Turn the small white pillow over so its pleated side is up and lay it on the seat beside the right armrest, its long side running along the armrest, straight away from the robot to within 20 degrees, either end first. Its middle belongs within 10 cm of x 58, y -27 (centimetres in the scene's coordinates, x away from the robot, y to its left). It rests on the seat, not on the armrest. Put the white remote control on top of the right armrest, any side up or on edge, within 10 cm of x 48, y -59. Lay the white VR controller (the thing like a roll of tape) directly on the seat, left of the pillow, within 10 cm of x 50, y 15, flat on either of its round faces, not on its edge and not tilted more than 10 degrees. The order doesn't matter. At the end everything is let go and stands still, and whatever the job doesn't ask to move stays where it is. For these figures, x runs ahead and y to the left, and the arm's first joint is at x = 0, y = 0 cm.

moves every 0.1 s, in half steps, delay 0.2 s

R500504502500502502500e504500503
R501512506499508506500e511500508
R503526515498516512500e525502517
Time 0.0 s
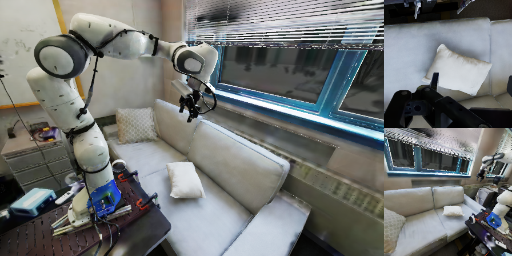C527 R492581434470595510450475583088e402509381

R506544523496528520500e541504530
R508562534495540529500e559508542
R513578541493550537500e578512553
R518594546490558545500e594520562
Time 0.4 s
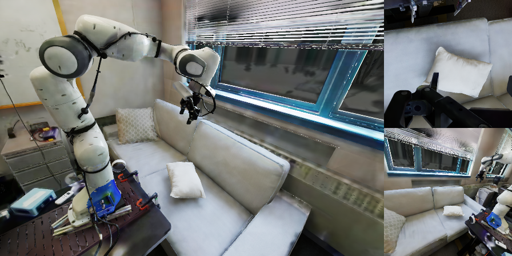C527 R491585436466593511457474587088e406509383

R523606549485566550500e609530569
R529616554480574555500e622542576
R530628556474578562500e632554577
R533638555469582568500e640570579
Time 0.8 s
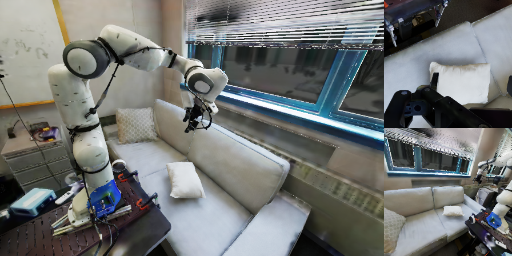C527 R492600442451585519490473596088e417512391

R531648551464586573500e645586576
R532658545461588578500e645602572
R532666536458590584500e645618563
R529674530455590587500e642634557
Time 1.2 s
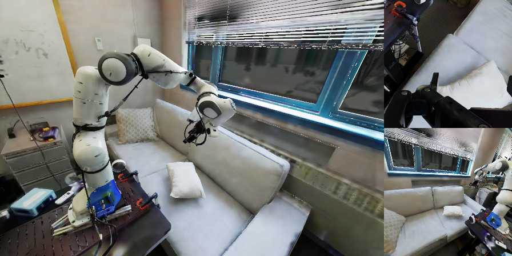C527 R494622449436570532537491593088e435520401

R529682522453588591500e634648547
R524688513450586592500e625660537
R520692504450582594500e613670527
R514694492452578595500e601678517
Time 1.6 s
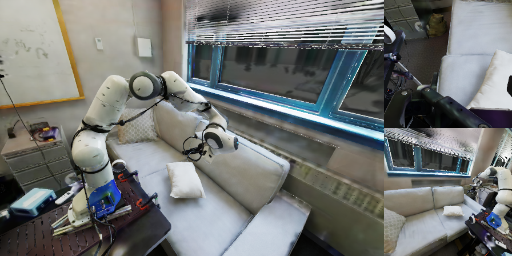C527 R496650453430550551570533563088e454537409

R507692483454576595500e586682506
R500690476456572594500e570682497
R494684468459568592500e555678490
R487676463463564589500e542674483
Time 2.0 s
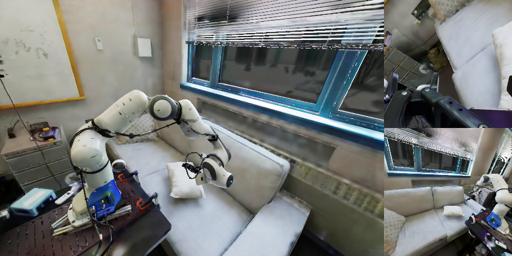C527 R495681451437534569562576520088e468561411

R481666458466558583500e528664479
R478652455471554578500e517654477
R476638455474548573500e507640475
R475620457480542565500e498624475
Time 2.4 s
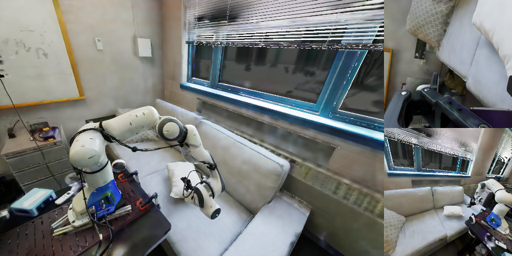C527 R490709444450525583526596486088e474585410

R477602461484536556500e494608477
R482580468487530546500e492588478
R490558476491524537500e493566482
R501534486495516526500e494544487
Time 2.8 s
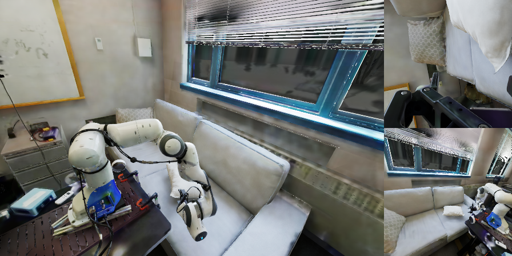C527 R484728437462523590491596472088e475602406

R509514494499510516500e496526491
R516500499501506508500
R518494501501504504500
R516492503
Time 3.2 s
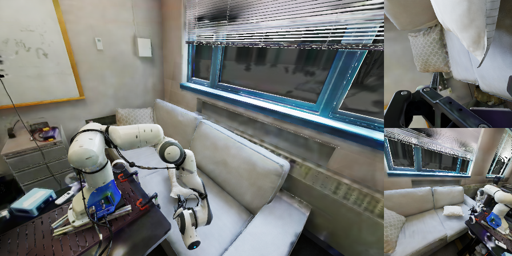C527 R481735434466522591477592469088e474609405

R514492503
R512494502
R510494500
R506498499
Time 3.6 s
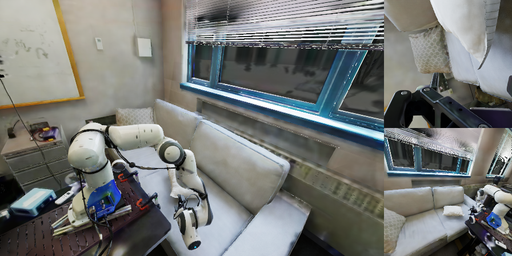C527 R482735435467522592476592469088e474609405

hold
hold
hold
hold
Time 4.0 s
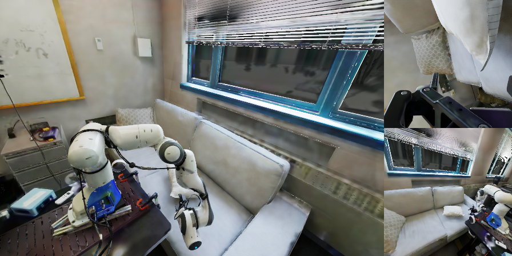C527 R483734435467521592475592470088e474609405

hold
hold
hold
hold
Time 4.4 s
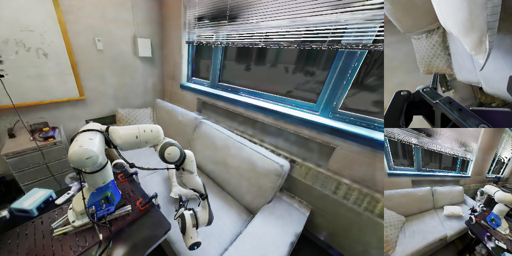C527 R483734435467521592475592470088e474610405

R494514519500500500493
R487530538500500500493
R479546559500500502488
R472558572500500502493e489534504
R478550555498498500495e494524497
R482544552
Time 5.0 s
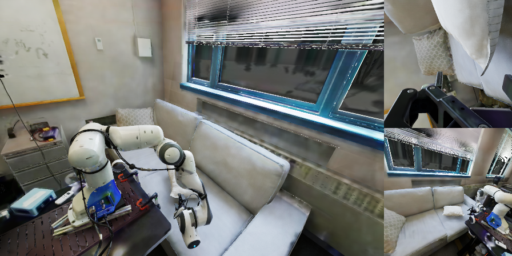C527 R481737439468520593474592472076e473612406

R490534543
R495528536
R496524534
R496522532e502504488
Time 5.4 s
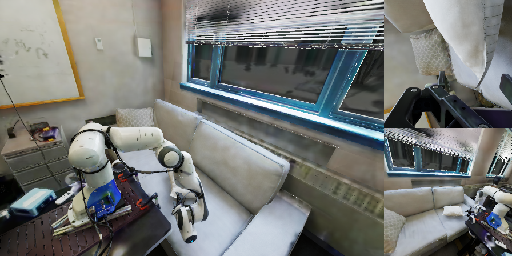C527 R478743448467519592475592472073e471615407

R494520531e505500487
R495516526
R494512519
R495510513
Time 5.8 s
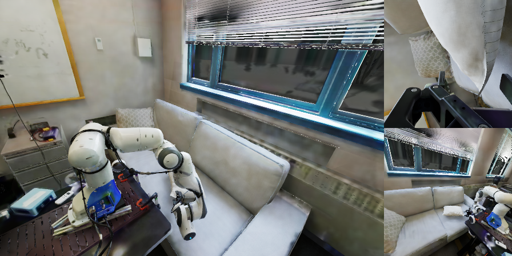C527 R477745453468520593475592472073e471617407

R493510515
R494508513
R494508511e508496481
R494508509e508496479
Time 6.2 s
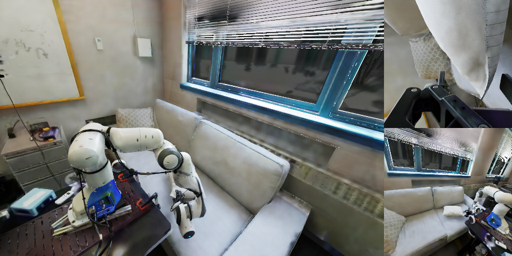C527 R476746455468519593474592472073e471617407

R497506506
hold
R500502500498498500460
R498502502498498500460
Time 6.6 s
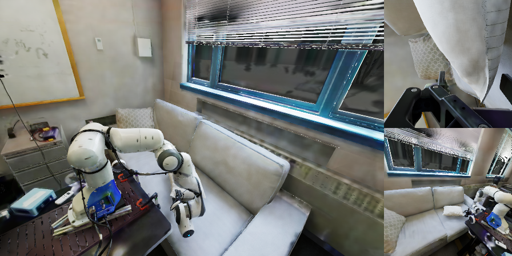C527 R475747457468519593474592472073e471617406

R498502502498496500460
R498500502498498500460
R500498500498498500460
R502496500500500500460
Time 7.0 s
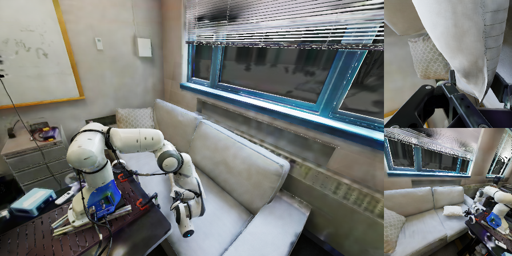C527 R475747457468520593474592471046e471617405

R504498503498500500465
R504498503498502500469
R504498503498502500469
R502498500498502502470
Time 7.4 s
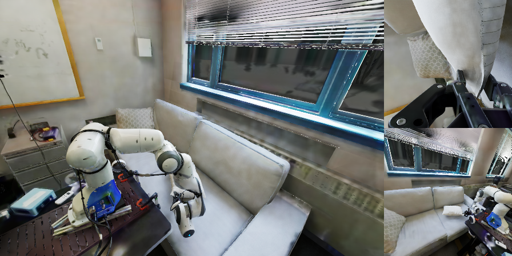C527 R475747456467520592475592471030e472617404

hold
hold
hold
hold
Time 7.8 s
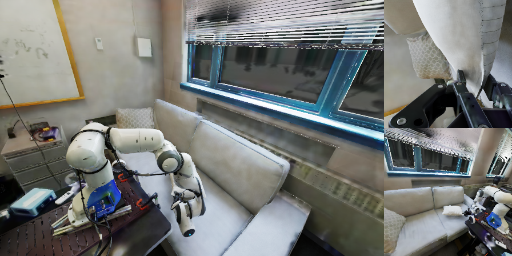C527 R476747457467520592475592471029e472617404

hold
hold
hold
hold
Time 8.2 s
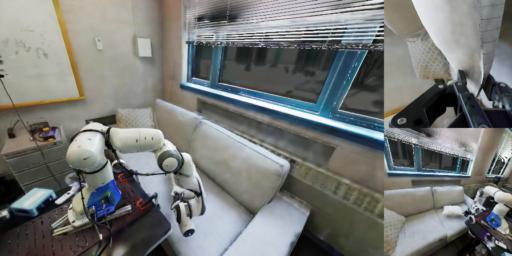C527 R475747457467521592474592470028e472616405

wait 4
R515478505492498501490
R533456508483496505490
R557424513471492505490
R576398516462490505490
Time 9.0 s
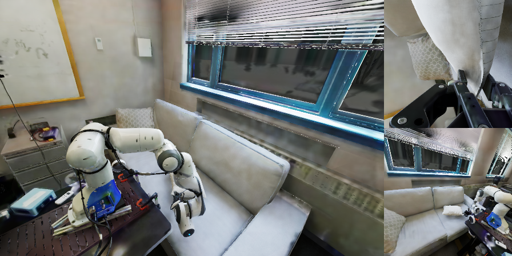C527 R476746457468522592473591469027e472614406

R590376519459486501475
R590360521462484499477
R588356520463482493478
R586358518465480490479
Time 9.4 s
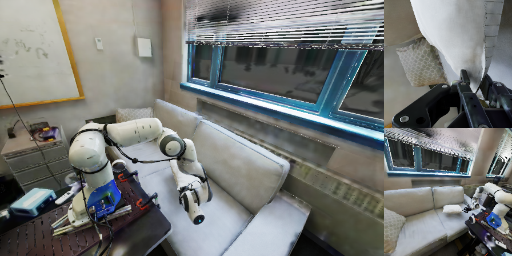C527 R489735459465536586471584453021e473599413

R586362520466476484479
R587366524467472480490
R586374532468468474490
R586380540469466470490
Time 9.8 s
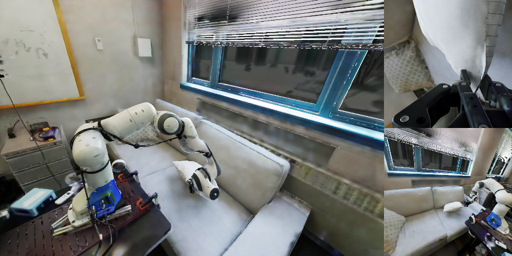C527 R504717463461554574480574435021e468579422

R585388546472464466490
R586396551474462465490
R584406552478460463490
R584412554480458464490
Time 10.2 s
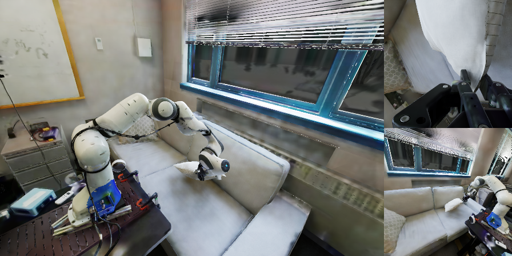C527 R516702468460569560497564424020e462567428

R579420555483456462490
R577424559485456461490
R570428560487454461490
R566430563489454461490
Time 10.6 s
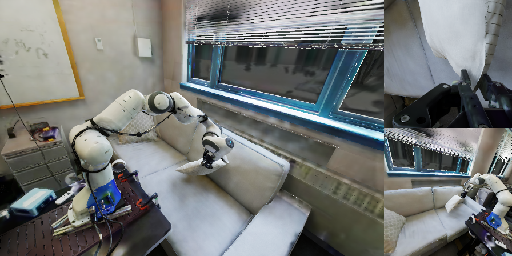C527 R528688477465583543525552419020e455562434

R562434562491452462490
R558436562493448462490
R552440560495446462490
R550444562497444463490
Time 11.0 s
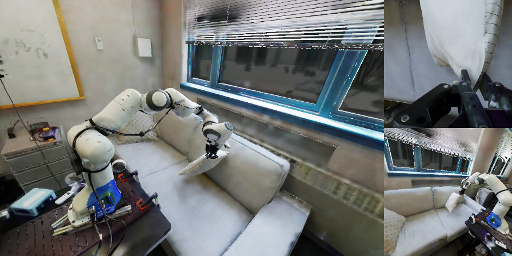C527 R536679487474591531549540423019e451561438

R546450561499444463490
R542452561499442463490
R540456556495444460490
R539456552493444460490
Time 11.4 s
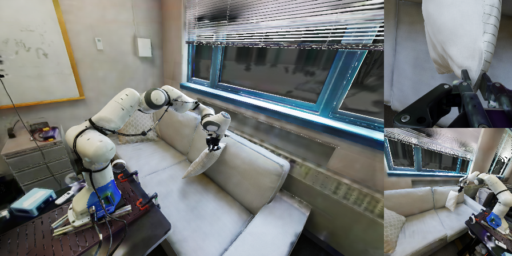C527 R541671496484595526571529436019e448561441

R538456548491444460490
R539456544491444462490
R540456536490444464490
R541456530490442466490
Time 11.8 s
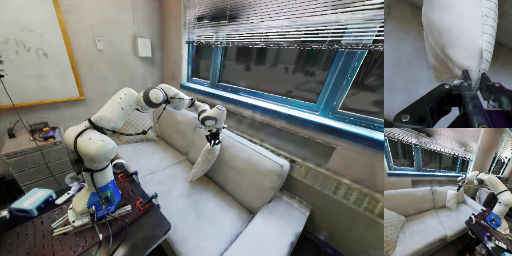C527 R545666504497598521588513453018e445561443

R543456520488442467490
R544456514487440469490
R544456506487438473490
R544456502488438475490
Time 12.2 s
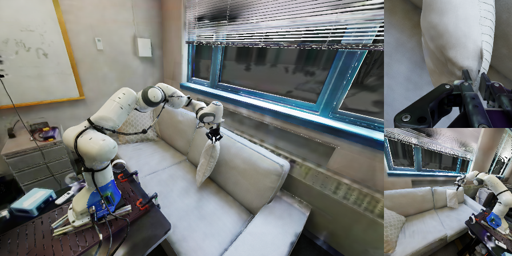C527 R549662507506598518596499472017e443561445

R544456494492436478490
R545456490493436480490
R544456482497434483490
R542456479499434486490
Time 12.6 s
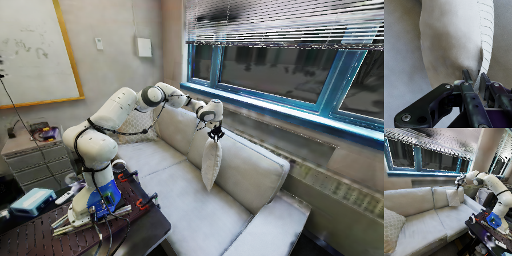C527 R554658507513598516599486502016e443560445

R539458475500432488490
R536458472502432488490
R534460470502432488490
R532462467500432488490
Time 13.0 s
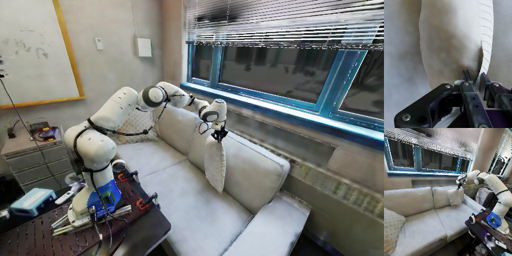C527 R560655502514597520594481529016e446559441

R529466467500432488490
R524470468498436489490
R517474477498450491490
R512476480497452493490
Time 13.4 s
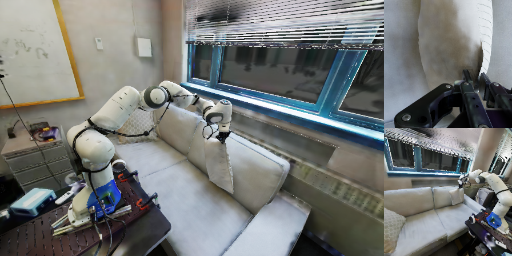C527 R565653496513596524580476554016e450557436

R509476483497454493490
R507476485497456495490
R506476487497464495490
R508476487497466495490
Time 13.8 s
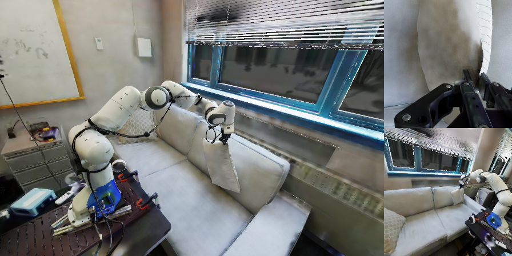C527 R567653492512596526568473568016e453556434

R508476487497466495490
R508478487497464495490
R508476489498470498490
R510476492498472498490
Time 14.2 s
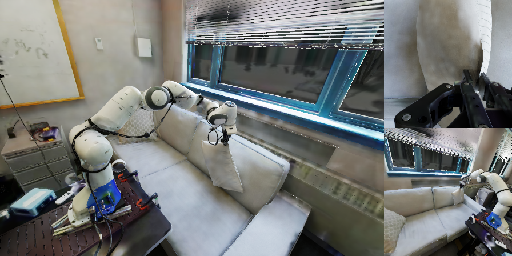C527 R568653490511596527560472575015e454556432

R509476494498474498490
R507476497498478498490
R506478501496482497490
R504478503496484497490
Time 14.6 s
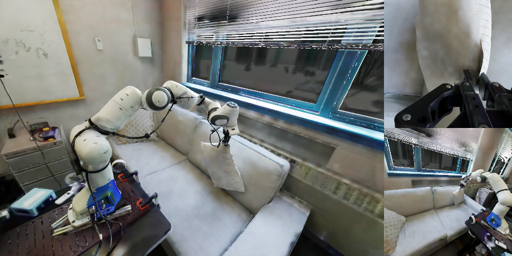C527 R569653488509596528553472580015e455556430

R504478503498486498490
R504478503498486498490
R504480501498490500490
R504486501500494500490
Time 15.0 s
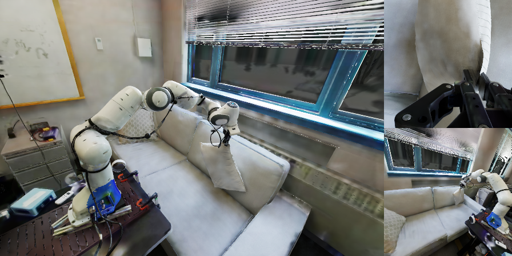C527 R569652488509596527550472582015e455556430

R502494500
hold
R498506500
R498504500
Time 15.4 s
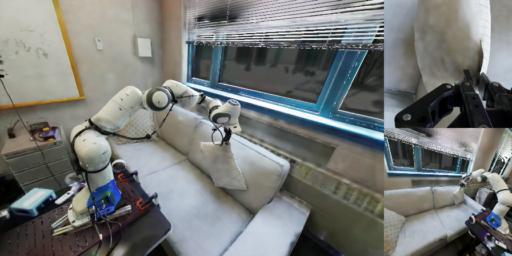C527 R569649488508596528546472584015e456555429

R500504500
R500504498
R500504498
R500504498
R500504498
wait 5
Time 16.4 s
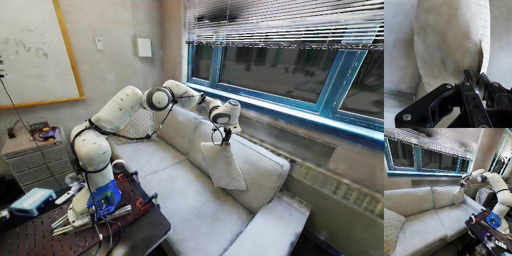C527 R569650488508596528546472584015e456556429

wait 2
R498512500501492494490
R494524499504484491490
R485536481511478486490
R474544467517476483490
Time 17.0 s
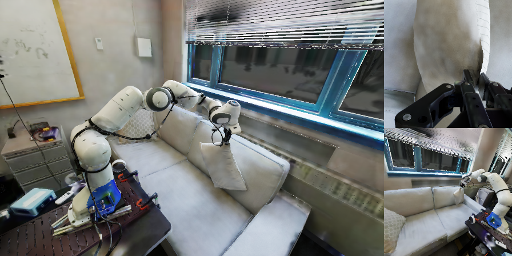C527 R569651488508596528545472585015e456555429

R464536444523482484490
R455522425527486487490
R443528412524490490490
R436536409524494492490
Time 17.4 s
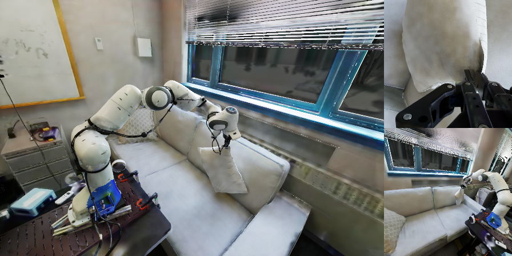C527 R569656483513593535535463586013e456552427

R429542410522496492490
R427546411522496492490
R433544433515498495490
R435550433515498497490
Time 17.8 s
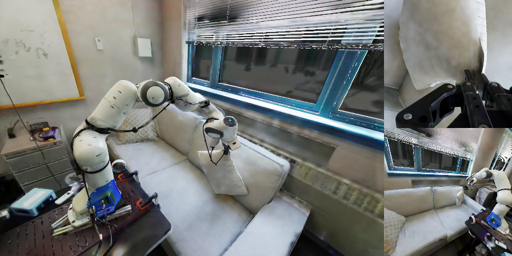C527 R566657470517586547530450581012e455544418

R435556433515500497490
R435562425519500495490
R440558438515500497490
R440564438514500499490
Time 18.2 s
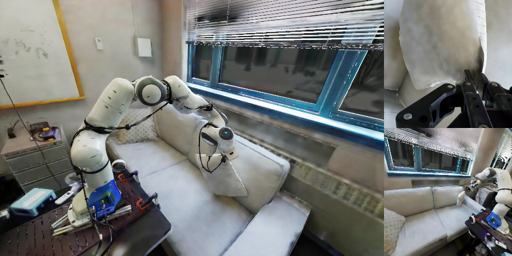C527 R561660459521580556529440575012e455539410

R440568438516500499490
R437574433519500497490
R441568446514500499490
R443572445514500499490
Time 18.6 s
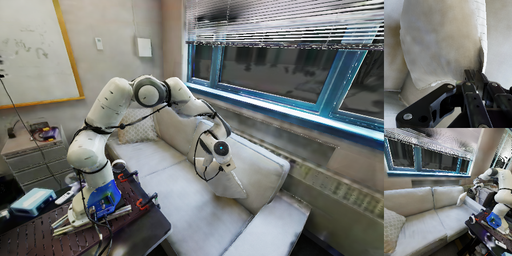C527 R558664449524575562529434569012e456537404

R447572445516500499490
R450576440521502498490
R460566452516502499490
R465566447519504497490
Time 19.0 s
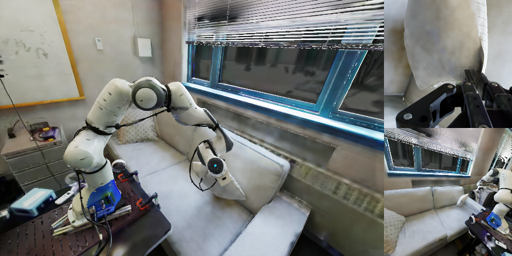C527 R552671438527567569529426561012e459538396

R465566447521506498490
R464572440523506498490
R470562452519504497490
R473564448519506497490
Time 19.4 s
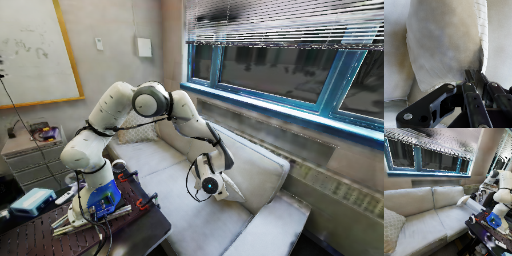C527 R548677430529560574529421553012e462541391

R475566447521506498490
R476570441523506496490
R483560450519506495490
R487564449521506496490
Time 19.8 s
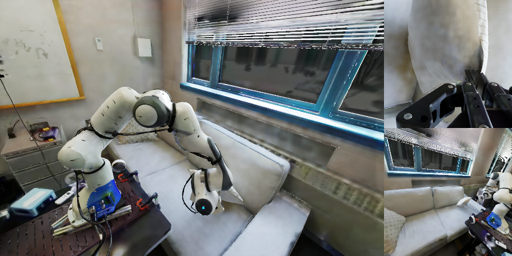C527 R543686420531551580530415543012e467548383

R489568447521506496490
R488574443523506496490
R490564453519504495490
R491570451519504495490
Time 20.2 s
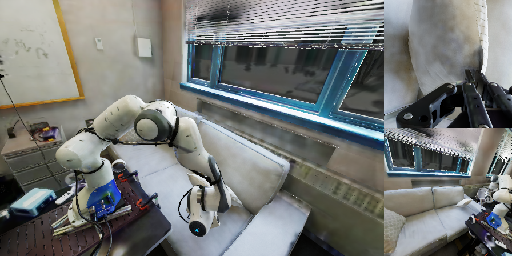C527 R540694412534542584530410532012e472557375

R489574451517502495490
R486584446517500495490
R486574457513498496490
R484584456509498498490
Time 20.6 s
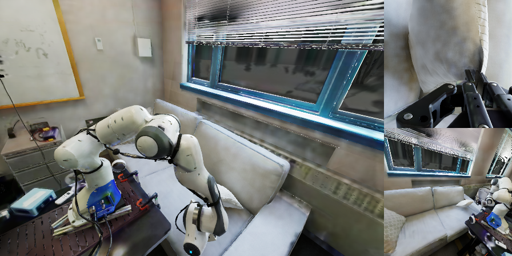C527 R538700405537534587530407523012e474567369

R481590458506498499490
R477598457504496499490
R479582470
R479590472
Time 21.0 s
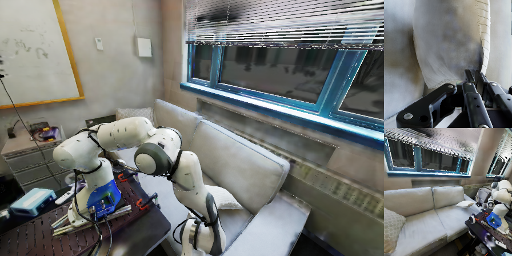C527 R537710396539527588529406516011e475580362

R480596474
R482588478
R483590483
R482590487
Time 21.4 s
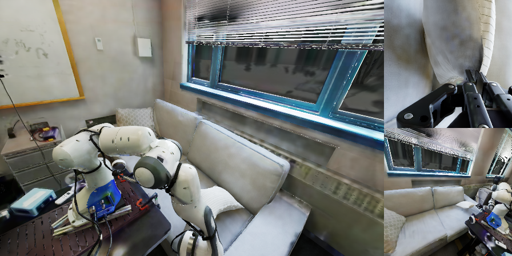C527 R535720391539526588528405516011e475591358

R484582489502496500514
R487572492502496500510
R487560492504496501528
R489546492504496501518
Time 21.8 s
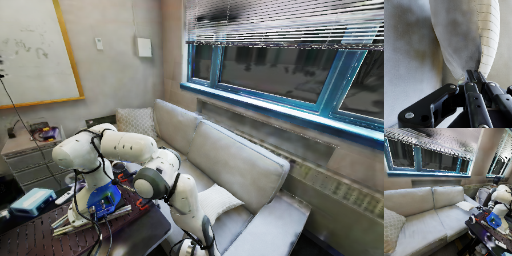C527 R534731388539527588528405516012e474601357

R487530483504496501524
R482518474504498501514
R480488468504498503512
R476462465504498503506
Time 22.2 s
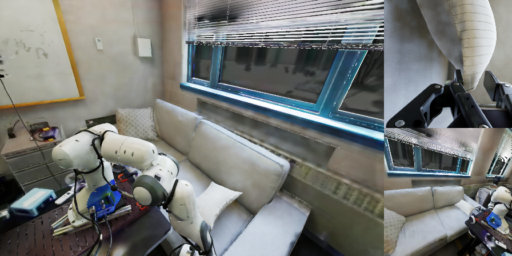C527 R533736386539526588527405516039e472607356

R483426481499498504500
R488392498497498506500
R497364530492498509500
R500348553488496512500
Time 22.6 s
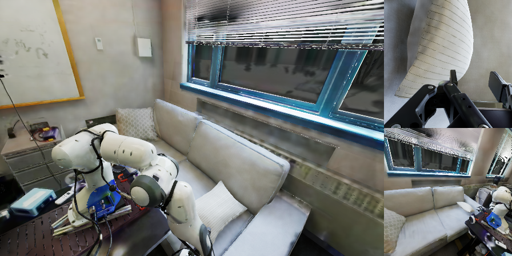C527 R532733382539525589526405516048e472606354

R499344569479494514500
R498348575470494519500
R491348572463492522500
R482348564460490521500
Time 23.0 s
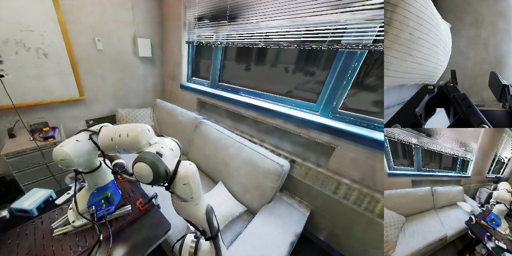C527 R537711387536529589526406520048e474582360

R457350557462490519500
R435354553464488518500
R409362552471488515500
R393370551475488512500
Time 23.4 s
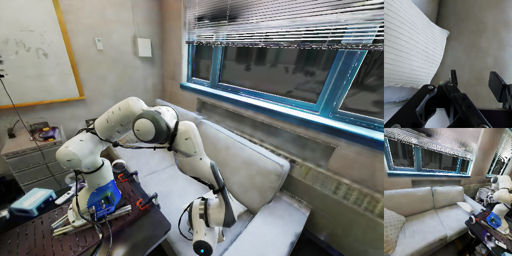C527 R540689397528546584530413538048e470556375

R379378551480488510500
R370382551480486509500
R363388550482484507500
R361392547485484505500
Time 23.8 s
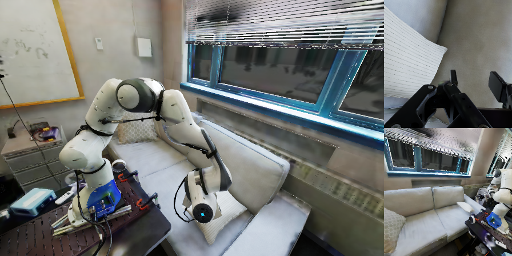C527 R529670406519556581530418550048e456534383

R370404541487486506500
R382416535489488504500
R409440522491492502500
R432460514491496502500
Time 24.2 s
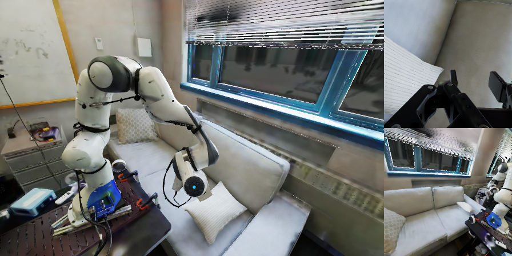C527 R513655414509561579526422557048e439520385

R455480504493500503500
R472494499493500503500
R481502494493502503500
R487506494493502503500
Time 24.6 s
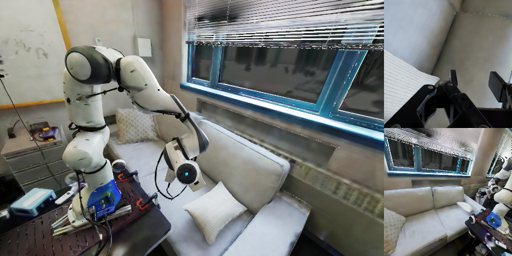C527 R504647417507562578524423559048e427514384

R489506494495502503500
R491506496
R492504497
R494500497
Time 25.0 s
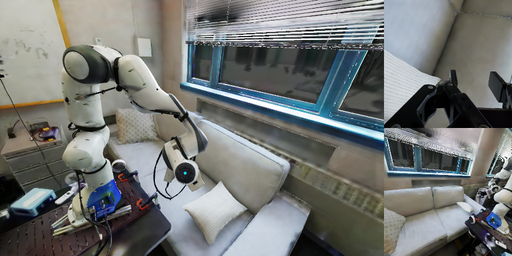C527 R503648416507563578524424560048e426514384

hold
hold
hold
hold
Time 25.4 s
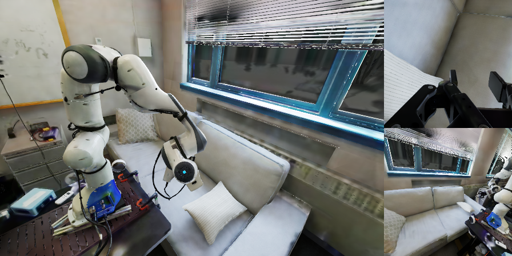C527 R502648416506564577525425561048e425513384

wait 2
R499502508500496500500e504502503
R489504528498484498500e506502509
R475506560499468496500e513504519
R456508596499448494500e519508530
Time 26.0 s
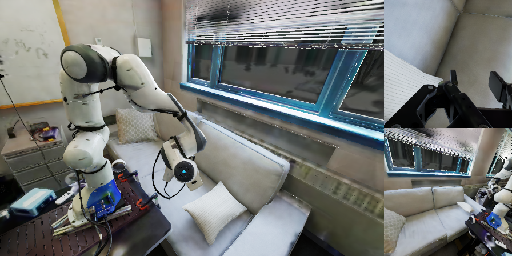C527 R502648416506564577525425561048e425513384

R436508626501428492500e525512541
R411512650502410490500e533516555
R387518662504394489500e538522568
R357526667506378491500e541526585
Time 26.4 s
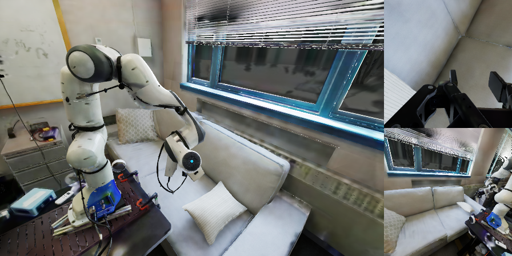C527 R495648427492565575511426566048e424513387

R330532658507366493500e539532599
R307536641509356496500e532536612
R291536618512348500500e520540622
R280536589511342504500e505544629
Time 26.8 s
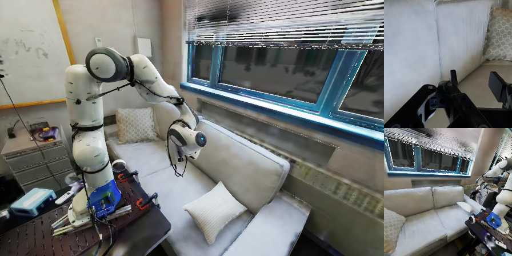C527 R469649455450567555464426557048e425515398

R282532559510338510500e485546634
R289530532508336514500e467548634
R303526508505338517500e449550631
R321522489500340520500e432552624
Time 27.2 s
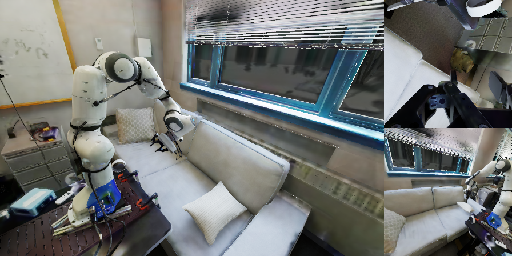C527 R434653468425566503434426512048e422519414

R344518477496344524500e420554615
R367514471489348524500e407556605
R387508471483356523500e399556593
R405504476480366523500e394556578
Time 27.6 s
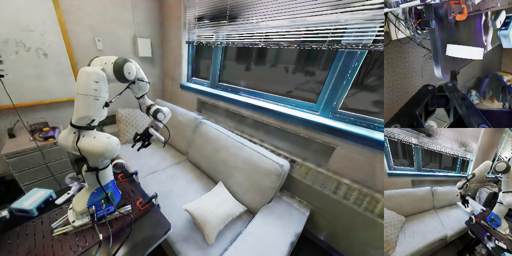C527 R404655466445563444449423462048e411523428

R420502483476376520500e392554565
R433500490474388518500e397552552
R442498497473402513500e403550541
R449496501473416511500e415546531
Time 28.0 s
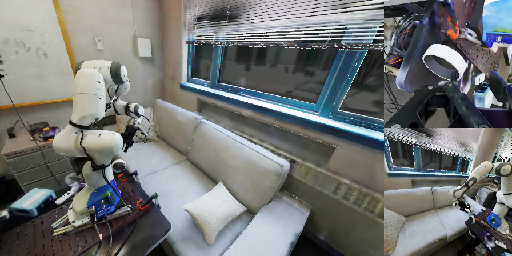C527 R390655461488556418482418446048e396528437

R458496505476432510500e428540525
R468496506478448508500e445536520
R481498505480466509500e464530520
R491498504482482509500e482526519
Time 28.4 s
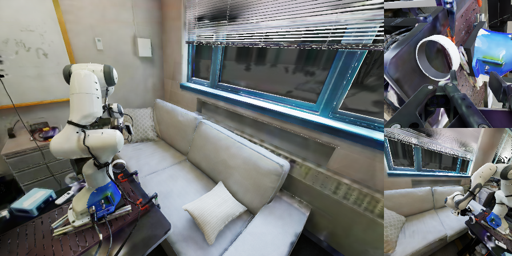C527 R381654460527550418508413451048e382532439

R497500504484492509500
R500500502486496508500
R498502500486498508500
R498502500486498508500
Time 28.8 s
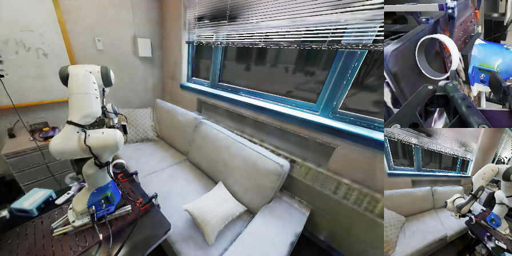C527 R378653461539547421515412455048e377533439

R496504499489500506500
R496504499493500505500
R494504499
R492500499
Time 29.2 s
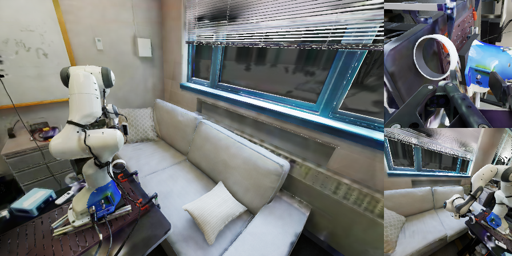C527 R379653461539544419517410459048e377535441

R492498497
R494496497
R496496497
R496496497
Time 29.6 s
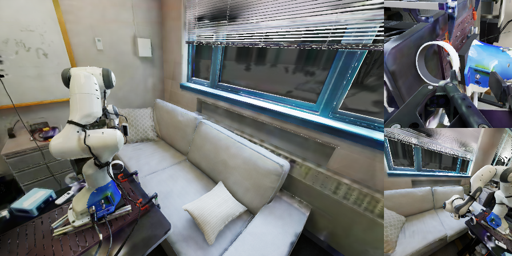C527 R379654461539543419518410461048e377536442

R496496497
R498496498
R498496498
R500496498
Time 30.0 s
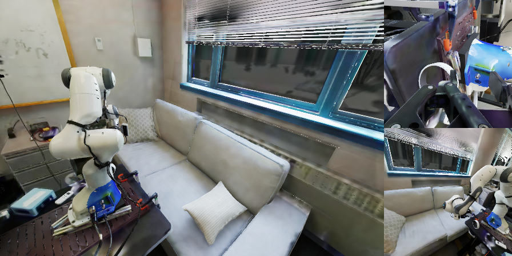C527 R378654461539544419519410461048e377536442

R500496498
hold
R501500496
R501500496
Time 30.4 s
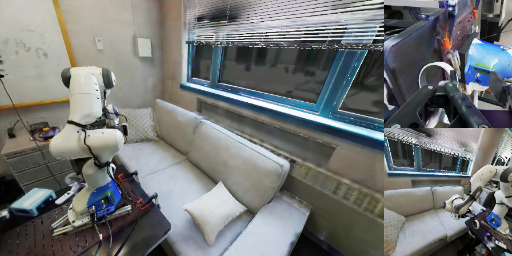C527 R378654461538544419519410460048e377536442

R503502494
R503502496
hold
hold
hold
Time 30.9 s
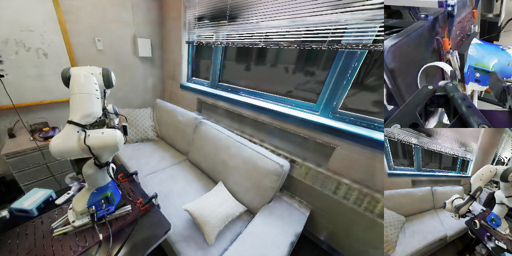C527 R378653461538544419519410461048e377536441

hold
R488510486500506500500
R477520469500512500500
R464532451500516500500
R458542439502518500500
R462546430502518500500
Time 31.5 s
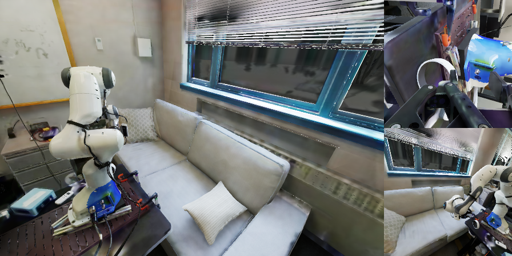C527 R376654458535543417517410460048e377535441

R469548427502516498500
R483542430502512498500
R494538434502508498500
R503532442
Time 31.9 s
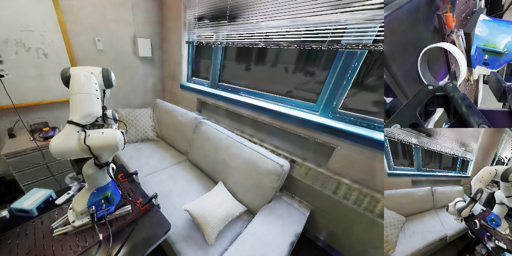C527 R371661448527543414513409459048e377535441

R506528448
R506522456
R505518464
R503514474
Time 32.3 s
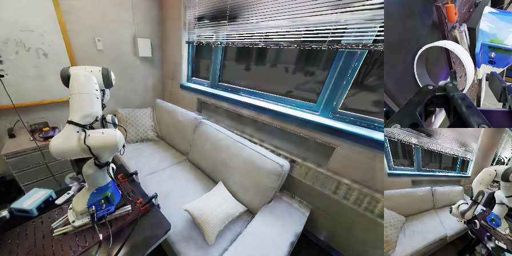C527 R372666439525542413511409460048e377535441

R501510484
R498508491
R496506497
R496504501504498503460
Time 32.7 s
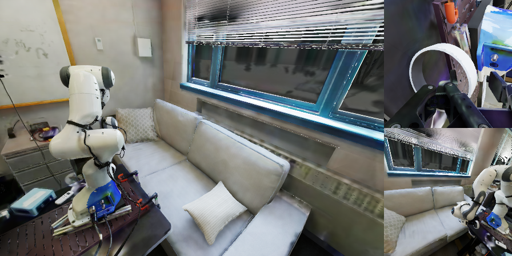C527 R373667435525542413511409459048e377534440

R496504501504498503460
R496504501504498503460
R496502501502498500465
R496502501502498500475
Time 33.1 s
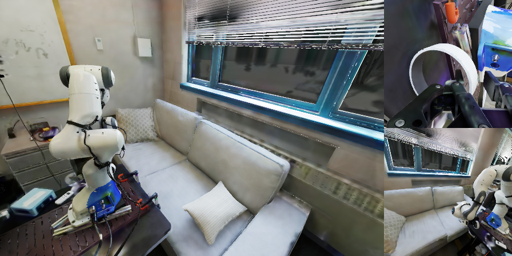C527 R373668435524543413511410459029e377534440

R498500500500500500485
R500500500500500500492
R502500500500500500492
R502500500500500500492
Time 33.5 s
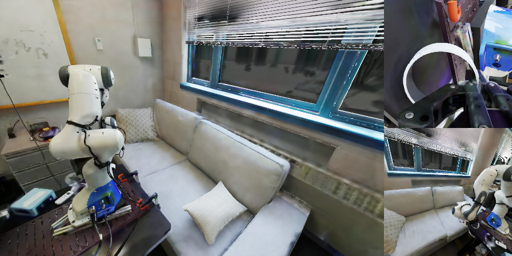C527 R372668435525544414512410458007e377533439

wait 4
R504480503
R505462505
R512434514
R518410522
R536398537
R551396552
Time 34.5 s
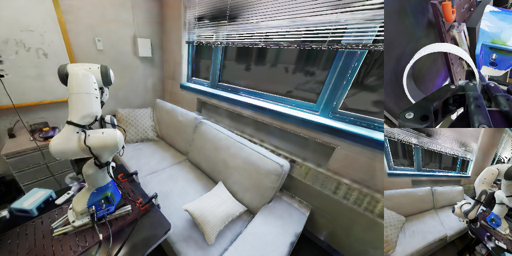C527 R372664436524544414512410457007e378531437

R555418553
R549442546
R540464536496496501492
R531478528494494501492
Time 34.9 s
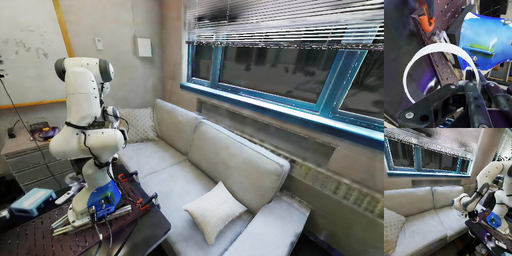C527 R377651441523546414511411456007e382525431

R528484524494494499492
R526484523494492499492
R526484523494494499492
R526484525494494501492
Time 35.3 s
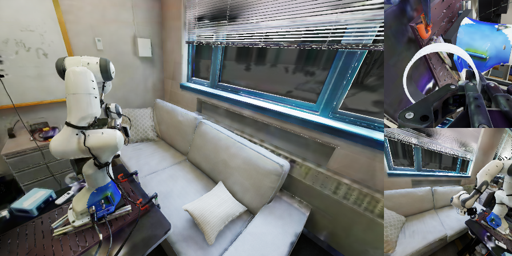C527 R380648444522546414511411455007e384524430

R526486525494494501492
R525488521494494501492
R519490518494494499492
R518492513494494499492
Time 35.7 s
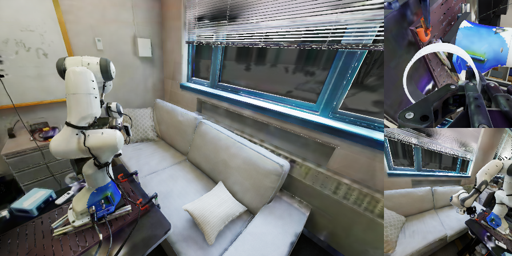C527 R382646446522546414511411455007e384524430

R516494513494494499492
R516494513494494499492
R516494513494494499492
R512496512494494499492
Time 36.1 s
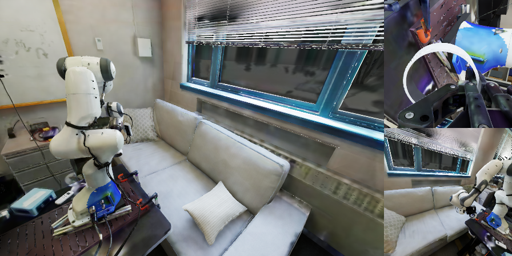C527 R382646446522546414511411455007e385524430

R506500509
R503504505
R500504502
hold
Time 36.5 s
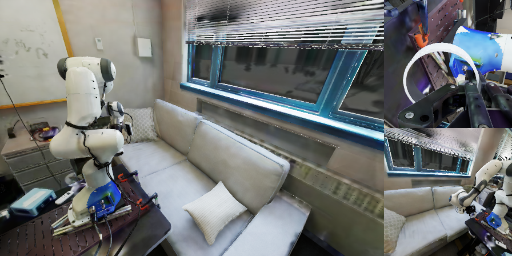C527 R384645448525544414512410457007e384525431

hold
hold
hold
hold
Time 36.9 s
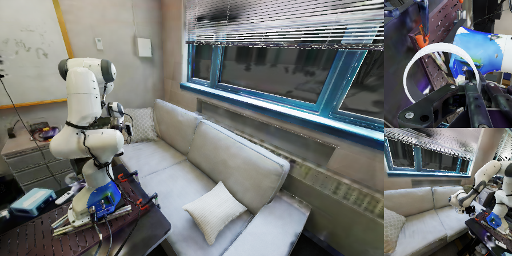C527 R384646448525543413512410459007e384526433

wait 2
R524500515508506499492
R546502529514512499492
R567508545523518498492
R578514553529520499492
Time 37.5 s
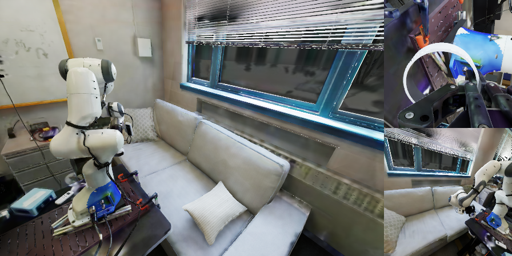C527 R385645449525543413511410458007e385526433

R578518551531520500492
R574524548531518500492
R573530546531516500492
R573534544531516500492
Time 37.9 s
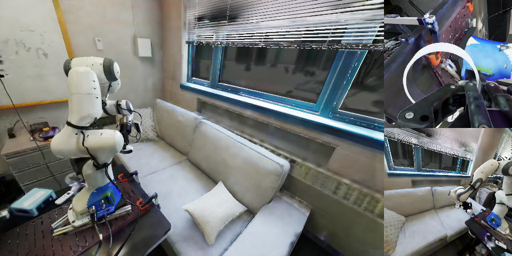C527 R395647455518551416506414449007e389525432

R551528530522510500492
R552534526522512500492
R556540529524512500492
R565550532529514499492
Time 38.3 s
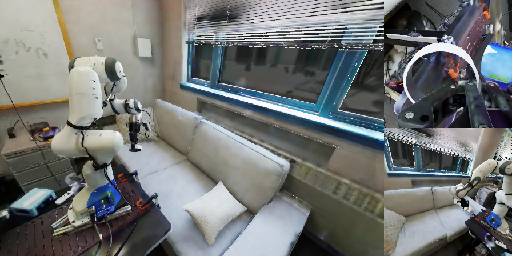C527 R408651463511562423500422437007e394524432

R553540522522510500492
R553548520522510500492
R555556522522512500492
R560566527527514499492
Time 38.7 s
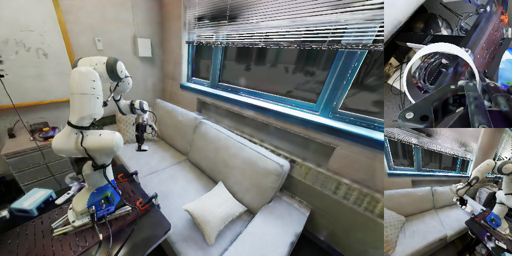C527 R416656468507570429495429429007e397524432

R549556521520512500492
R547562519520512500492
R547568521522512500492
R550578526524514500492
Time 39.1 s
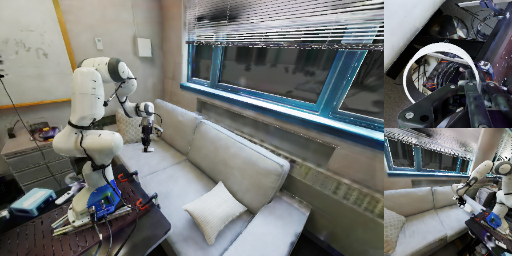C527 R425662471504577437490437423007e400525433

R536564517520514502492
R536568517520516502492
R537574519522516502492
R543584522524516500492
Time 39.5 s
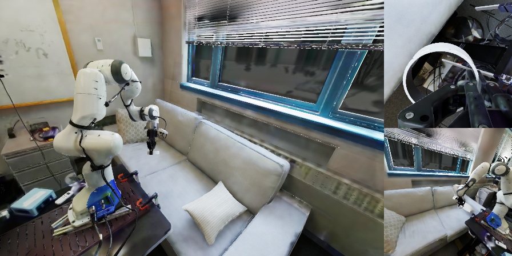C527 R433671474502583444486445418007e403527436

R534568514520514502492
R534574512518514501492
R534578514520514500492
R539588519524516500492
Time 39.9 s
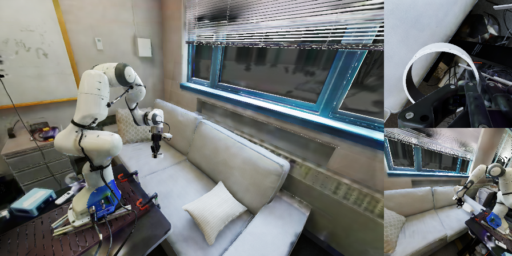C527 R439680477499588452481452414007e407531440

R530572514520514500492
R528576511520514500492
R528582513520514500492
R532592516522516500492
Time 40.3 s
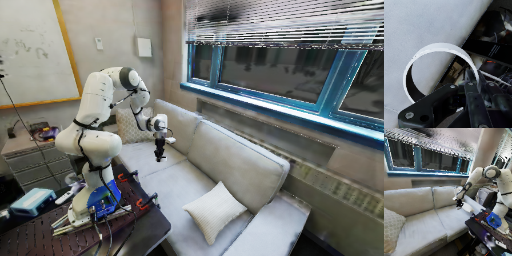C527 R444689478497591459476459412007e410535443

R524574511518512499492
R528580511518512499492
R528584515520514500492
R531594520523516498492
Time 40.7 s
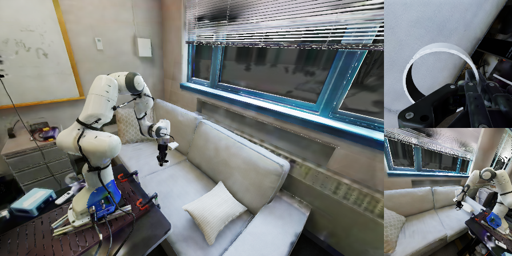C527 R449701479494595468471468410007e415542447

R526578515518512499492
R526584511517512497492
R526588513519512497492
R528598515521514498492
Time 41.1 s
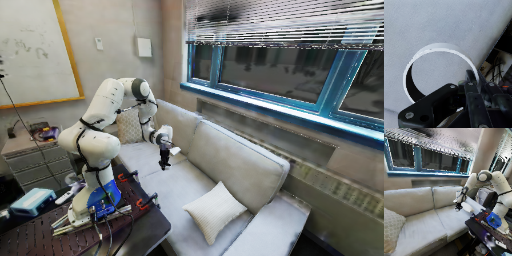C527 R452711480493597475466475409007e420548450

R524580511517512497492
R525584507517512497492
R523590508519514495492
R523598508521514496492
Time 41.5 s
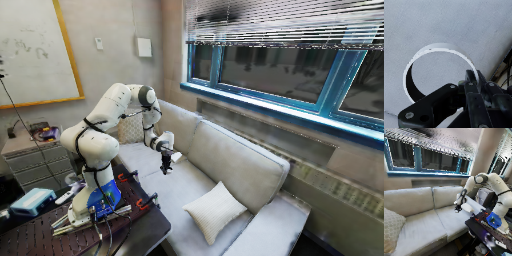C527 R455724481492598484461482409007e428558452

R519582506515512497492
R520586502515512497492
R520592504515512497492
R519600506517512495492
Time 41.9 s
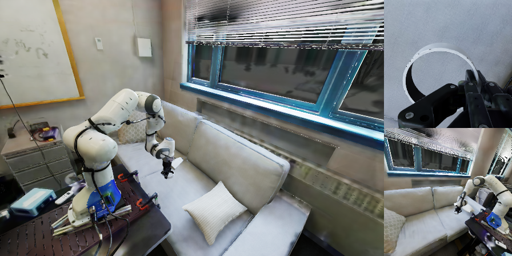C527 R456735482491599492457489410007e435567453

R516584501513510494492
R516590499511508496492
R514594501509508496492
R513594505509506496492
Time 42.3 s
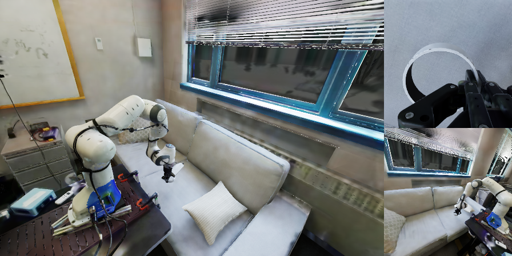C527 R457746482491600498453494412007e441578452

R514596503507506493492
R512598500507504493492
R512586500505504495492
R510572500505502495492
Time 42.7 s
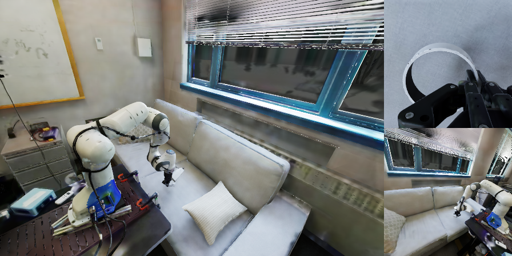C527 R458758483491600501451497413007e444590451

R512552500503502494492
R512536500503502494492
R511522498503500494528
R509516496503500494528
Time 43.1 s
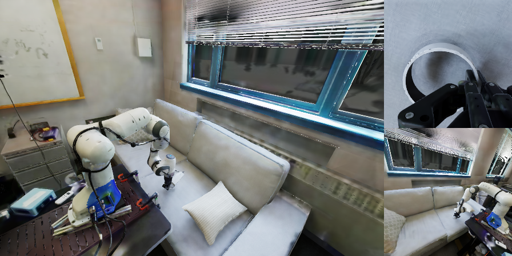C527 R458767483491600502450498413007e444599450

R507512493501500496527
R507510493501500496517
R506510491501500496508
R506510491
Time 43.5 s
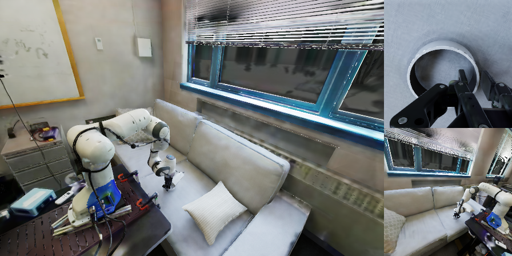C527 R458768484491600503450498413027e444600450

R506510491
R505508493
R505504495
R505502497
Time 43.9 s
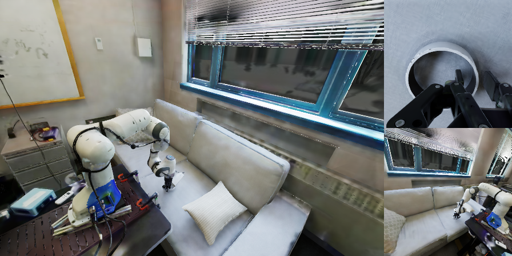C527 R458768483492600503451499413035e444601450

R504498499
hold
R500472502
R498446502
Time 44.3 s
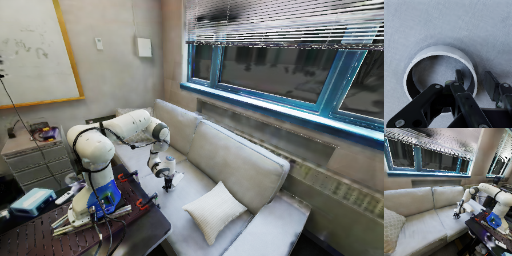C527 R459769483493600503450499413035e444602450

R496406501500500500509
R490372500498500502509
R482342499498500502518
R476324498497500504511
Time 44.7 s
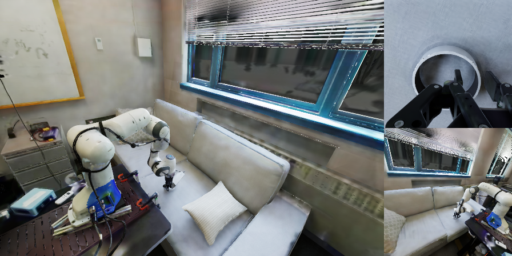C527 R461765484494600505450501413040e444597450

R472362489495500503517
R469374482495500505508
R468386478493502505507
R469406478493502505500
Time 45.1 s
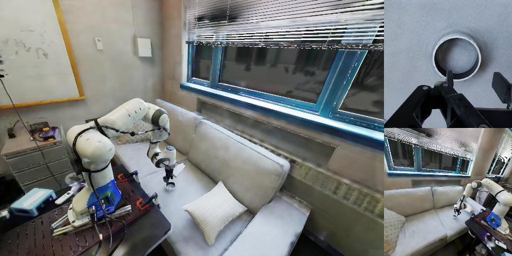C527 R462746487496600506451503413060e444580450

R471422480495502505500
R475444481495502505500
R477464481495504505500
R479476482495504505500
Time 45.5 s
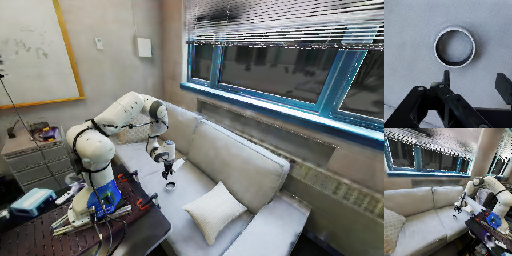C527 R460735487496600506451503413063e442570449

R480482486495504505500
R482482488495504505500
R482482488495504505500
R485482491495504503500
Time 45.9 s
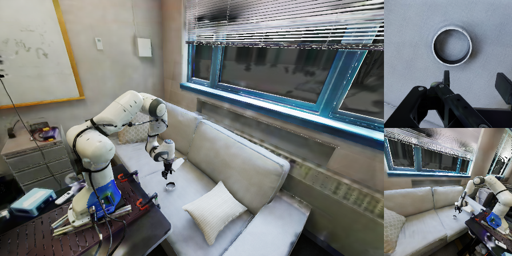C527 R459734486495600505451502413063e442567449

R489486494
R494490497
R498496498
R503502496
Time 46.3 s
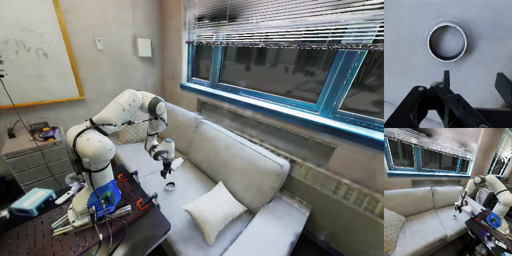C527 R457732485493600504450500413063e441565448

R504504499
R504506499
R504506501
R502506502
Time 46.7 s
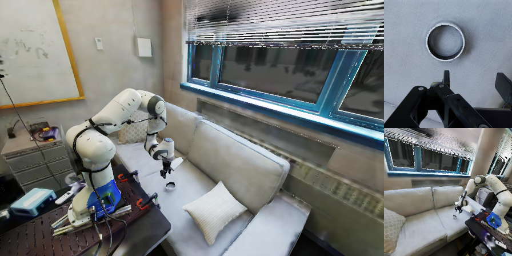C527 R457731484493600503450499414063e440564449

R501506504
R501506504
R501506504
R501506504
R495502507e502504500
R476494518502498502500e491496504
R447482533501498504500e476484508
R409466550501498508500e457470512
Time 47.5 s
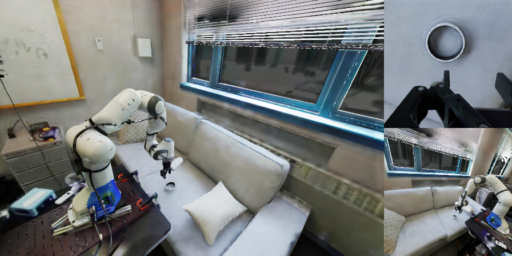C527 R457731484493600503450499414063e439564449

R370446563498498510500e436452515
R334424571498498512500e414432513
R301404563495496513500e397414507
R272388545492496513500e385400497
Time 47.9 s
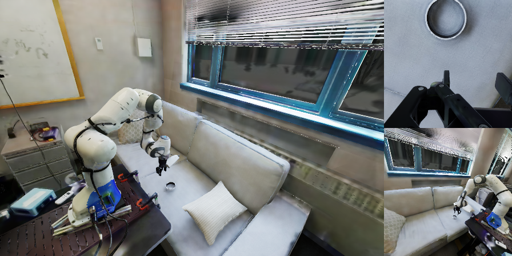C527 R444729492490599503451497413063e434562451

R250378521488496512500e373392483
R323404500491496506500e408414479
R315400478489494506500e407410466
R300394451485492503500e403406452
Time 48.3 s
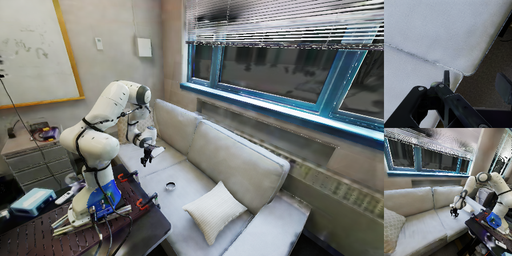C527 R409716502482598499453491412063e417552453

R260380421481490503500e388396433
R321402432488492500500e413416441
R316394405487490495500e409410422
R320390373485490493500e412408404
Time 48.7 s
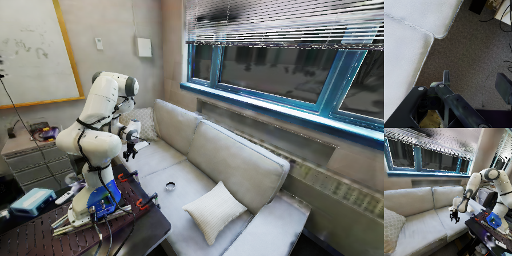C527 R376703498479597491457482411063e401541449

R307382334482488488500e410402382
R366406367488490490500e435422401
R378404347491488484500e442422384
R398406325491488480500e455424372
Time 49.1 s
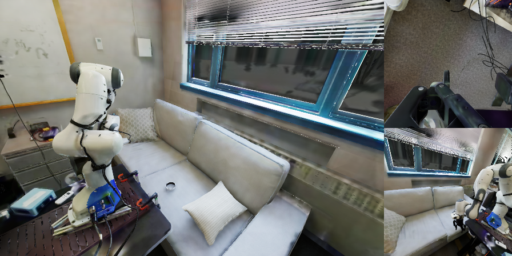C527 R344690481481596480462474411063e387531439

R404404291493486474500e462422353
R421402270498486469500e474424334
R452406267504486466500e494428326
R488414280509486465500e516436328
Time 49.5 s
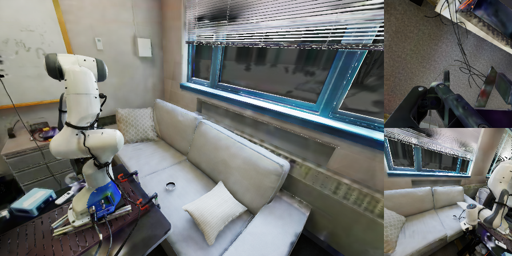C527 R326680458490596473465471411063e378523426

R522424305514488466500e537446336
R543436331518490469500e552456351
R557444358523492474500e566466366
R566454384525494476500e572474383
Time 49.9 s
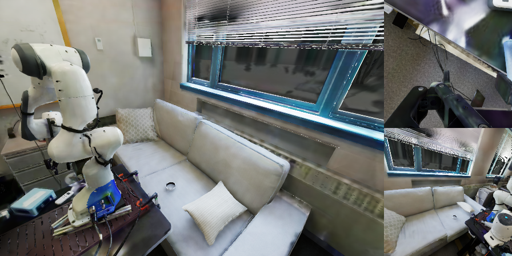C527 R316668418511595472468477408063e375514402

R570462409526494480500e574480398
R567468433525496484500e571486413
R560474452523496488500e566490429
R550478471520496491500e557494443
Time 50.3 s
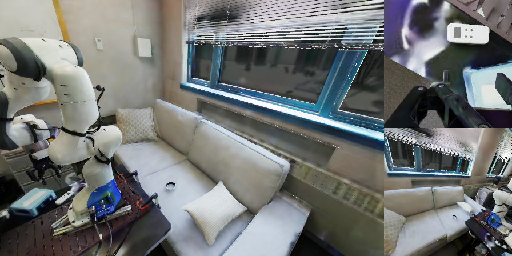C527 R323662397524595481469489406063e382510386

R537484488515498495500e544496459
R526490503513498496500e531498473
R517492509509498498500
R512496510506498499500
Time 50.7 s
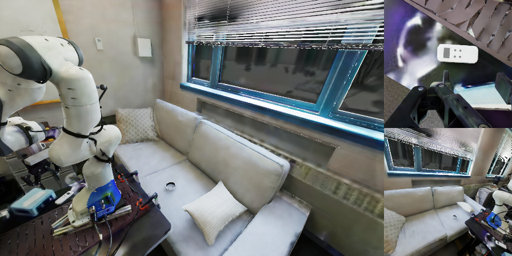C527 R329660390529595487470497405063e388509380

R510496510506498499500
R510496510506498499500
R508496510
R507496507
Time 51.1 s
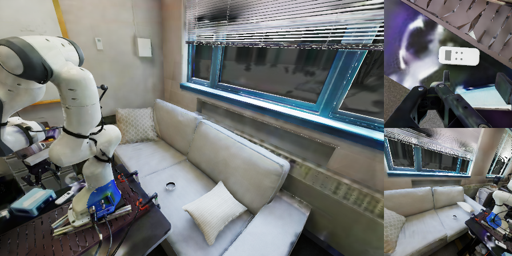C527 R330659390529595489470498405063e389509379

R503498505
R501498504
hold
hold
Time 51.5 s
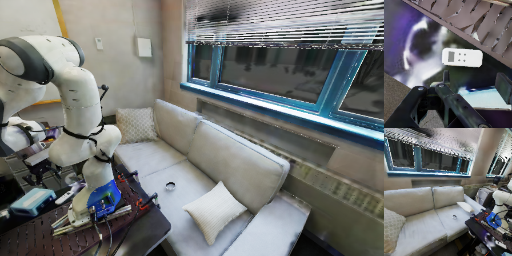C527 R330659391530595491471500404063e390509378

hold
hold
hold
hold
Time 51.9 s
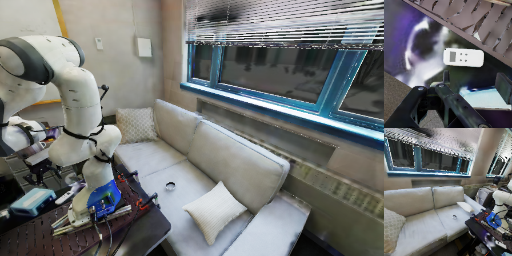C527 R331659391530595492470501404063e390509377

R505526497498502500513
R511552498498504500513
R515580497498506502518
R518600493498506502509
R514584490496506501508
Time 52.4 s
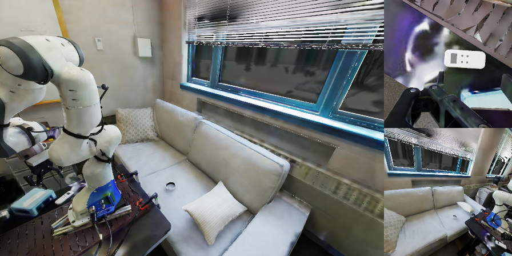C527 R332661392530595492470501405076e388509379

R513582486494504501500
R509580485496504501500
R508576487
R511572486496504501500
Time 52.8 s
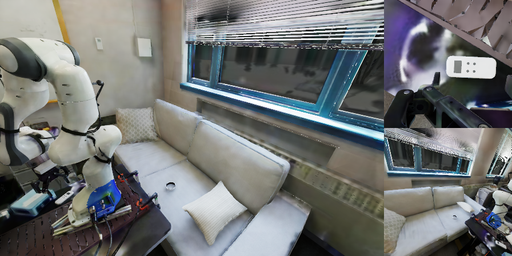C527 R335672392530595492469501405084e378511387

R509564485496506501500
R506556487496504501500
R504546489
R500540488
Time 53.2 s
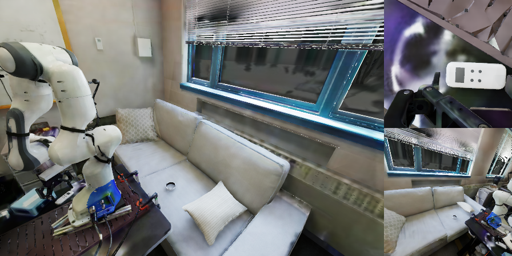C527 R338681391530595491469501405084e370514395

R500500500500500500500
hold
R498490500
R498492500
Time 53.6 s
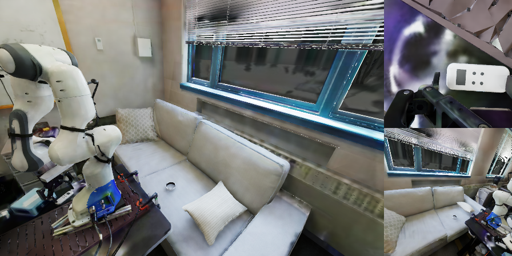C527 R338682391530595492470502404084e368515397

R498492500e508496489
R498494500
R498494500
R498494500
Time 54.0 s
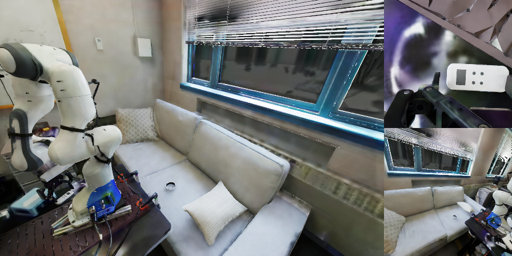C527 R338681391530595492469502405084e368515397

R498496500
R498496500
hold
hold
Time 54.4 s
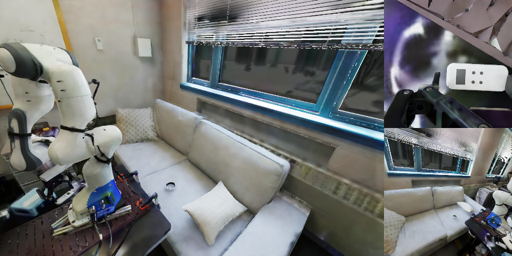C527 R338681391530595491469501405084e369515397

hold
hold
hold
hold
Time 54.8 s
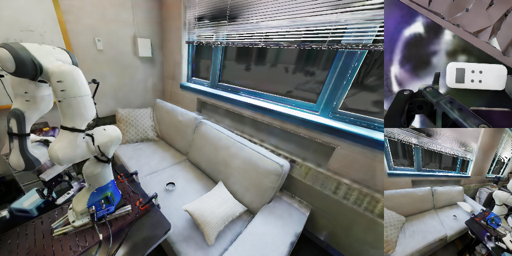C527 R337680391530595491469501405084e369514396

R498500498
R495498495
R493496493498502502500
R491496492
R491496494500504502500
R491496494
R493496495
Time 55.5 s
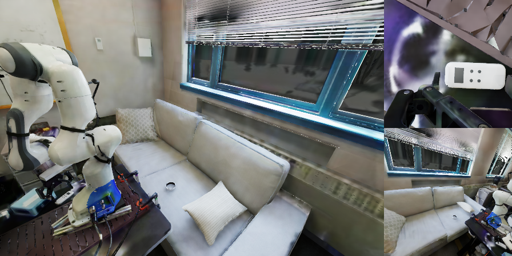C527 R337680391530595490468500405084e369514396

R493498495
R495498495
R495498495
R496498497
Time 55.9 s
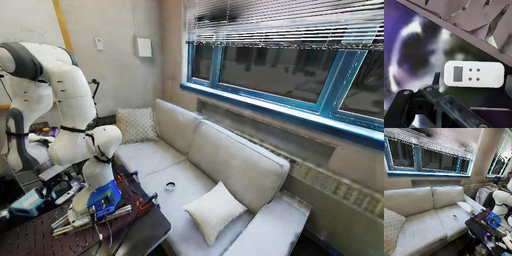C527 R337680391529595490467500405084e369514395

hold
hold
hold
hold
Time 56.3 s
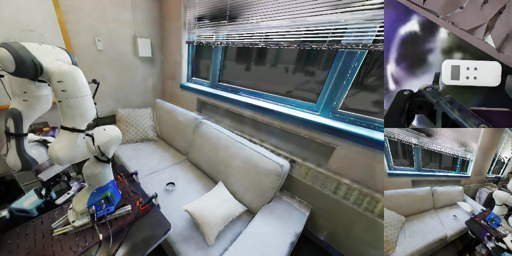C527 R336680390529595490468500405084e370514395

R502504500
R502506500
R504510499
R506514499
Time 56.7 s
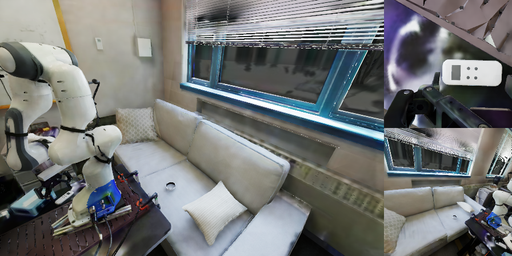C527 R336680390529595490467500406084e370514395

R508520499
R509524498
R511528498
R509532496
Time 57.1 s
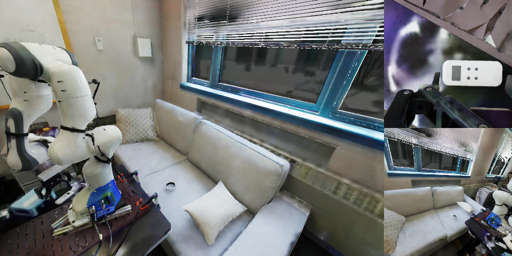C527 R336680390529595490466501406084e369514396

R507532493
R506532491
R504530491
R506532491
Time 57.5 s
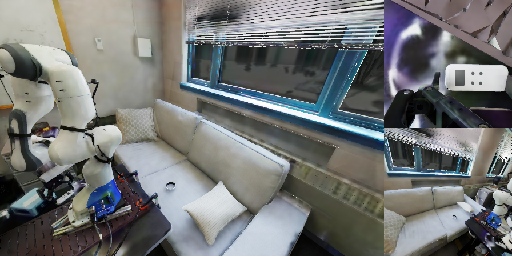C527 R338682391530595490466501406084e368515397

R508532491
R510534490
R510534490
R510534490494502501500
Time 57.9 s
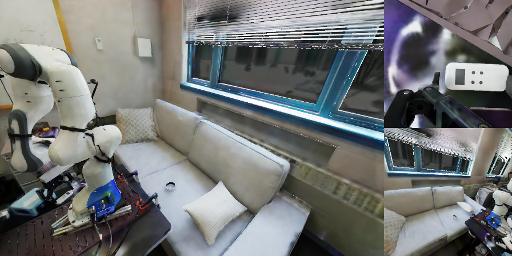C527 R337682391529595492468502405085e367515397

R512532490494504501500
R512532490494504501500
R512532490494504501500
R512532490494504501500
R512532490494504501500
R512532490494504501500
R512532490494504501500
R512532490494504501500
R512532490494504499500
R512532490494504499500
R512532490494504499500
R505514493494504499500
R499494496494504499500
R497490493494502499500
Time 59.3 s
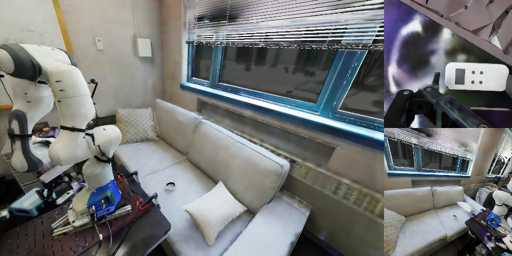C527 R337682391529595492468502405085e367515397

R495486493
R494488497498496502491
R498492500498496502491
R502496502498496502493
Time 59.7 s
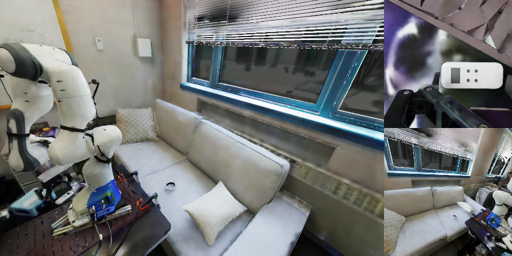C527 R336681390530595490465501406083e368515397

R504500503
R504500503
R504502501
R504502501
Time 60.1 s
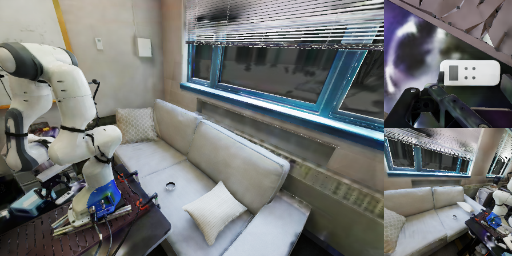C527 R336680390529595490465501406075e369514396

R504502501
R504502501
hold
R502500500500500500513
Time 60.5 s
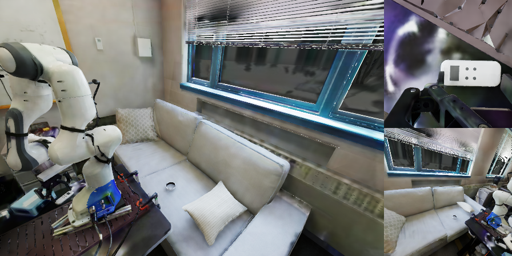C527 R336680390529595489467500406075e369514396

R500500500500500500513
R500500500502500500510
hold
hold
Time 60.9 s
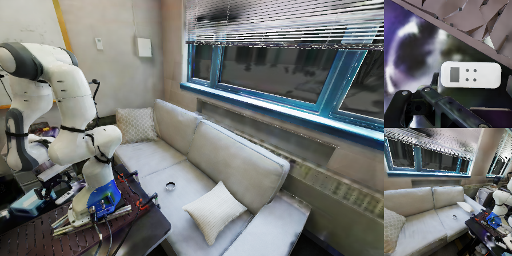C527 R337680390530595489467499406087e369514396

hold
hold
hold
hold
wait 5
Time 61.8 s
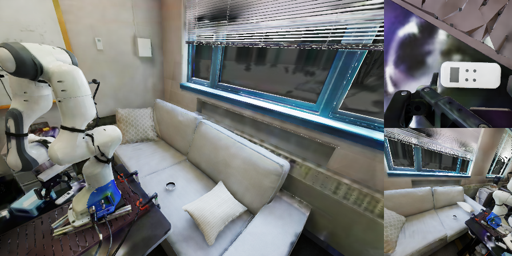C527 R337680390530595489467500405088e369514396

hold
R500504500
R502508500
R504514499
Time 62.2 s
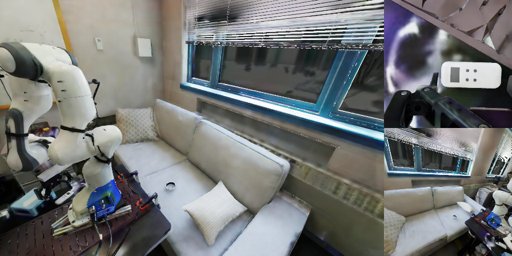C527 R337680390529595490467500406088e369514396

R505518495
R506522491
R506524489
R506526489
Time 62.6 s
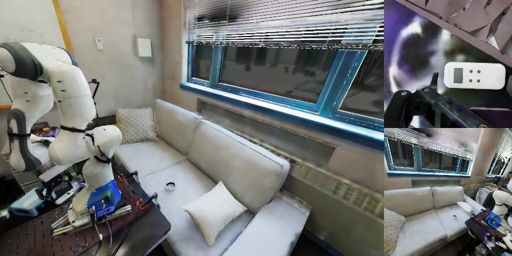C527 R337681391529595492468502405088e369514396

R506528489
R506526489
R506526489
R504522489
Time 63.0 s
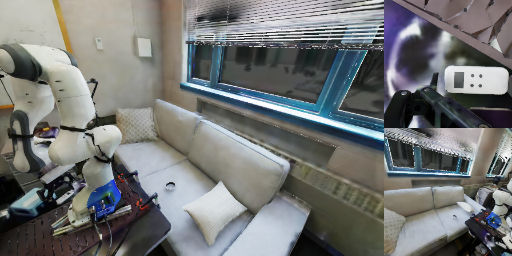C527 R338683390529595492468502405088e367516398

R502518490
R500514490
R499512492
R497510493
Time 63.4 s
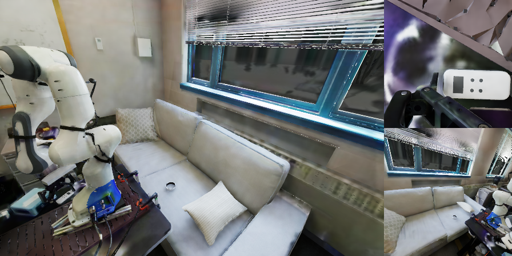C527 R339685390529595491467501405088e365517399

R497510493
R497508495
R497506495
R494504499
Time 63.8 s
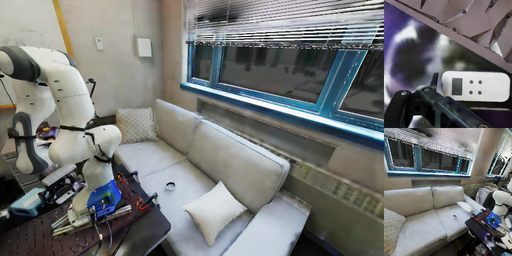C527 R339685389529595491467501405088e364517400

R496502499
hold
hold
hold
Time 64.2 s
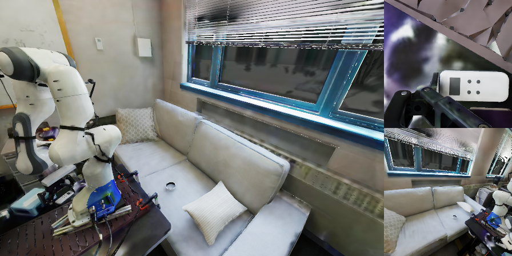C527 R339686389529595490467500406088e363518401

hold
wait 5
R502498502500500500460
R502498502500500500460
R502498502500500500460
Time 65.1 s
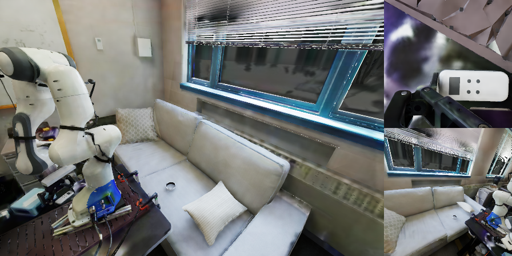C527 R339686389529595490467500406086e362518401

R502498502500500500460
R502498502500500500460
R502498502500500500460
hold
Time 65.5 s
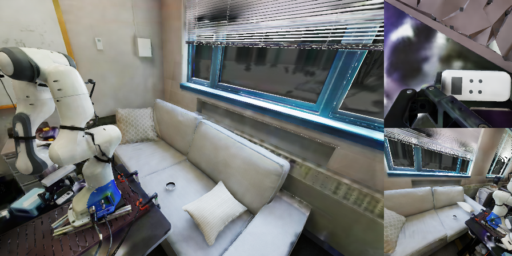C527 R339686389529595490467500406080e362518401

hold
hold
hold
R496480501
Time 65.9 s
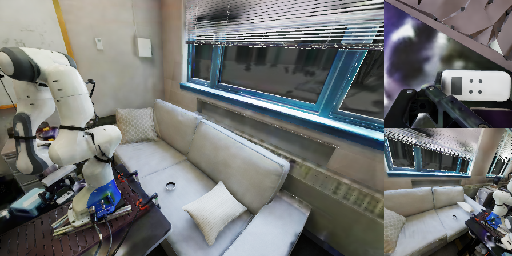C527 R339686389529595490466500406080e363518401

R491460502
R492430513
R492406521
R499382538
R507366550504500503490
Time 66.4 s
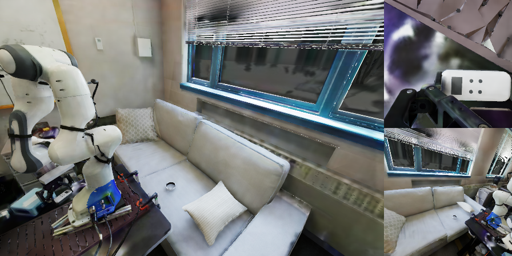C527 R338683389530595489466499406080e366516399

R520360567504506503490
R530362579503512505490
R540374593503520507490
R545386600501526506490
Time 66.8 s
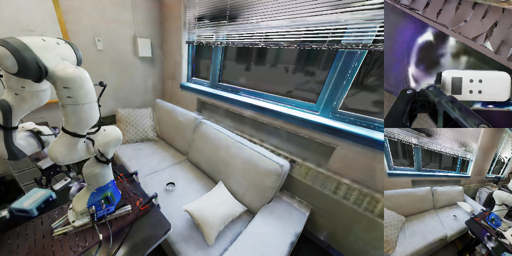C527 R338664396531594488464500407080e386510380

R544412594499528506490
R541434587497526506490
R538448582497526504490
R524466557498518502490
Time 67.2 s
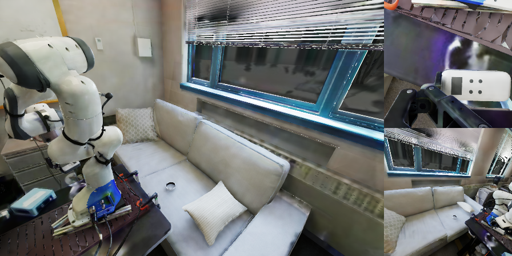C527 R344650409529595486453501412080e402510367

R522470559496518501490
R521470563496520501490
R527466576496524501490
R519472562496518501490
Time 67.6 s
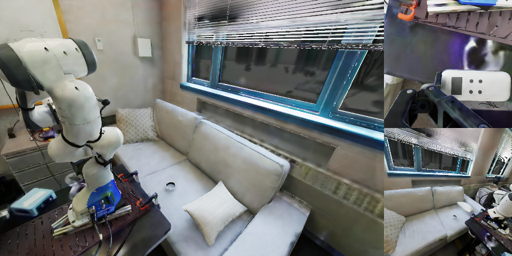C527 R351644421525595483441502419080e404511363

R521470565496520501490
R524470568496522501490
R532468577496526501490
R523476561496520501490
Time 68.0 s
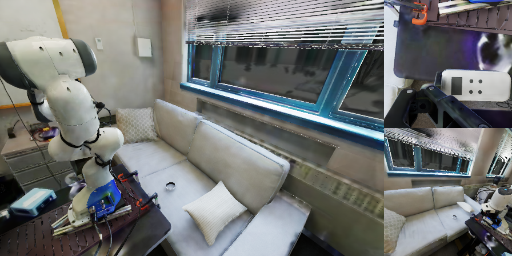C527 R356640431523595481432502427080e403511364

R530476556494520501490
R539476554494522501490
R552470560494526501490
R538476548494520499490
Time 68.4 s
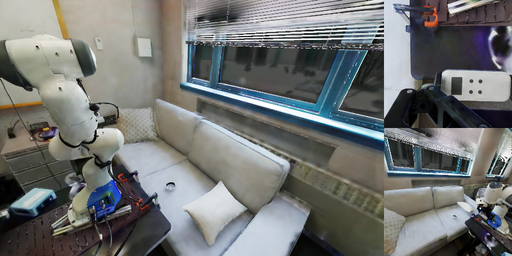C527 R362636439520596479424501435080e402511365

R545474545496522499490
R549474542496522499490
R555472543496524501490
R546474539496520501490
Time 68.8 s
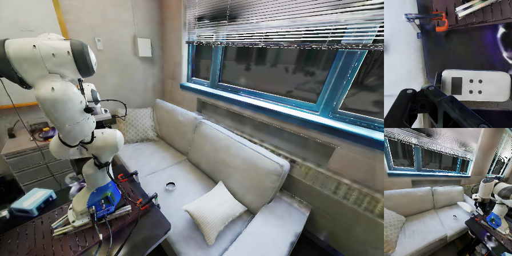C527 R370633445517596476417501445080e401511365

R540476534496518501490
R533478529496514499490
R530480526496512499490
R524484523498510500490
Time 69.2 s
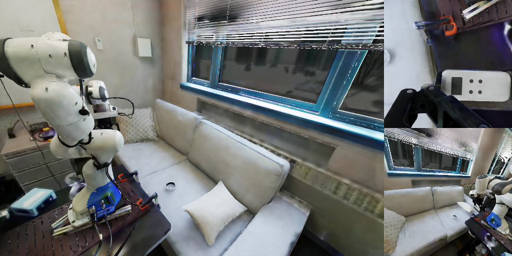C527 R378630450514595474411500454080e401511366

R520486522498508500490
R517488519498508500490
R511488516496506499490
R511488516496506499490
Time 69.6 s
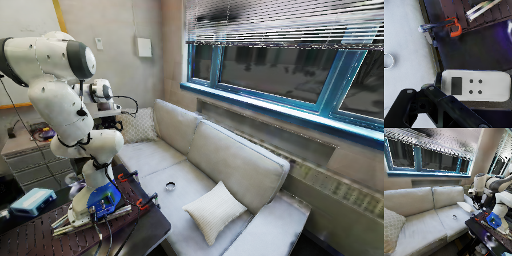C527 R382628452513595473409500458080e401511366

R511488518498506500490
R515490519498508500490
R511492516498506500490
R506492513
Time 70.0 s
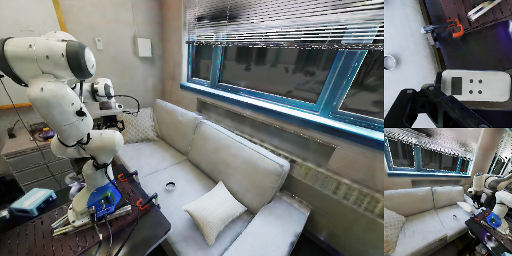C527 R384627453512595473408500461080e401511366

R502494513
R500494512
R500494512
R500494510
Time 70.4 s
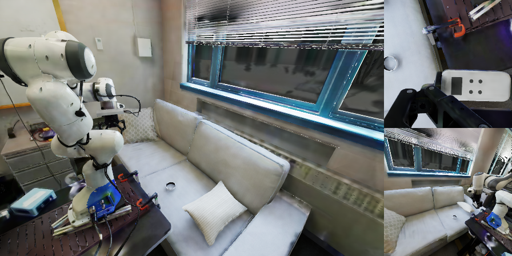C527 R385627453511596473408500462080e401511366

R498496510
R497500508
R497502506
R496502501
hold
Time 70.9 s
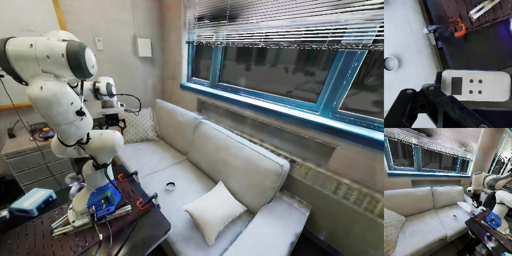C527 R385626455511595472407500463080e401510367

hold
hold
hold
hold
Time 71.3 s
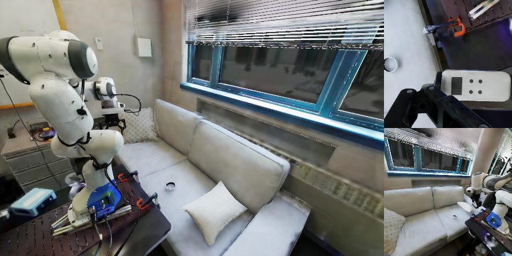C527 R385626455512595471407500463080e401510369

hold
R506498503e500500500
R515500517e494498511
R532500538502502500490e489494528
R555502563e482492552
R583508591502504502490e477490579
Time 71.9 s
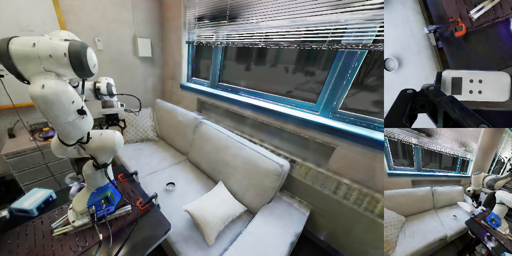C527 R385626455512595471407500463080e401510369

R613518615504504503490e478490606
R645528631e486492632
R676540636502502502490e500500653
R709552634502502502490e522510669
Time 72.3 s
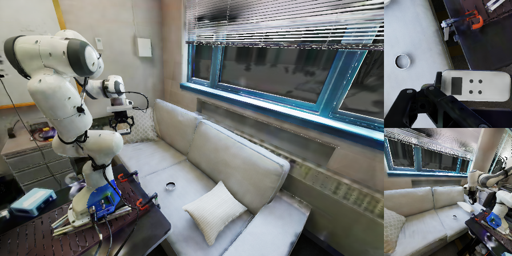C527 R398625466512596474406502467080e399509376

R743566624502502502490e546522677
R681556590e544522636
R706568575500500502490e563534634
R740578557e588548630
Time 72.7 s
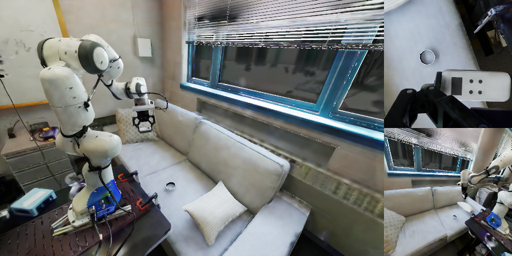C527 R429630483511596475404504471080e401510395

R689564543e576542597
R732584519501498504490e608558595
R768604491501498504490e637576586
R707584494e610564565
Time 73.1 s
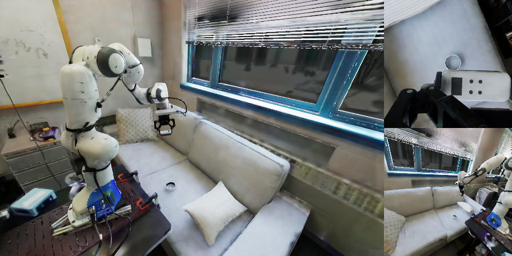C527 R462638488512596474404505474080e411515411

R744606458501498504490e638582554
R768628417e661602534
R705602436504496503490e627584519
R730626392503498505490e647604497
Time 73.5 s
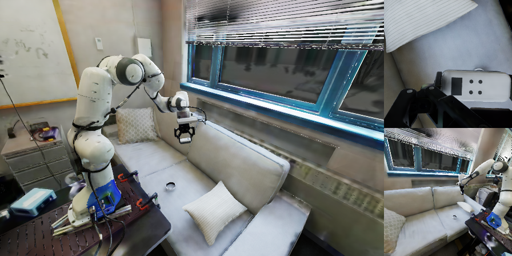C527 R498650481511595472403505476080e428523419

R739644349503498505490e658622472
R680612387506496503490e623598472
R690634342505496505490e632616447
R683650302505496505490e631632420
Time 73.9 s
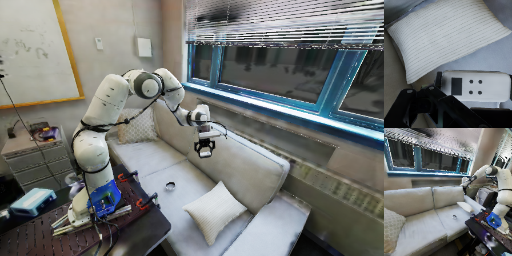C527 R529663463511595470403504478080e445534420

R637616354508496503490e599604435
R634634313508496503490e600620411
R619646284508496503490e591632393
R588612343508496501490e567604415
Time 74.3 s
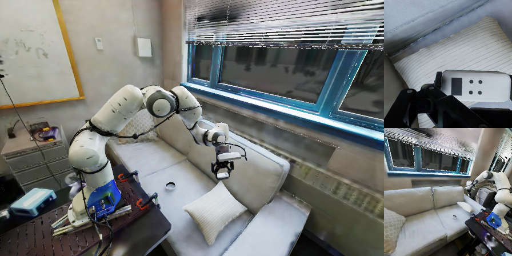C527 R555681432509594468402502480080e463550411

R579626313508496501490e560616397
R561632300508496501490e549622387
R549638277508496501490e539630377
R532640274508496499490e528630371
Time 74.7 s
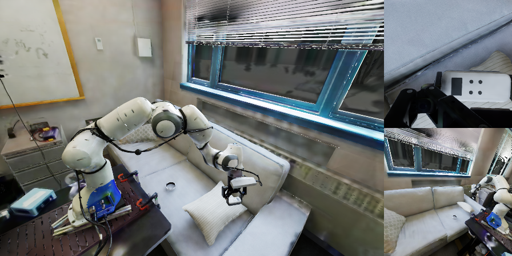C527 R570700396506594467402500481080e474566395

R517630296510496500490e514622381
R506612336510496500490e504606399
R504586389509496498490e497586426
R509560441509496496490e497562453
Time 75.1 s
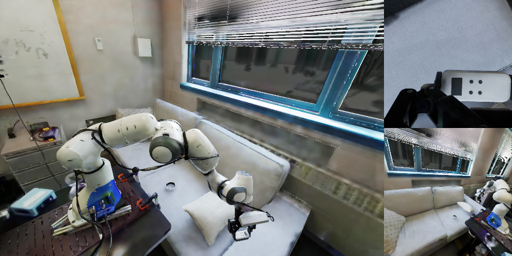C527 R571718359504594466402498482080e478581379

R513536484509494496490e497540475
R515520509509494496490
R515512517509494498490
R511510516509494498490
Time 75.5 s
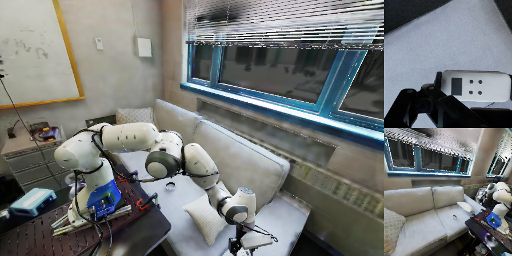C527 R570726345503594466401498483080e478589371

R508512512509496498490
R504514509506496499490
R503514507506496499490
R503512505506498499490
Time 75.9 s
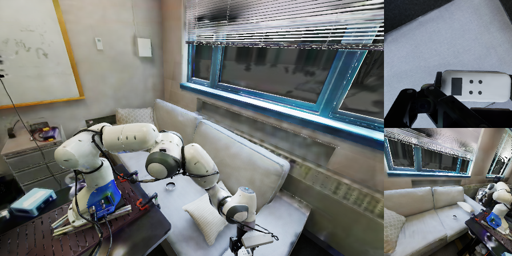C527 R572725347505594467402498482080e478590371

R502506502
hold
hold
R499498504
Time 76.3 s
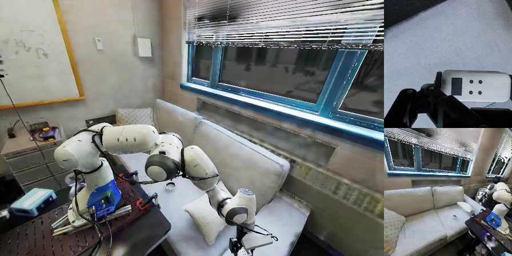C527 R572727347505595469402499480080e478591370

R499498504
hold
hold
hold
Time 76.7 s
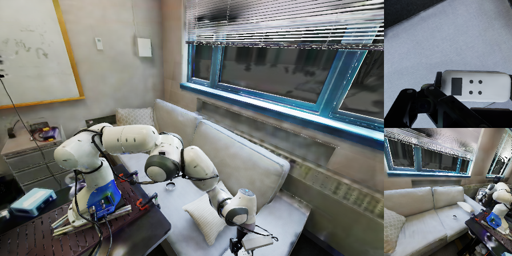C527 R572727347506595470402500480080e478591370

R498524500
R500552500
R500580500
R502600498
R505580497
R507572495
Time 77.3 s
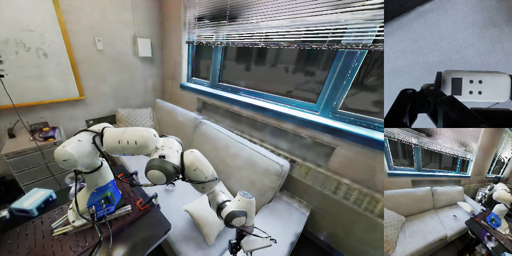C527 R571733348505596471402499481080e477597370

R511562494
R513552494
R511546496
R509534496
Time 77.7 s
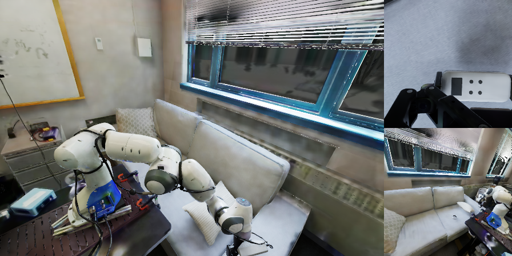C527 R571743348505596472402499480080e476608371

R507522497
R505512497498500500514
R503504496498502500507
R503502496498502502507
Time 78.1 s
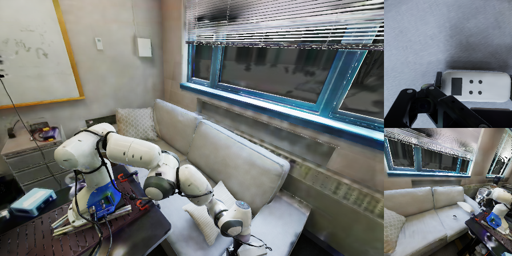C527 R572749348506596471402500480080e474617372

hold
R498502498
R496504499
R496504501
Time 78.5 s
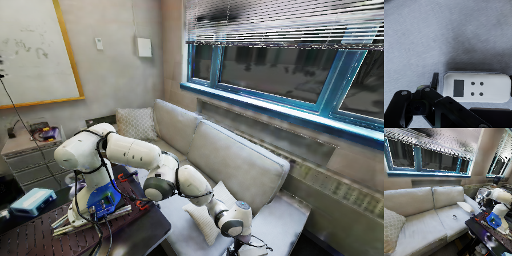C527 R573749347506595471402500480088e473618372

hold
hold
hold
hold
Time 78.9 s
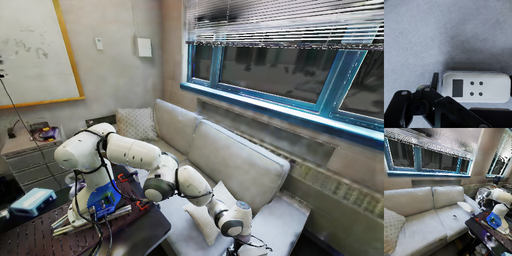C527 R572750348505595470402499480088e473619372

R498476500
R496452501
R487418504
R477388504
R458366505
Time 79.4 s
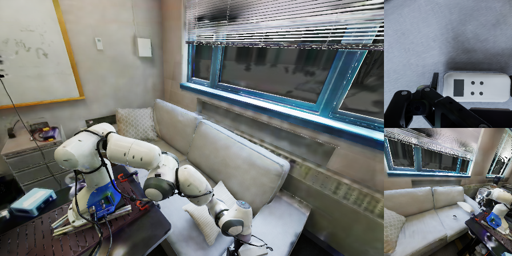C527 R573748348506595470402500480088e474616372

R440354503
R428362505
R420374505
R424404504
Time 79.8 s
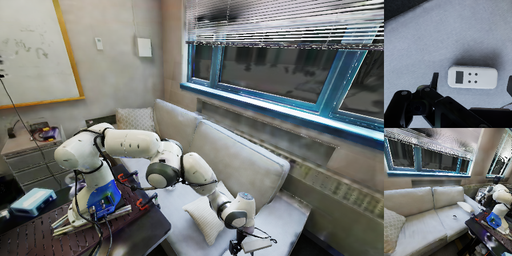C527 R574732349507595471402501480088e477598371

R432428504
R445454502
R457472500
R468482498
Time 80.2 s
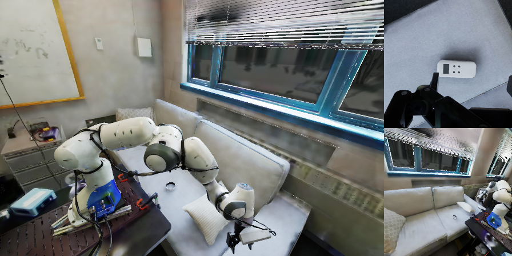C527 R568720350505595471402499480087e477581371

R474486497
R480486496
R478490496
R476496500
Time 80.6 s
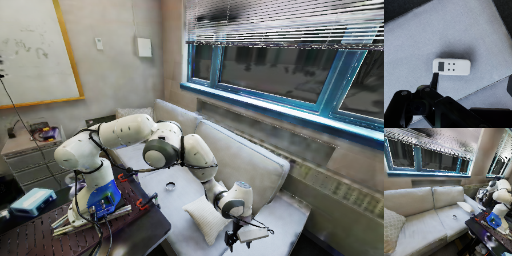C527 R566718350505595471402499480087e477577371

R477504502
R483508503
R491508502
R500506502
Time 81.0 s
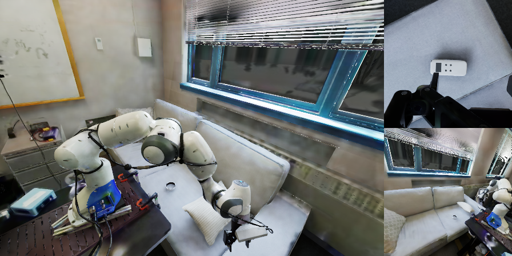C527 R564716350506595470402500481087e476574371

R504504499
R506502499
R506502499
R506502499
R506502499
R506502499
R506502499
R504502499
R502504500
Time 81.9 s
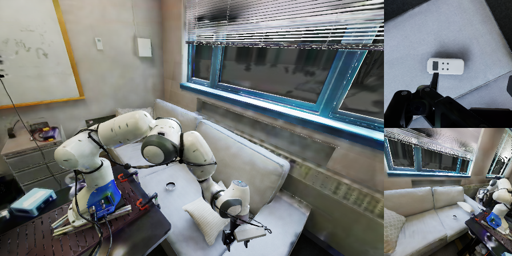C527 R563717350505595470402499481087e476574371

R502504500
R500506500
R500506500
R500504500
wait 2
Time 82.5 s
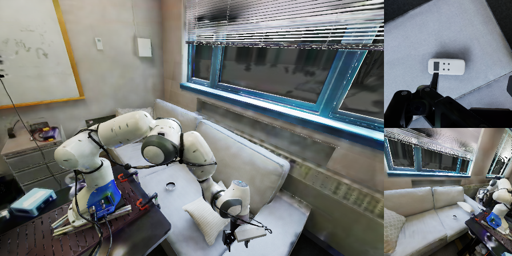C527 R563717350505595470402500481087e476574371

hold
hold
hold
hold
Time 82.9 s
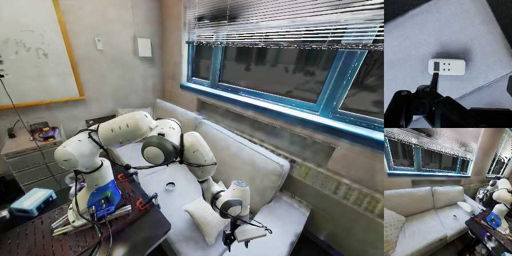C527 R564717350506595470402500481087e476574371

hold
hold
hold
hold
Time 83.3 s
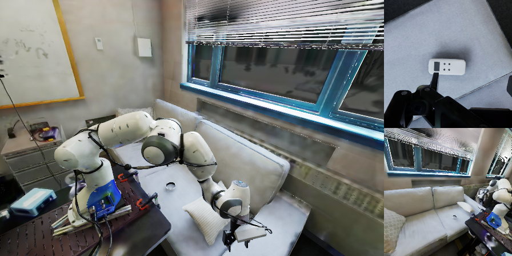C527 R564717350506595470402500481087e476574371

done
